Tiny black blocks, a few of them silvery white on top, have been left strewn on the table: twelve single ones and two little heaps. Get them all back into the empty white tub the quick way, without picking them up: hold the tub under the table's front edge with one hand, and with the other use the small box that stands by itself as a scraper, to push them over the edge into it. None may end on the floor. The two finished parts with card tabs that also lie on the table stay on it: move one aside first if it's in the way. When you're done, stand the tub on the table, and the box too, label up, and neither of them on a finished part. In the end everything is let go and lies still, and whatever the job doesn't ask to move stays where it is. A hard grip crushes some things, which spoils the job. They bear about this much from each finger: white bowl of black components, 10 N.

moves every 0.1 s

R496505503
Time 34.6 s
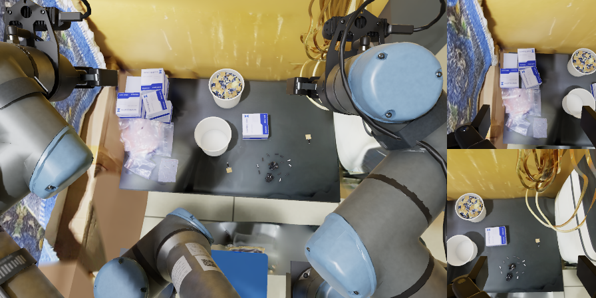C572 R542647327504589545600500492088 L433644334504588547600497496088

R486518512498499500500
R472538524495498500500
R461561533492497499500
R456580537490497499500
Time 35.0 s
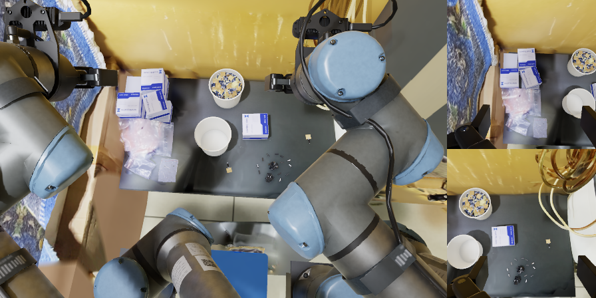C572 R532662336503592539600499494088 L433644334504588547600497496088

R456597537489497499500
R461608533488497500500
R469615525488497500500
R478613516488497501500
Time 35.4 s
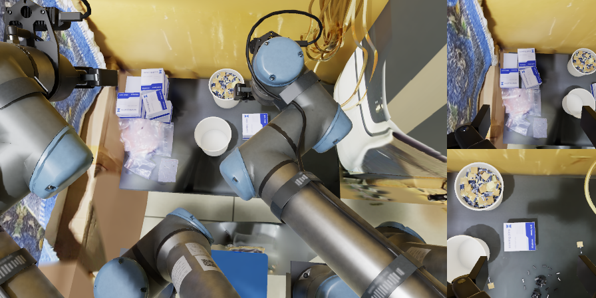C572 R519701347502597525600499498088 L433644334504588547600497496088

R486605507489497501500
R493590500491498501500
R498570496493498500500
R501544496496499500500
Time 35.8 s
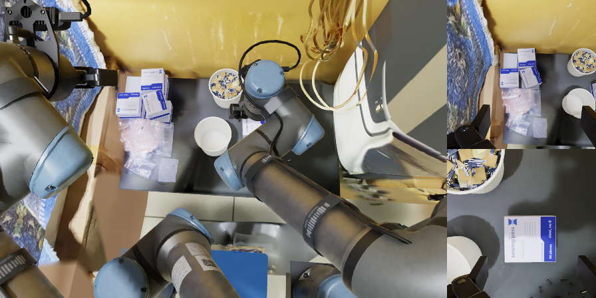C572 R516731347500599515600500501088 L433644334504588547600497496088

R501519498
R500505499
hold
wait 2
R500505501 L503504499500498499500
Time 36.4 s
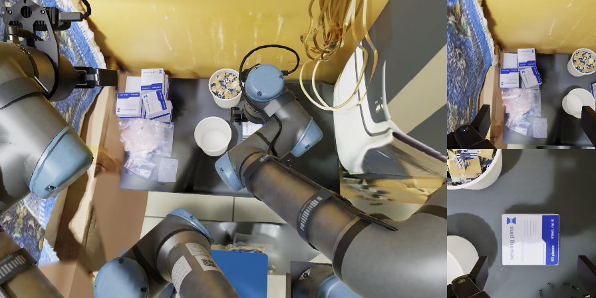C572 R516734347500599514600500501088 L433644334504588547600497496088

R501509501 L505509499500496499500
R501513502 L508513498500494499500
R501514502 L508514499500494499500
R500515502 L509513498499494498495
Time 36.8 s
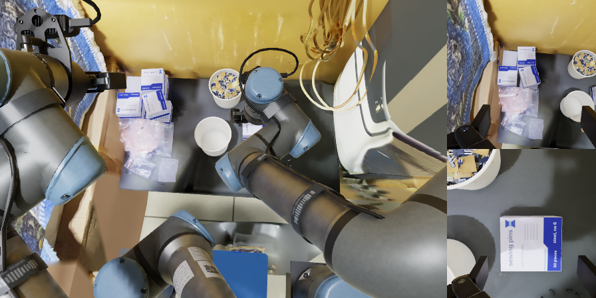C572 R516738348500599514600500501088 L436649333503588547600496503088

R501515502 L509514498499494498495
R501515502 L509514498499493498493
R501515502 L509514498500493499500
R500510501 L505509499500496499500
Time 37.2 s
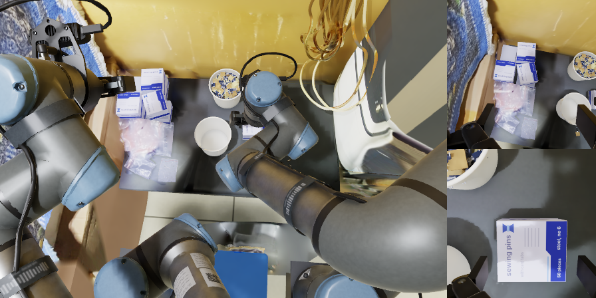C572 R517744348500599514600500501088 L439654333501588547599494511081

R500509501 L505508499500497499500
R500508502 L505508499500497499500
R501510502 L506509499500496499500
R501509501 L505508499500496499500
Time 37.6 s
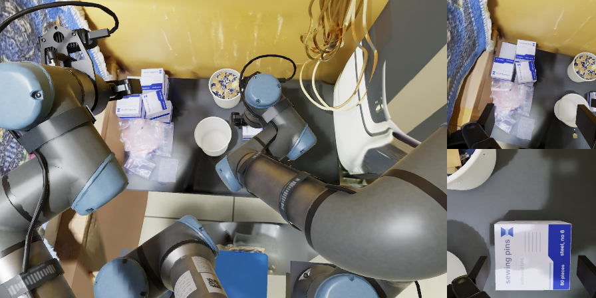C572 R517747349500599514600500501088 L441656332500588547599492515081

R500508501 L505508499500496499500
R500508501 L505508498500496499500
R500507501 L504507499500497500500
R500506501 L503506499500497499494
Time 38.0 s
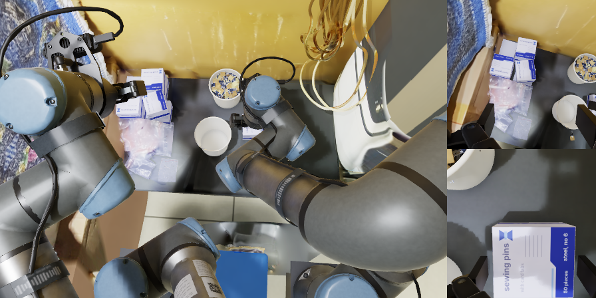C572 R516749349500599514600500501088 L442659332498588547598492519081

R500506501 L504505499500498499494
R500505501 L503505499500498499494
R501505501 L503505500500498500500
R501504500 L503505500
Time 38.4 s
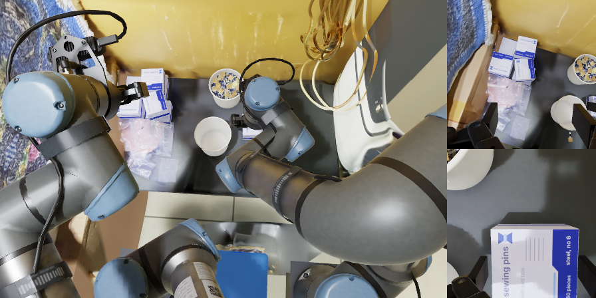C572 R517751350500599514600500501088 L443661332498588547597491522075

R501504500 L503504499499498500500
R500503500 L502503499
R500503501 L501503500
R500503501 L501503500500499499500
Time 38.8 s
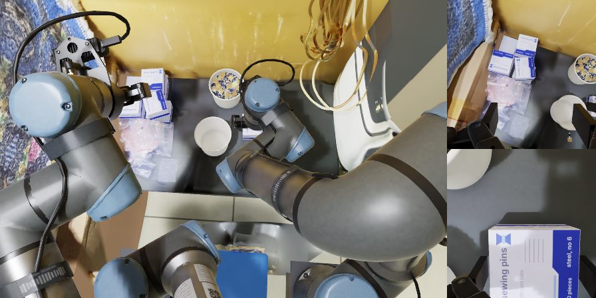C572 R517752350500599514600500501088 L444662331497589546597491523075

R500502501 L502503500
R500502501 L502503499
R500502501 L501502500500499500500
R500502501 L501503500
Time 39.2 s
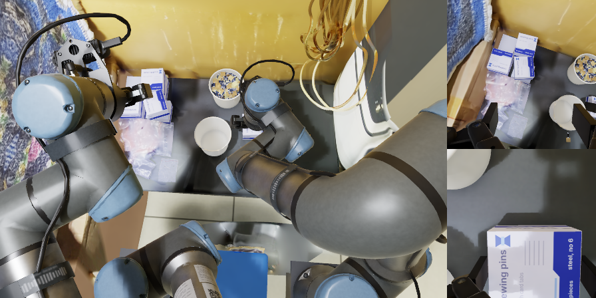C572 R517753350500599514600500501088 L444662331497589546597490524075

R500502500 L502503500500498500500
R500502500 L502504499
R500502500 L501503499
R500502501 L501503500500499499500
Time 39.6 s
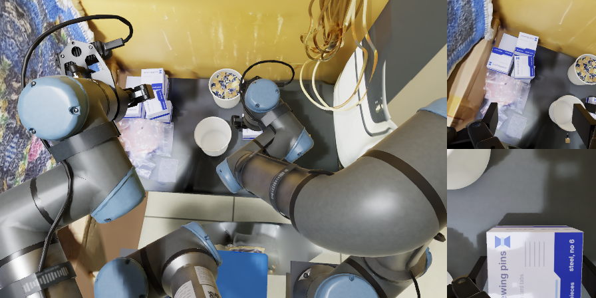C572 R517754350500599514600500501088 L445663331497589546596490526075

R500502501 L501502500
R500502501 L502502500
hold
hold
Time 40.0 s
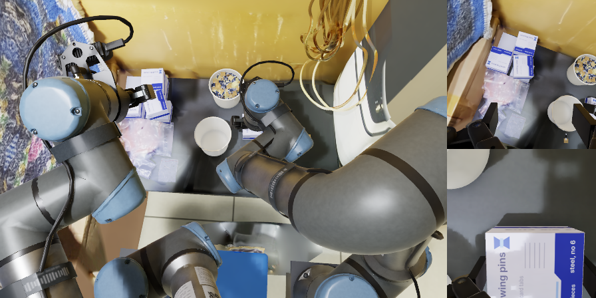C572 R517754350500599514600500501088 L445664331497589546596489526075

hold
hold
R499499500500501500474
R499497500500501500474
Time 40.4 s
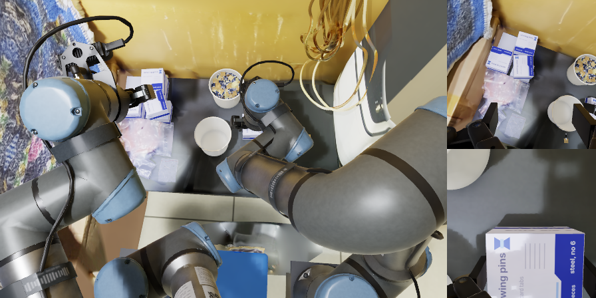C572 R517754350500599514600500501079 L445664331497589546596489526075

R500496500500501500475
R500495500500500500491
R500495500500500500493
R500495500500500500493
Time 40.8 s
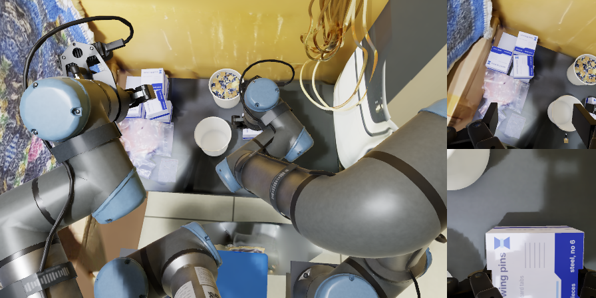C572 R517753350500599514600500500069 L445664331497589546596489526075

R500497501500500500493
hold
hold
hold
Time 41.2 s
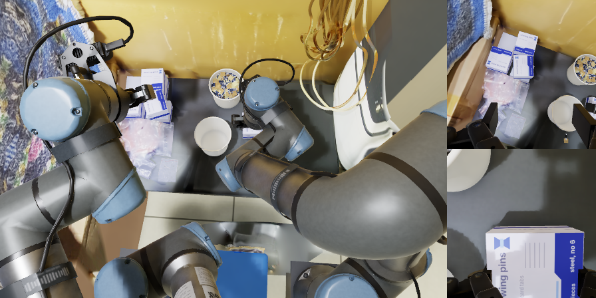C572 R517752350500599514600500500069 L446664331497589546596489526075

hold
R503500496500495500490 L502505499500497500500
R506500492500491500490 L505509499500496499500
R509500489500487501490 L508513498500494499495
R510500489500487501490 L508513499499495498495
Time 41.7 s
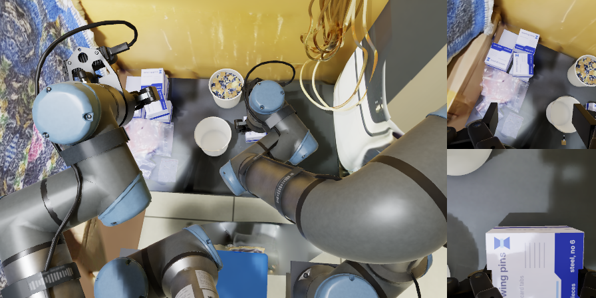C572 R519753347498599513599500511069 L447667331496589546594488531073

R511501488500486500490 L508514498499494499493
R511501488500486500490 L508514499499494498500
R510500488500486500490 L509514498500494499500
R510500489500486500490 L508514498500494498500
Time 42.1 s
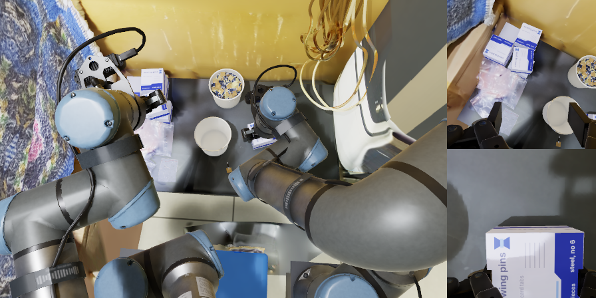C572 R523753343496599513596500529069 L450672330494589545591487538068

R506502492500491500490 L508514498500494498500
R504504495500496500490 L508514498499494498500
R502502496 L509514499499494498495
R503501494 L508515498499494499495
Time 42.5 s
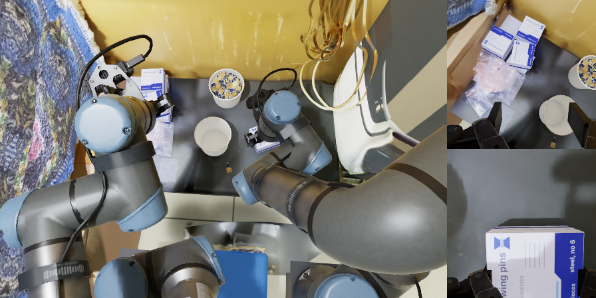C572 R524754341495599512594500534069 L453676329493589544588485544068

R503500493 L508515499500494498493
R503500492 L508515498500495499500
R504500489 L508514499500495498500
R504499487 L509514498499494499500
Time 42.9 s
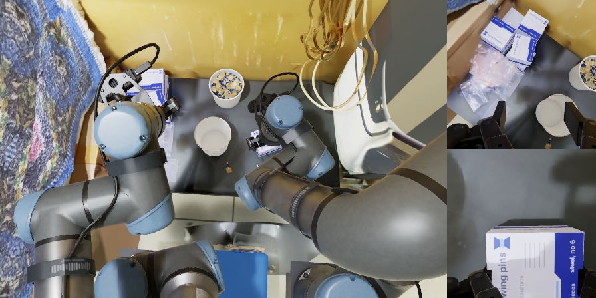C572 R525754338496599512594500534069 L456682329491590543584483551061

R505499486 L508514498499494498500
R505499487 L509515498499494498500
R505500487 L508515498500494498494
R504500487 L509514499499494498494
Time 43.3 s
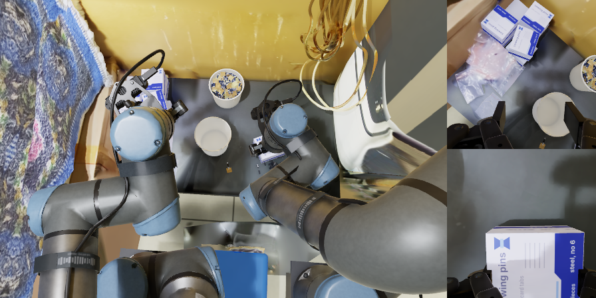C572 R527754333496599512594500534069 L459687328490590542580482558058

R504500487 L508514498499494499492
R505499487 L508514499499494499500
R503496493 L508515498500494499500
R501493498 L508514498500494498500
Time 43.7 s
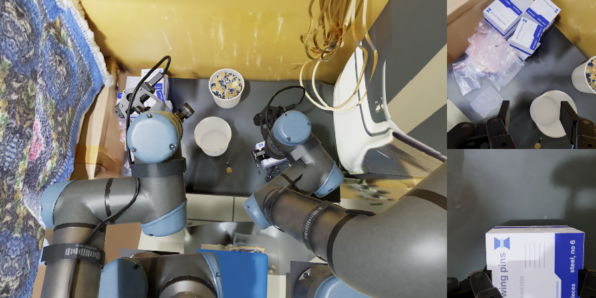C572 R528753329496599512594500534069 L462692327488591541575481564053

R499489503 L508515498500495498500
R498486504 L509514498499494498500
R501485504501496500490 L509515498499494498494
R504485503501491500490 L509514498499494498494
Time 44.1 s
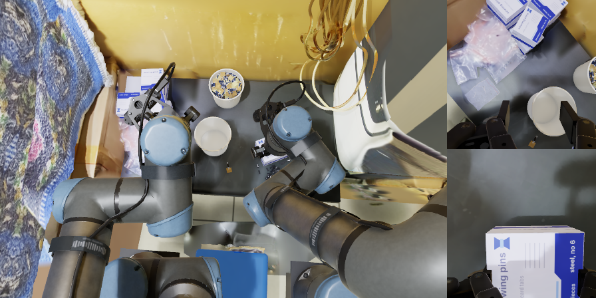C572 R528749330495599512593500537069 L465697327488591539569480569050

R509490500500484500490 L508515498500495499493
R512493498500481500490 L508514499499494499500
R515497496500479500490 L508515498499494499500
R515497495500479501490 L508514499499494498500
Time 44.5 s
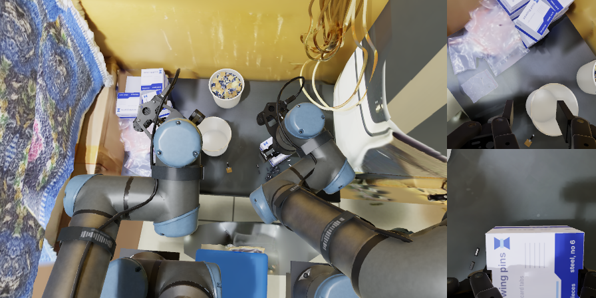C572 R533746330492599511582500557069 L468702326486592538564479574046

R515498494500479500490 L508514498500495498500
R515498494500479500490 L509514498500494498500
R515499494500479500490 L509515498500494499494
R515499495500478500490 L509514498499494499494
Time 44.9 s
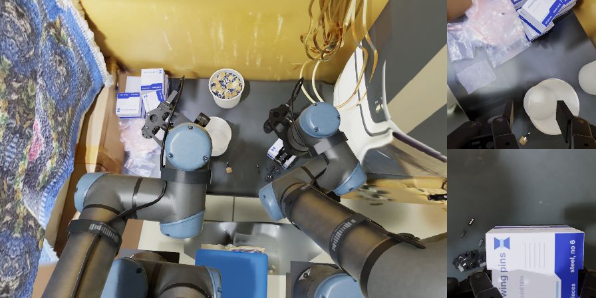C572 R538746328490599509564500577069 L471707325485592537558478579043

R515498494500478500490 L508515498499494498492
R516498495500478500490 L508514498499494498500
R516498494500479500490 L508515498500494498500
R515498495500479500490 L508514498500494499500
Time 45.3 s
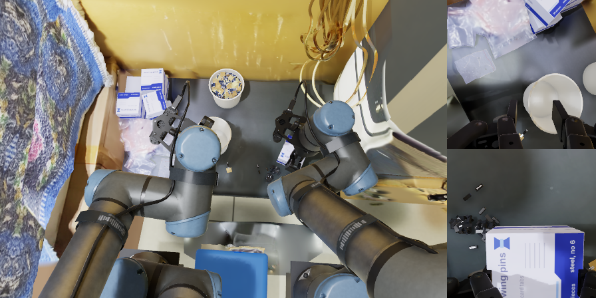C572 R543745326488599505540500592069 L474712325485592535551477583038

R514497495500479500490 L508514498500494499500
R514498495500480500490 L508513499499495499500
R509498497500487500490 L506510499499497499500
R508499498500488500490 L505509499499497499494
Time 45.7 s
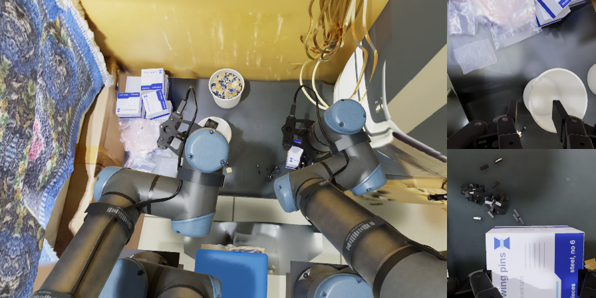C572 R548745324487599502520500598069 L477716324484593534546477586038

R508499498500488500490 L505508499500496499494
R510498497501486500490 L505509499500496499495
R509498497500487500490 L505509499500496499500
R508498497500488500490 L504508498499497499500
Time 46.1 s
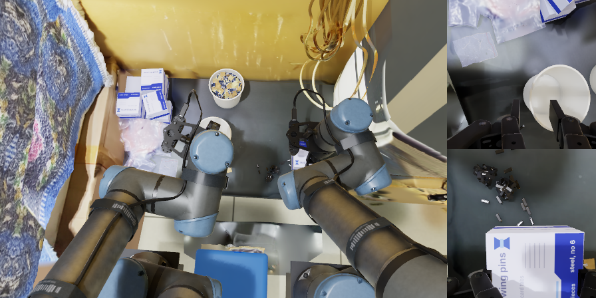C572 R551744323487599500503500600069 L479719324484593533541476588032

R508499498500489501490 L504508498499497499500
R507499498500491501490 L504507499
R505499499500494500490 L503505500500498499500
R503499499500495500490 L502504500
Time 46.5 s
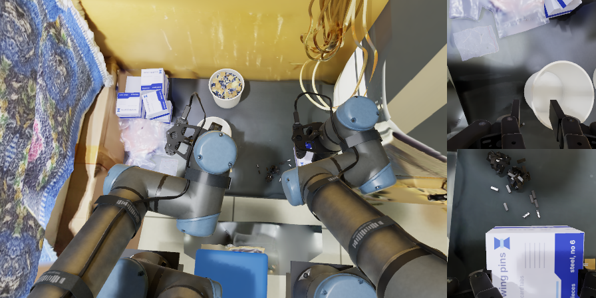C572 R553744322486599499493500600069 L480721323484593532539476589032

R503499499500495500490 L502504499500498500500
R504499498500494500490 L503505499500498500500
R504499499500494500490 L503505499
R504499499501495500490 L502504500500498499500
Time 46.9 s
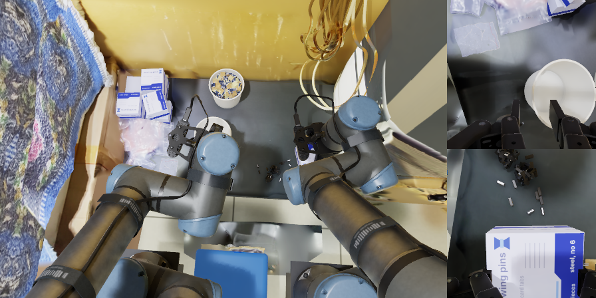C572 R554744322486599498486500599069 L481723323483593532537476590032

R503500499500496500490 L502504500
R503500499500496500490 L502503500
R502500500 L502502500
L501502500500499500495
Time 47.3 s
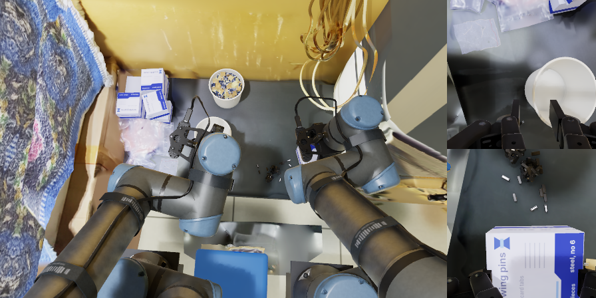C572 R555744322486599497481500598069 L481724323483593532536476590032

L501503500500499500495
L501503500500498500495
L502503499
L501502499
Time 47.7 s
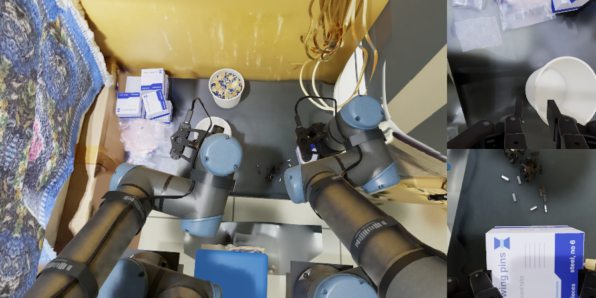C572 R555744322486599497481500598069 L482725323483593531534476591027

L502502500499499499500
L501503500
L502503500
L501503500
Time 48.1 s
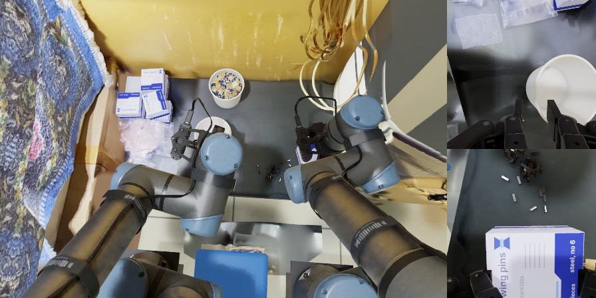C572 R555744322486599497481500598069 L482726323483594530533476591027

L501503500500499500500
L501502500
hold
hold
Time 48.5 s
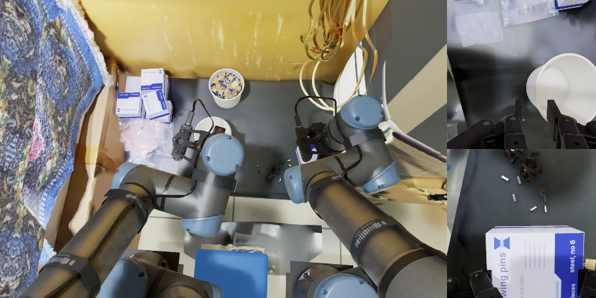C572 R555744322486599497481500598069 L483726323483594530532476592027

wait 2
R501505500
R501510500500499500490
R502515500500498499490
R502516499
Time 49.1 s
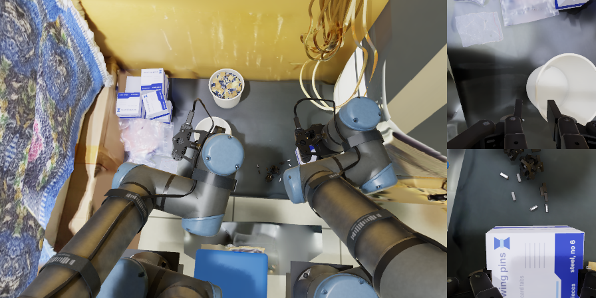C572 R556747322487599497480500598069 L483726323483594530532476592027

R502517499500498499490
R501517499
R500514500
R500511499
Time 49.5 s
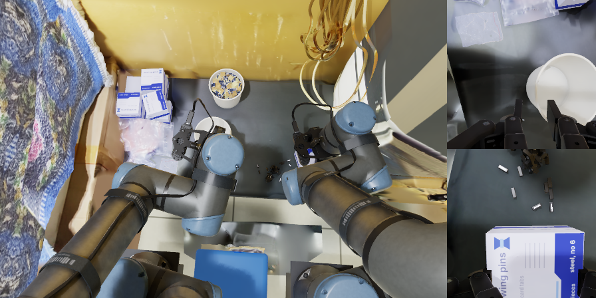C572 R556753322487599497479500598069 L483726323483594530532476592027

R498506499
R496503498
R493500498
R493500497
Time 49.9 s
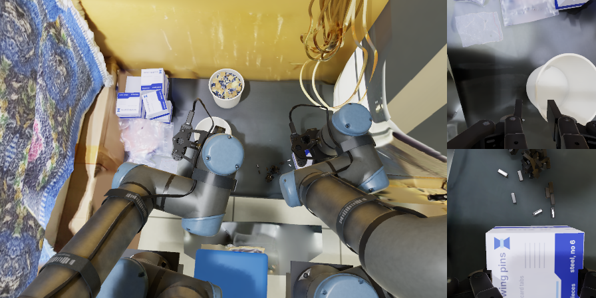C572 R554754321487599497479501598069 L483726323483594530532476592027

R490500497
R488500497
R486500497
R486500497
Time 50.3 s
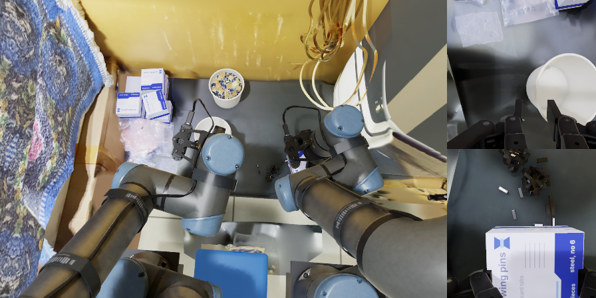C572 R549754320487599497479501598069 L483726323483594530532476592027

R486500497
R486499496
R486499496 L499504502
R486499496 L499508503
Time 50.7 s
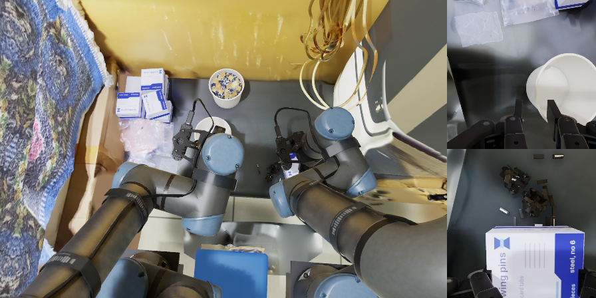C572 R544754319487599497479501598069 L483727323483594530532476592027

R486500497 L498512505
R486500497 L499514504
R486500497 L498514504
R486500496 L499514504
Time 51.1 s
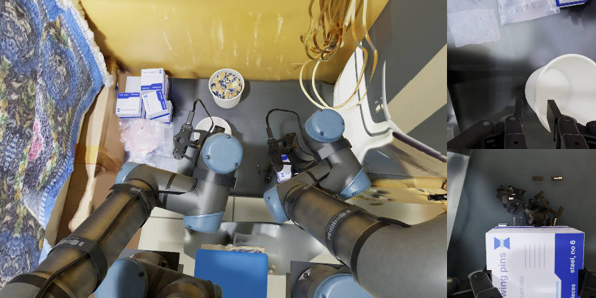C572 R539754318487599497479501598069 L482731325483594531532476592027

R486500496 L498514504500500500495
R486500496 L498515504500500500495
R490498498501499500490 L497515503500500500492
R494497498501498500490 L497514503
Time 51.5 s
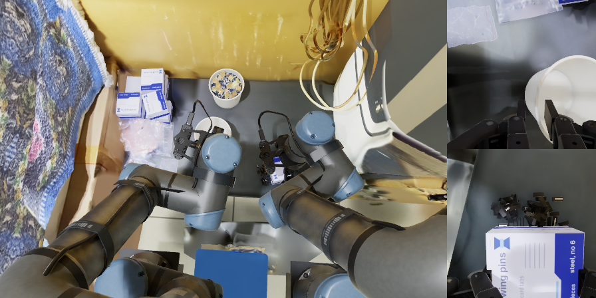C572 R534754317487599497478500598069 L481736326483594531532476592021

R501492500500494500490 L497514503500500500494
R505489500500491500490 L497513504
R508485503500489501490 L498512503
R508485503501488501490 L498511503
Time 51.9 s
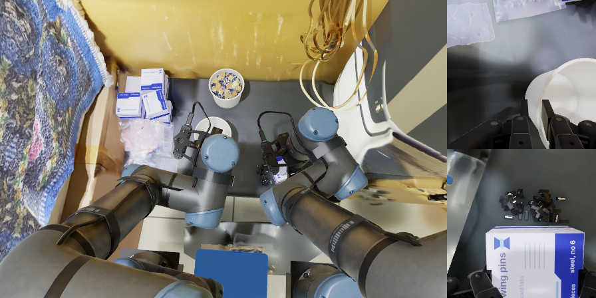C572 R536750317488599495468500595069 L481741328483594531532476592016

R507486507500485500490 L499510502
R505487509500483500490 L498510502
R504489512500481500490 L499506501
R504490512500481500490 L499503500
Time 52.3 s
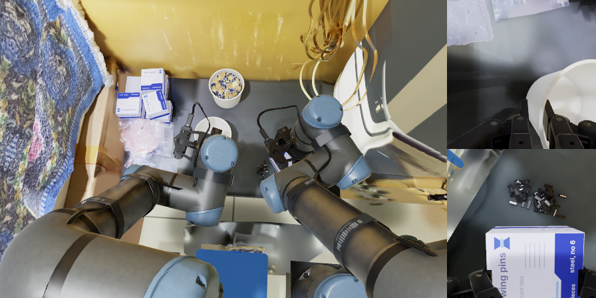C572 R538746320489599493448500586069 L480744329483594531532476592016

R503491514501480500490 L500500499500500500489
R503492514500480500490 L500500499500500500489
R503492514500479500490 L500500499500500500489
R503491514500480500490
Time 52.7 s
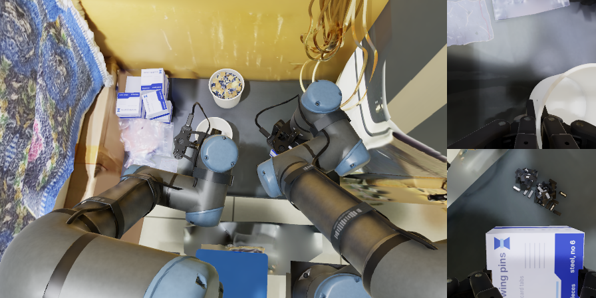C572 R539742325491599490428500570069 L480744329483594531532476592005

R504491513500480500490
R503492513500481500490
R503495509500487500490
R502496508500488500490 L500499500
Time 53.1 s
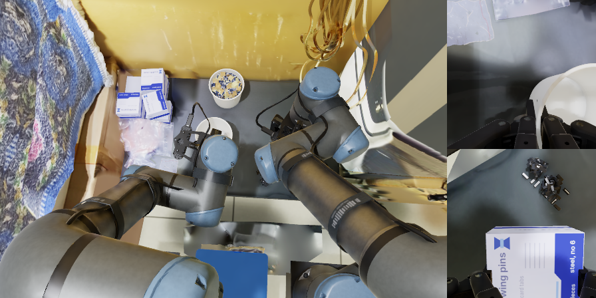C572 R539740329493599488415500553069 L480744329483594531532476592005

R503496507500488500490 L500497500
R502494509500487500490 L500497500
R502495508501488500490 L500496501
R502495508500489500490 L500496501
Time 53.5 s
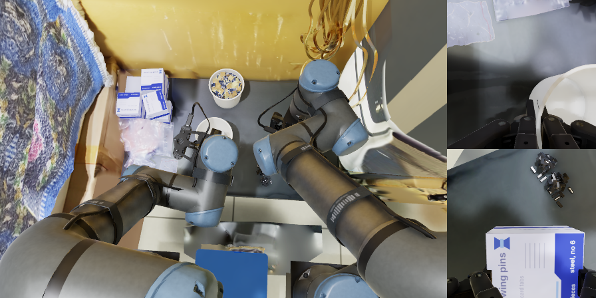C572 R540738332495599488408500540069 L480743328483594531532476592005

R502496507500489500490 L500495501
R502496507500491500490 L500496501
R502498504500494500490 L500497501
R502498504500495500490 L500498501
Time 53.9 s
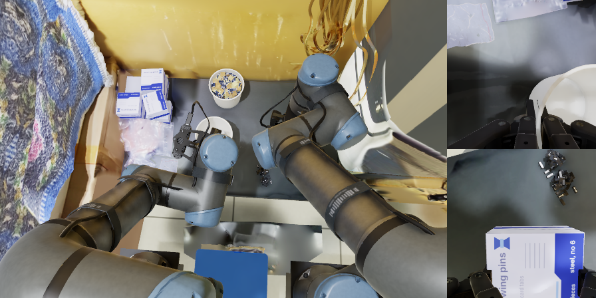C572 R540737334496599487405500531069 L480741328483594531532476592005

R501498504500495500490 L500498501
R501497504500493500490 L500497501
R501498504500494500490 L500497501
R502498504500494500490 L500497501
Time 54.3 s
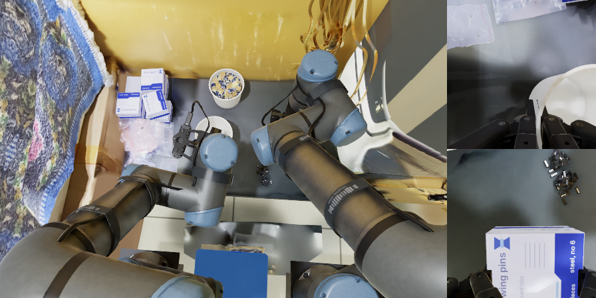C572 R541736335497599487403500523069 L480741328483594531532476592005

R502498504500495500490 L500498501
R501498503500495500490 L500498501
R501499502
R501499502500497499490 L500498501
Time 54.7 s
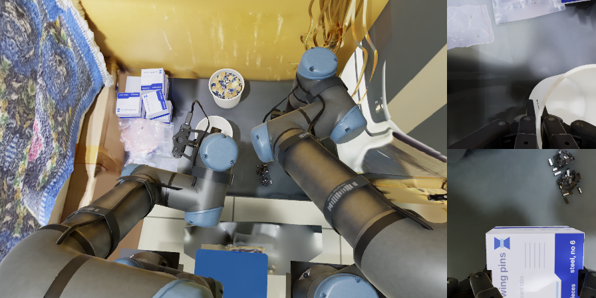C572 R541735336497599487402500518069 L480740328483594531532476592005

R501499502500497499490
R501498503500496500490
R501499502500497500490 L500499500
R501498502500497500490
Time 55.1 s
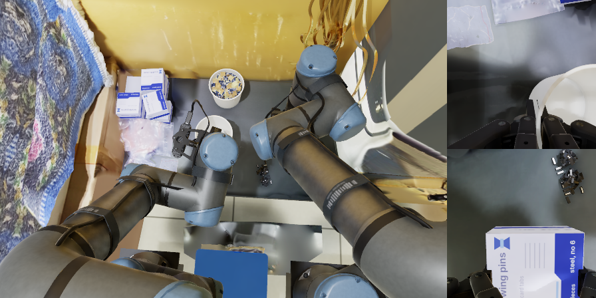C572 R541735337498599486401500514069 L480740328483594531532476592005

R501499502500497500490 L500498500
R500498503501496500490
R501499503501496500490
R501498503500496500490 L500499500
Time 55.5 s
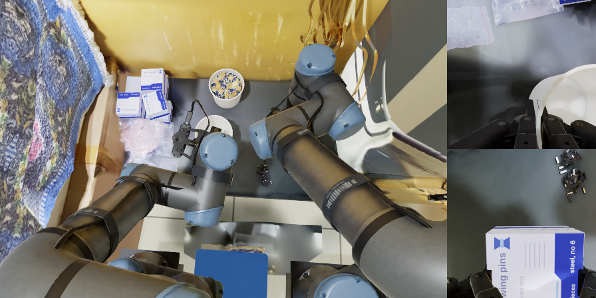C572 R541734338499599487400500510069 L480739329483594531532476592005

R501498503500497500490
R501499502
hold
hold
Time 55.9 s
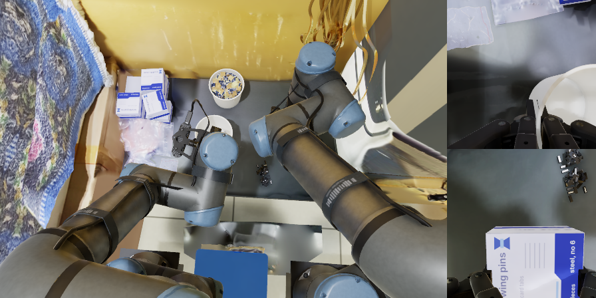C572 R541734339499599487400500508069 L480739328483594531532476592005

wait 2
L502499495
L503499491
L505500485
L505501484
L506501483
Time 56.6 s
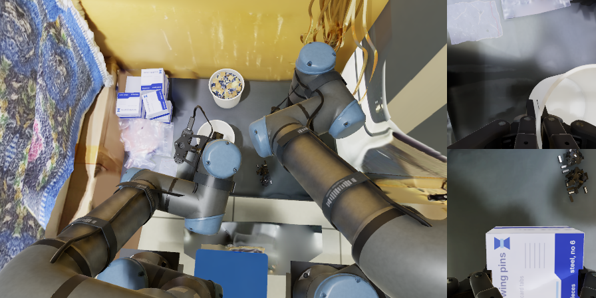C572 R542734339499599487400500508069 L482739324483594531532476592005

L505501484
L505501484
L505501483
L505500483
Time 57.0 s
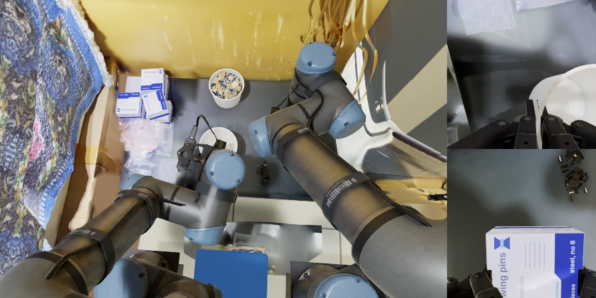C572 R542734339499599487400500508069 L484739318483594531532476592005

L505500483
L505500484
L505501484
L505501484
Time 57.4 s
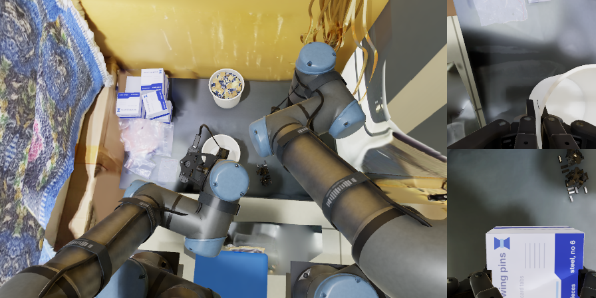C572 R542734339499599487400500508069 L485739313483594531532476592005

L505501483
L506501483
L505501483
L505501484
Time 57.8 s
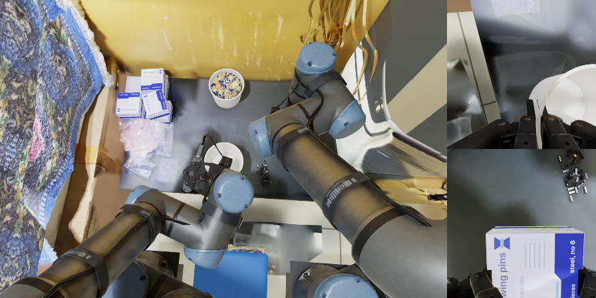C572 R542734339499599487400500508069 L487739307483594531532476592005

L505500483
L505500483
L505500483
L505501484
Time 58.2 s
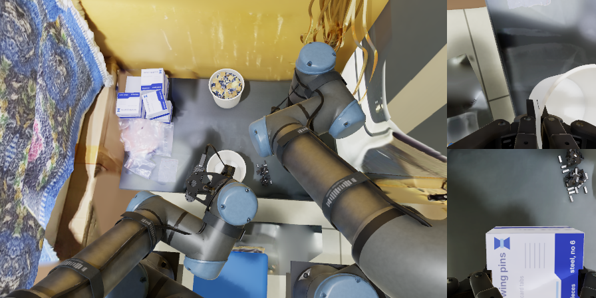C572 R542734339499599487400500508069 L489739301483594531532476592005

L505501484
L505501483
L505501483
L505501483
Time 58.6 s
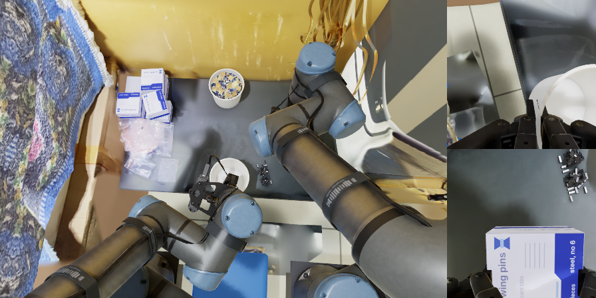C572 R542734339499599487400500508069 L491739296483594531532476592005

L505501484
L505501484
L505501484
L505501483
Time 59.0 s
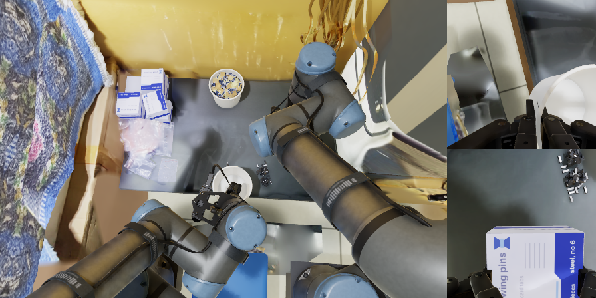C572 R542734339499599487400500508069 L493739290483594531532476592005

L505500483
L505500483
L504500484
L505501484
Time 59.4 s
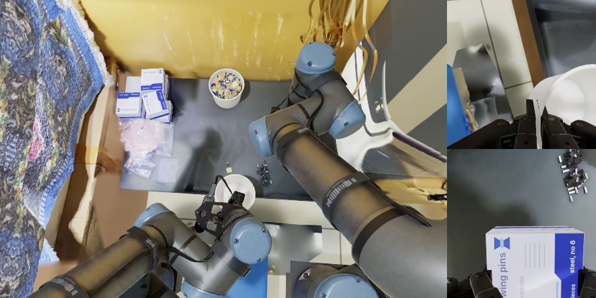C572 R542734339499599487400500508069 L495739284483594531532476592005

L505501484
L505501484
L505500484
R496503499 L505501485
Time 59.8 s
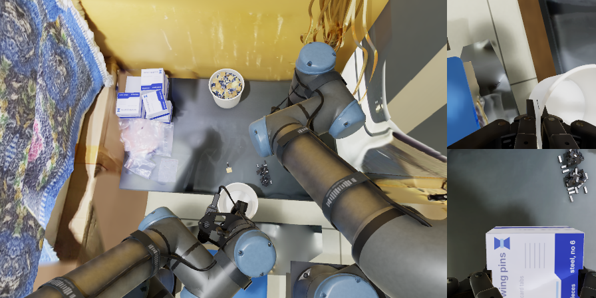C572 R542734339499599487400500508069 L497739279483594531532476592005

R492506499 L506502485
R489510498 L506505486
R489511498 L507508487
R488511498 L506512490
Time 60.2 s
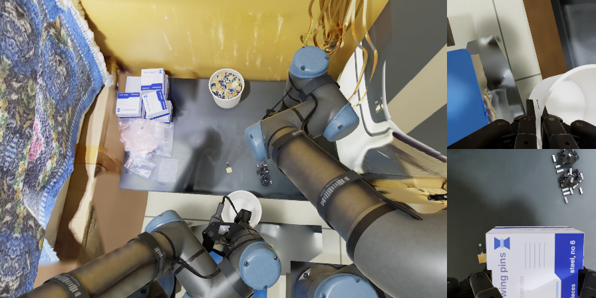C572 R538737338499599487400500508069 L499741274483594531532476592005

R488511498 L506514493
R488511498 L505515495
R488511498 L505516497
R488511498 L505516498
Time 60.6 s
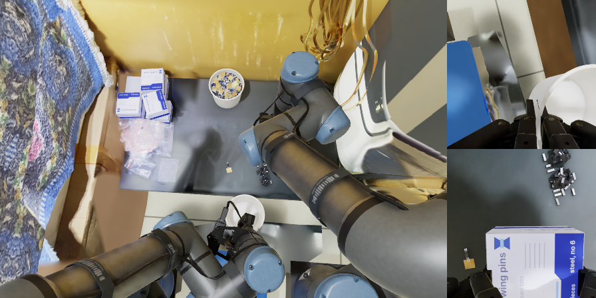C572 R534741338499599487400500508069 L501746272483594531532476592005

R488511498 L505517499
R488511498 L504516499
R488511498 L504517499
R488511498 L504516498
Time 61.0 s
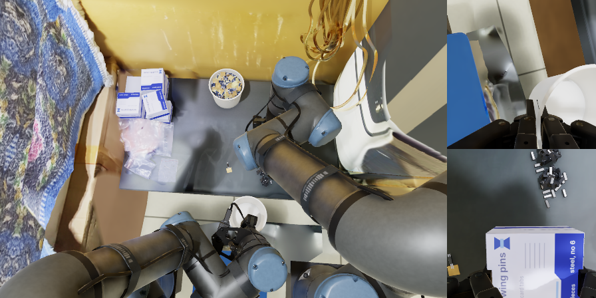C572 R530744337499599487400500508069 L503751272483594531532476592005

R488512498 L504517498
R488511498500501500490 L504516498
R488511498 L504516499
R490512498 L505516499
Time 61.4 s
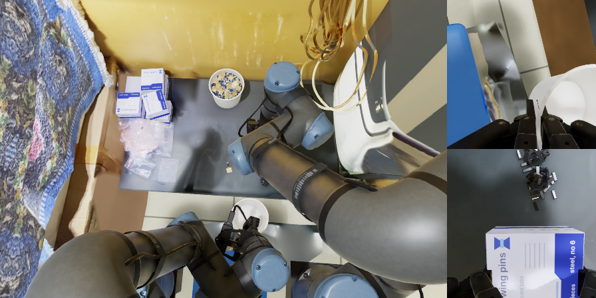C572 R526748337499599487400500509069 L505757272483594531532476592005

R491514498 L505516499
R495514498 L505516499
R498512499 L505516499
R500508498 L505516500
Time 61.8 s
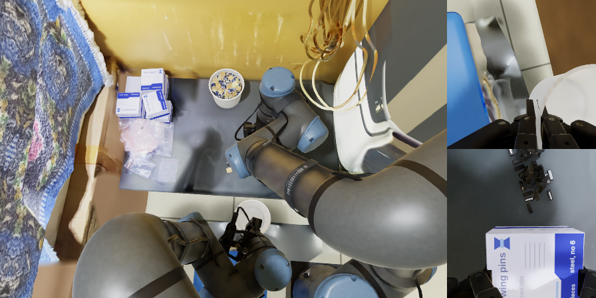C572 R524753336499599487400500509069 L507763272483594531532476592005

R500505497 L505517499
R499502495 L505516499
R499501494 L505516499
R498500491 L505515500
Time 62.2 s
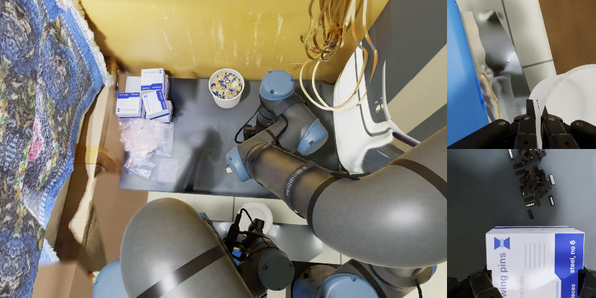C572 R524754334499599487400501509069 L509768272483594531532476592005

R498500489 L505515501
R498499492 L504510501
R499499492 L503507504
R499499492 L504505506
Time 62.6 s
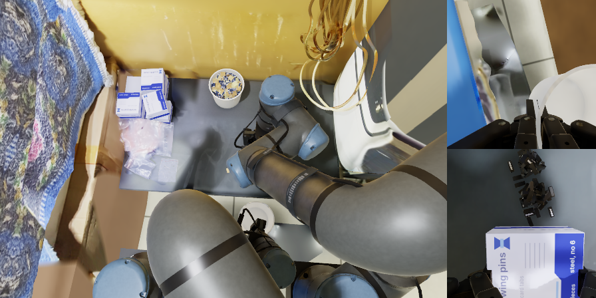C572 R524754331499599487400501509069 L510772273483594531532476592005

R499500490 L504505508
R498500492 L504503508
R498500493 L503501508
R498499493 L503501508
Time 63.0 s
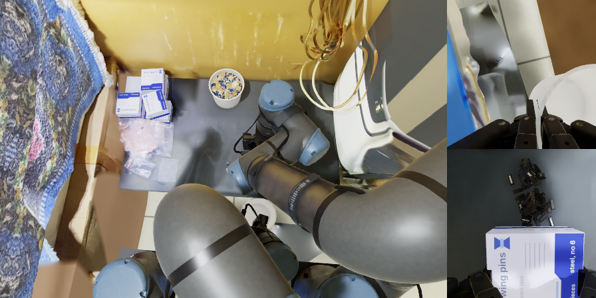C572 R523754328499599487400501509069 L512773276483594531532476592005

R499499493 L502501506
R499499496 L501501504
R499500496 L501501503
R499500497 L501501504
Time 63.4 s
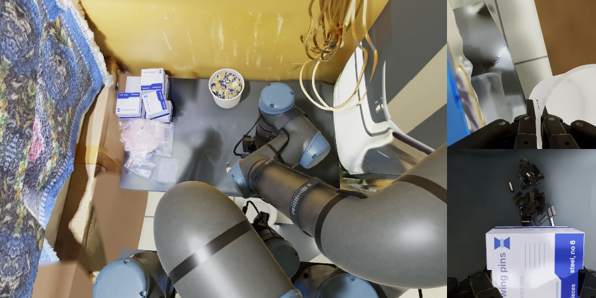C572 R523754327499599487400501509069 L513773277483594531532476592005

R499500495 L502501505
R499499496 L502501504
R499499496 L501501503
R499499497 L500501503
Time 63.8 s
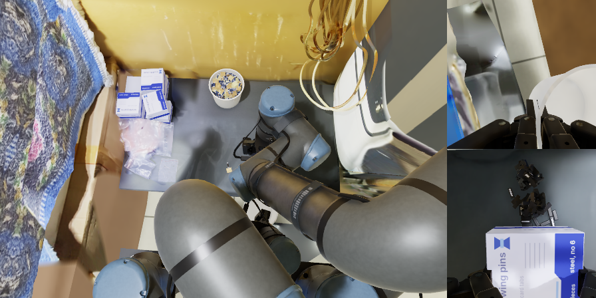C572 R523754325499599487400501509069 L513773279483594531532476591005

R499500497 L500501503
R499500498 L501501502
R499500498 L501501502
R499499498
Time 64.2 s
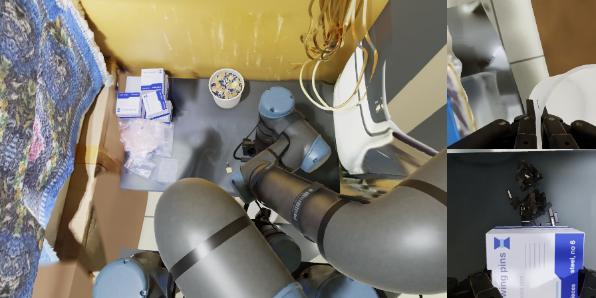C572 R523754324499599487400501509069 L514773280483594531532476592005

R499499497 L500501502
R499499497 L500501502
R499500497 L501501502
R499500498 L501501502
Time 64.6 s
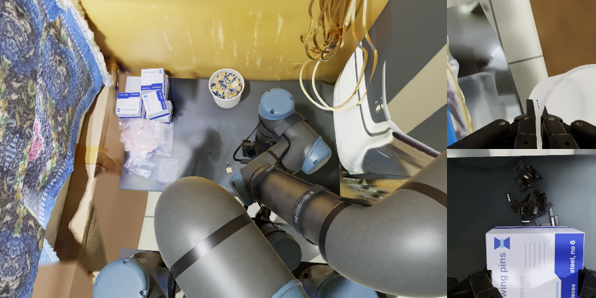C572 R523754323499599487400501509069 L514773281483594531532476592005

R499500498 L501501502
R499499497 L500501502
R499499497 L500501502
R499499497 L501501502
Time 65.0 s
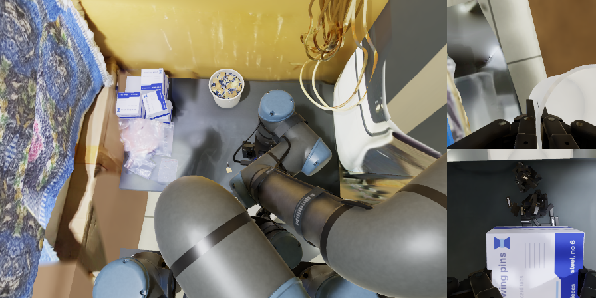C572 R523754322499599487400501509069 L514773282483594531532476591005

L500501501
hold
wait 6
R499500496
R499500492
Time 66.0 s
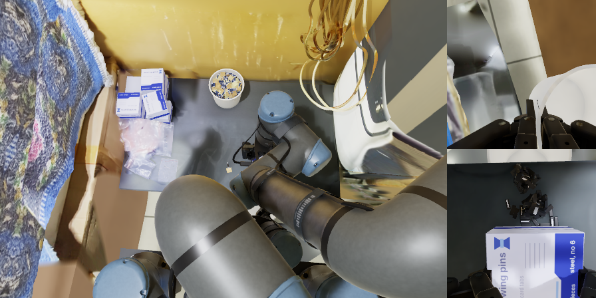C572 R523754322499599487400500509069 L514773282483594531532476592005

R499500488
R499500488
R499500487
R499500487
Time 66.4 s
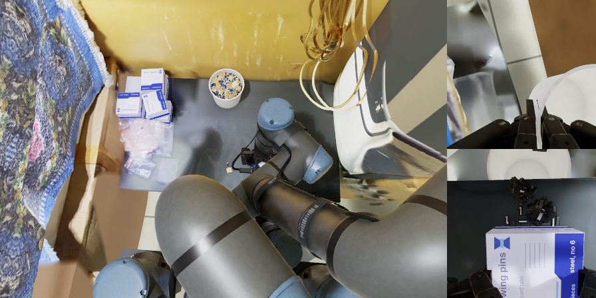C572 R522754317499599487400500509069 L514773282483594531532476592005

R499500487
R499500487
R499501487
R499500487
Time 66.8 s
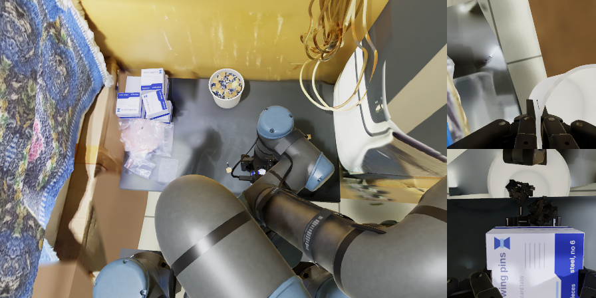C572 R522754312499599487400500509069 L514773282483594531532476592005

R499500487
R499500487
R499501487
R499500487
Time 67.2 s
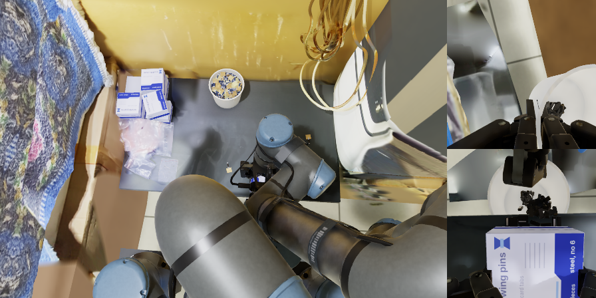C572 R521754308499599487400500509069 L514773282483594531532476592005

R499500487
R499500488499498500490
R499500493
R500500497
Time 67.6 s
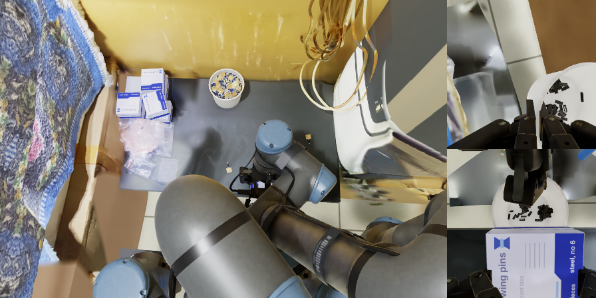C572 R521754304499599486400500507069 L514773282483594531532476592005

R501497504
R501495508
R501492513 L500500496
R501491513 L499500491
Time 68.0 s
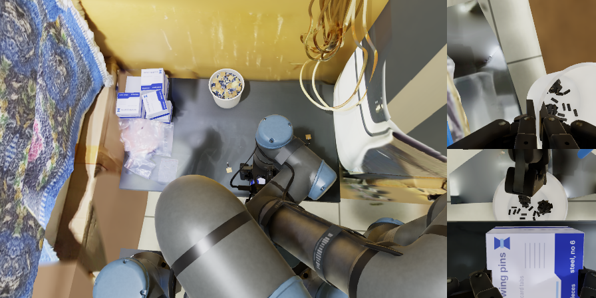C572 R521752307499599486400500507069 L514773281483594531532476592005

R501490514 L498500486
R501490514 L498499485
R502490514 L498499485
R502490513 L498499485
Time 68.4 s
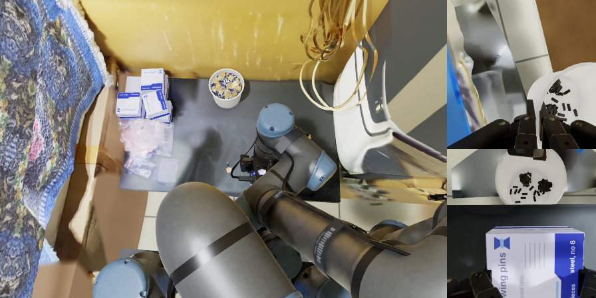C572 R521749311499599486400500507069 L513773277483594530532476592005

R502489513 L498496486
R502489513 L498494486
R503488513 L498489490
R503489512 L498487494
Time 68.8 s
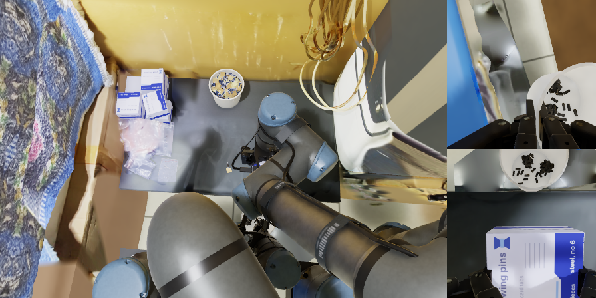C572 R522745315499599486400500507069 L512772271483594530532476592005

R502489512 L499484498
R502489512 L499484499
R502488513 L499484500
R503488513 L499484501
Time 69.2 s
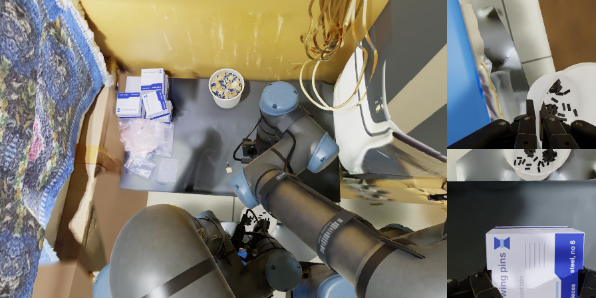C572 R523740320499599486400500507069 L512765271483594530532476592005

R503488513 L498484501
R503489512 L498484500
R502489512 L498484500
R502489512 L499484500
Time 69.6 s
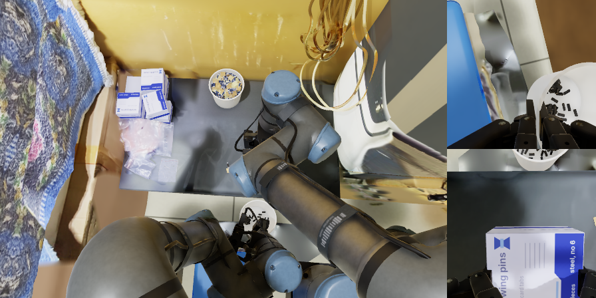C572 R524736325499599486400500507069 L511760271483594530532476592005

R503488512 L499483501
R503489512 L499483501
R503489512 L499483501
R502489513 L500484501
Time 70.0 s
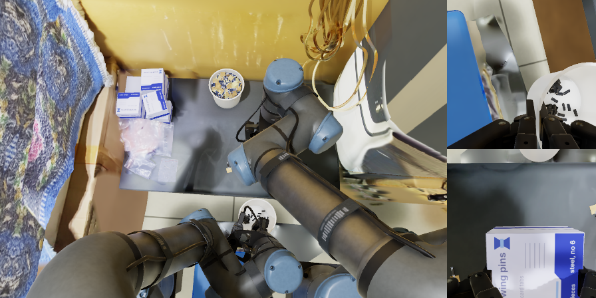C572 R525732329499599486400500507069 L510754271483594530532476592005

R503489512 L500484501
R503489512 L500484501
R503490511 L499484501
R502491511 L499485501
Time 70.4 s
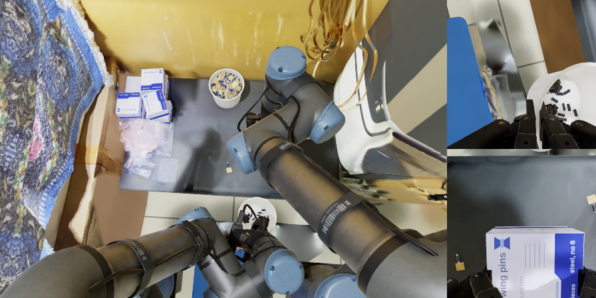C572 R525728333499599486400500507069 L510749271483594530532476592005

R502495507 L500490501
R501498503 L501495501
hold
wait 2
R499504503 L500495500
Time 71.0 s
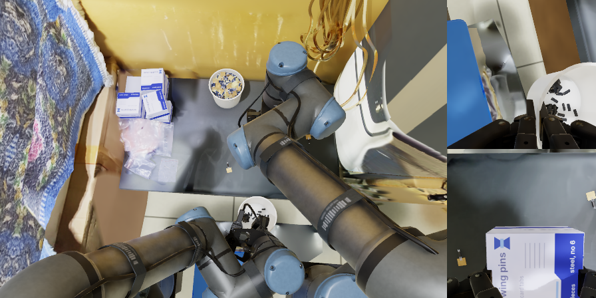C572 R526727334499599486400500507069 L510747271483594531532476592005

R497508506 L499490499
R495511509 L499486499
R495511509 L499485499
R494512509 L499484501
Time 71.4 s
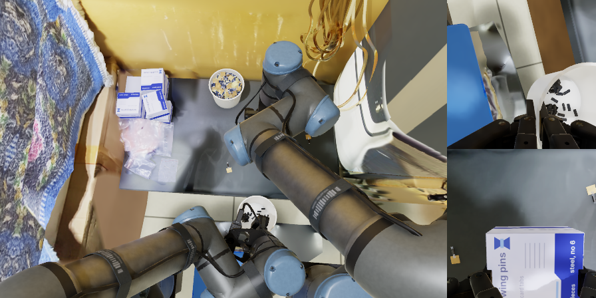C572 R524731337499599486400500507069 L509743271483594531532476592005

R494512509 L499484502
R494512509 L500486507
R494511509 L500489510
R494512509 L500493514
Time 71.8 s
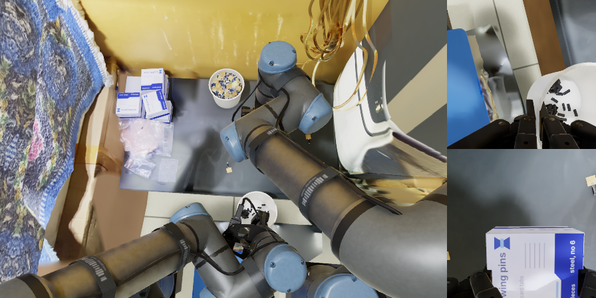C572 R522735340499599486400500507069 L509738273483594531532476592005

R494512509 L500496515
R495512509 L500499516
R495512509 L500500515
R494512509 L500500515
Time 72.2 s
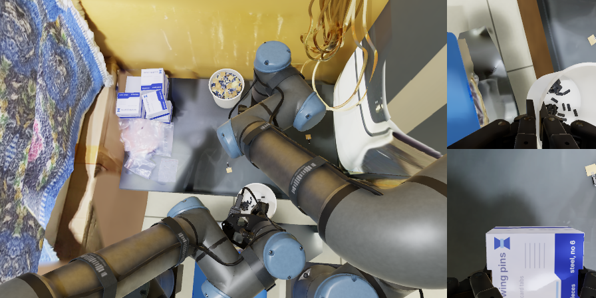C572 R520739343499599486400500507069 L509737279483594531532476592005

R494512509 L501500516
R494512510 L501500516
R494512510 L501501516
R494512509 L500500515
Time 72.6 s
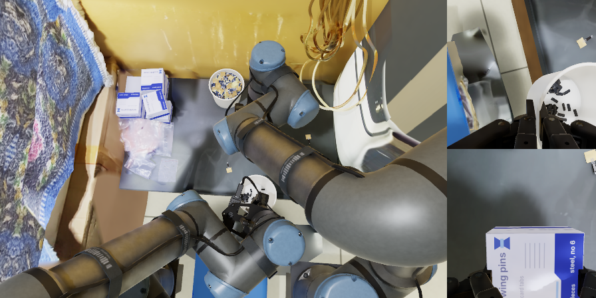C572 R518744346499599486400500507069 L509737285483594531532476592005

R495512508 L500500516
R495513508 L501500516
R496513508 L501501516
R497514505 L501500515
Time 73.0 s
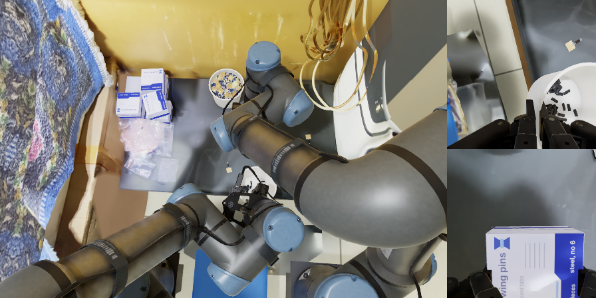C572 R516748349499599486400500507069 L509737290483594531532476592005

R498515503 L500500515
R500514501 L501500516
R500512500 L500501516
R501509499 L501500516
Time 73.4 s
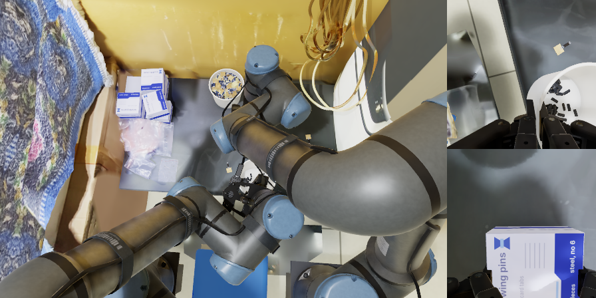C572 R516752350499599486400500507069 L509737296483594531532476592005

R500508499 L500500516
R501505499 L501501515
R500502500 L500502514
L501505510
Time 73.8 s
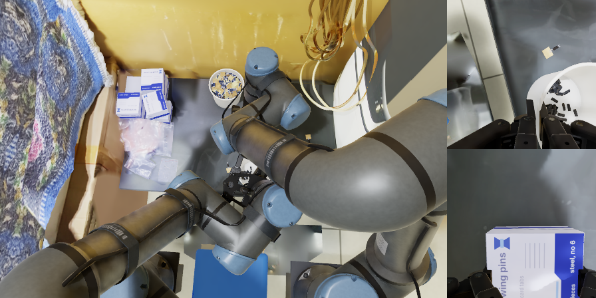C572 R516754350499599486400500507069 L510738301483594531532476592005

L500507508
L501509503
L500509501
L500506499
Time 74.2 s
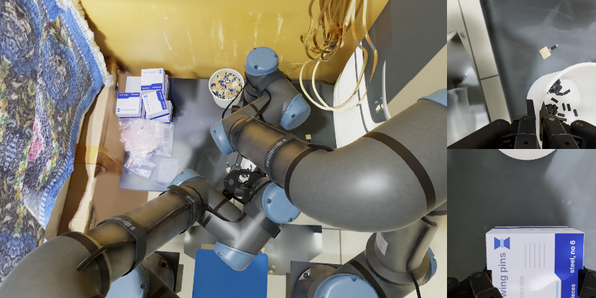C572 R516754350499599486400500507069 L510740303483594531532476592005

L500503499
hold
hold
R501500500500501500519 L500501500499500500522
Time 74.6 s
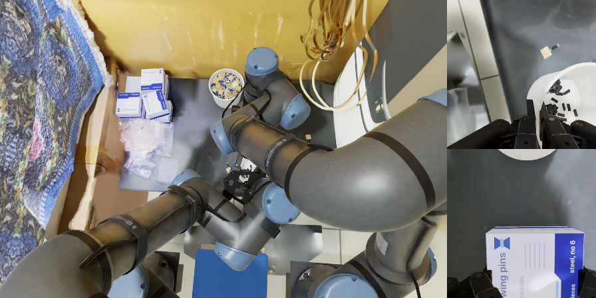C572 R516754350499599486400500507069 L510741303483594531532476592005

R501500500500501500519 L500501500499500500522
R500500500500500500519 L500500500500500500521
R500500499500500500508 L500499500500500500510
R500496499 L500495499
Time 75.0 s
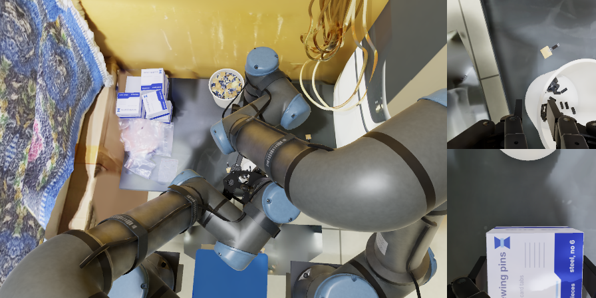C572 R516754350499599486400501507088 L510741303483594530532476592027

R500492500 L501492497
R500487500 L502488497
R499485501 L503488496
R500485500 L503487497
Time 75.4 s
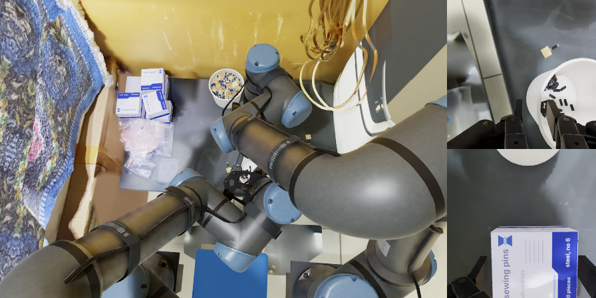C572 R516750349500599486400501508088 L510737301483594530532477592027

R499485501 L503486496
R499485501 L503486497
R499485501 L503486496
R500485500 L503487497
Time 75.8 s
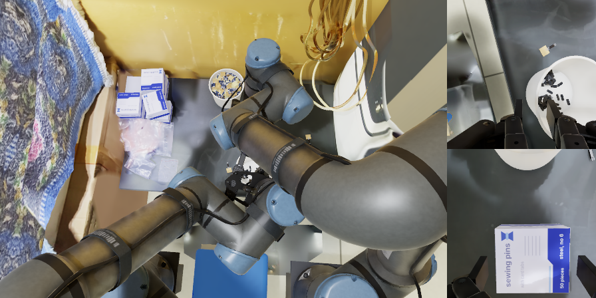C572 R516745349500599486400501508088 L511733300483594530532477592027

R500485500 L503486496
R499485501 L503486497501500500511
R499485501 L503486496501500500511
R499485501 L502487496500500500519
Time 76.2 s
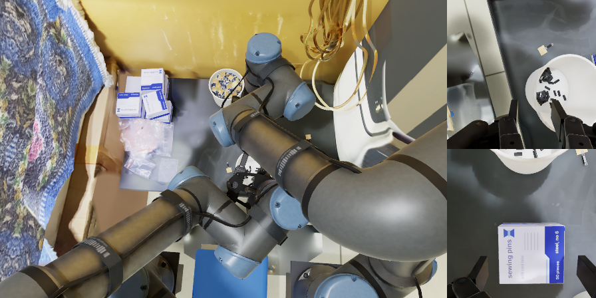C572 R516740349500599486400501508088 L512728298483594530532476592037

R500485500 L502487496500500499510
R500486500 L503487497500500499516
R500487500 L503488497501500499508
R499491501 L502492498500500500507
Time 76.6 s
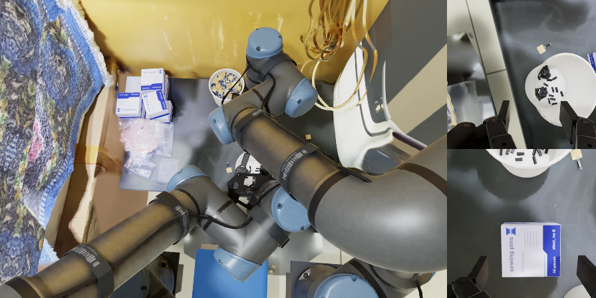C572 R516736349500599486400501508088 L513724297483594530532476592053

R499495501 L501496499
hold
hold
hold
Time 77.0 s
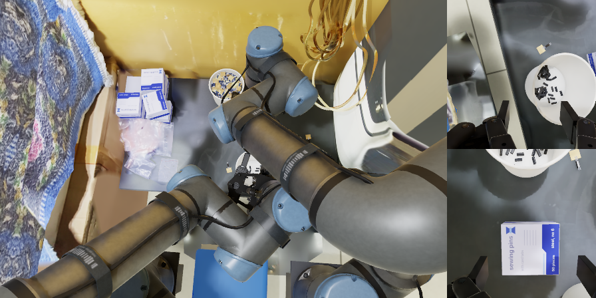C572 R516735349500599486400501508088 L513723297483594530532476592053

hold
hold
hold
hold
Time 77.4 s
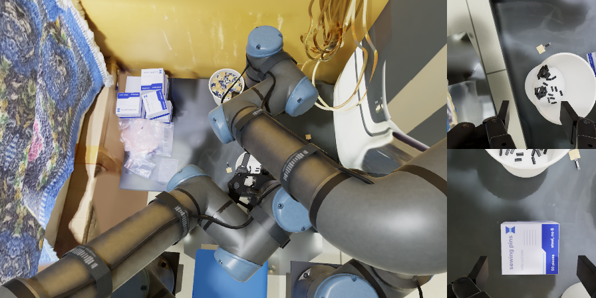C572 R516735349499599486400501508088 L513723297483594530532476592053

hold
hold
hold
hold
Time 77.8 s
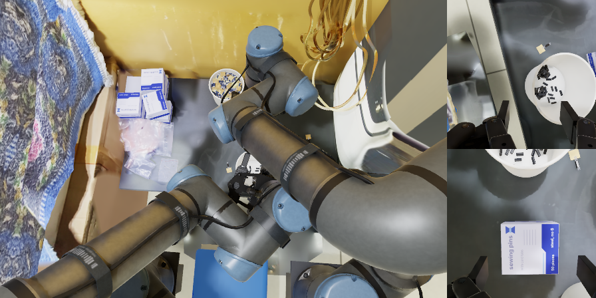C572 R516735349499599486400501508088 L513723297483594530532476592053

hold
hold
hold
hold
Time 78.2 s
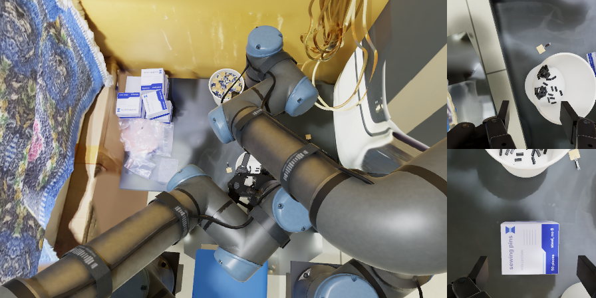C572 R516735349499599486400501508088 L513723297483594530532476592053

done
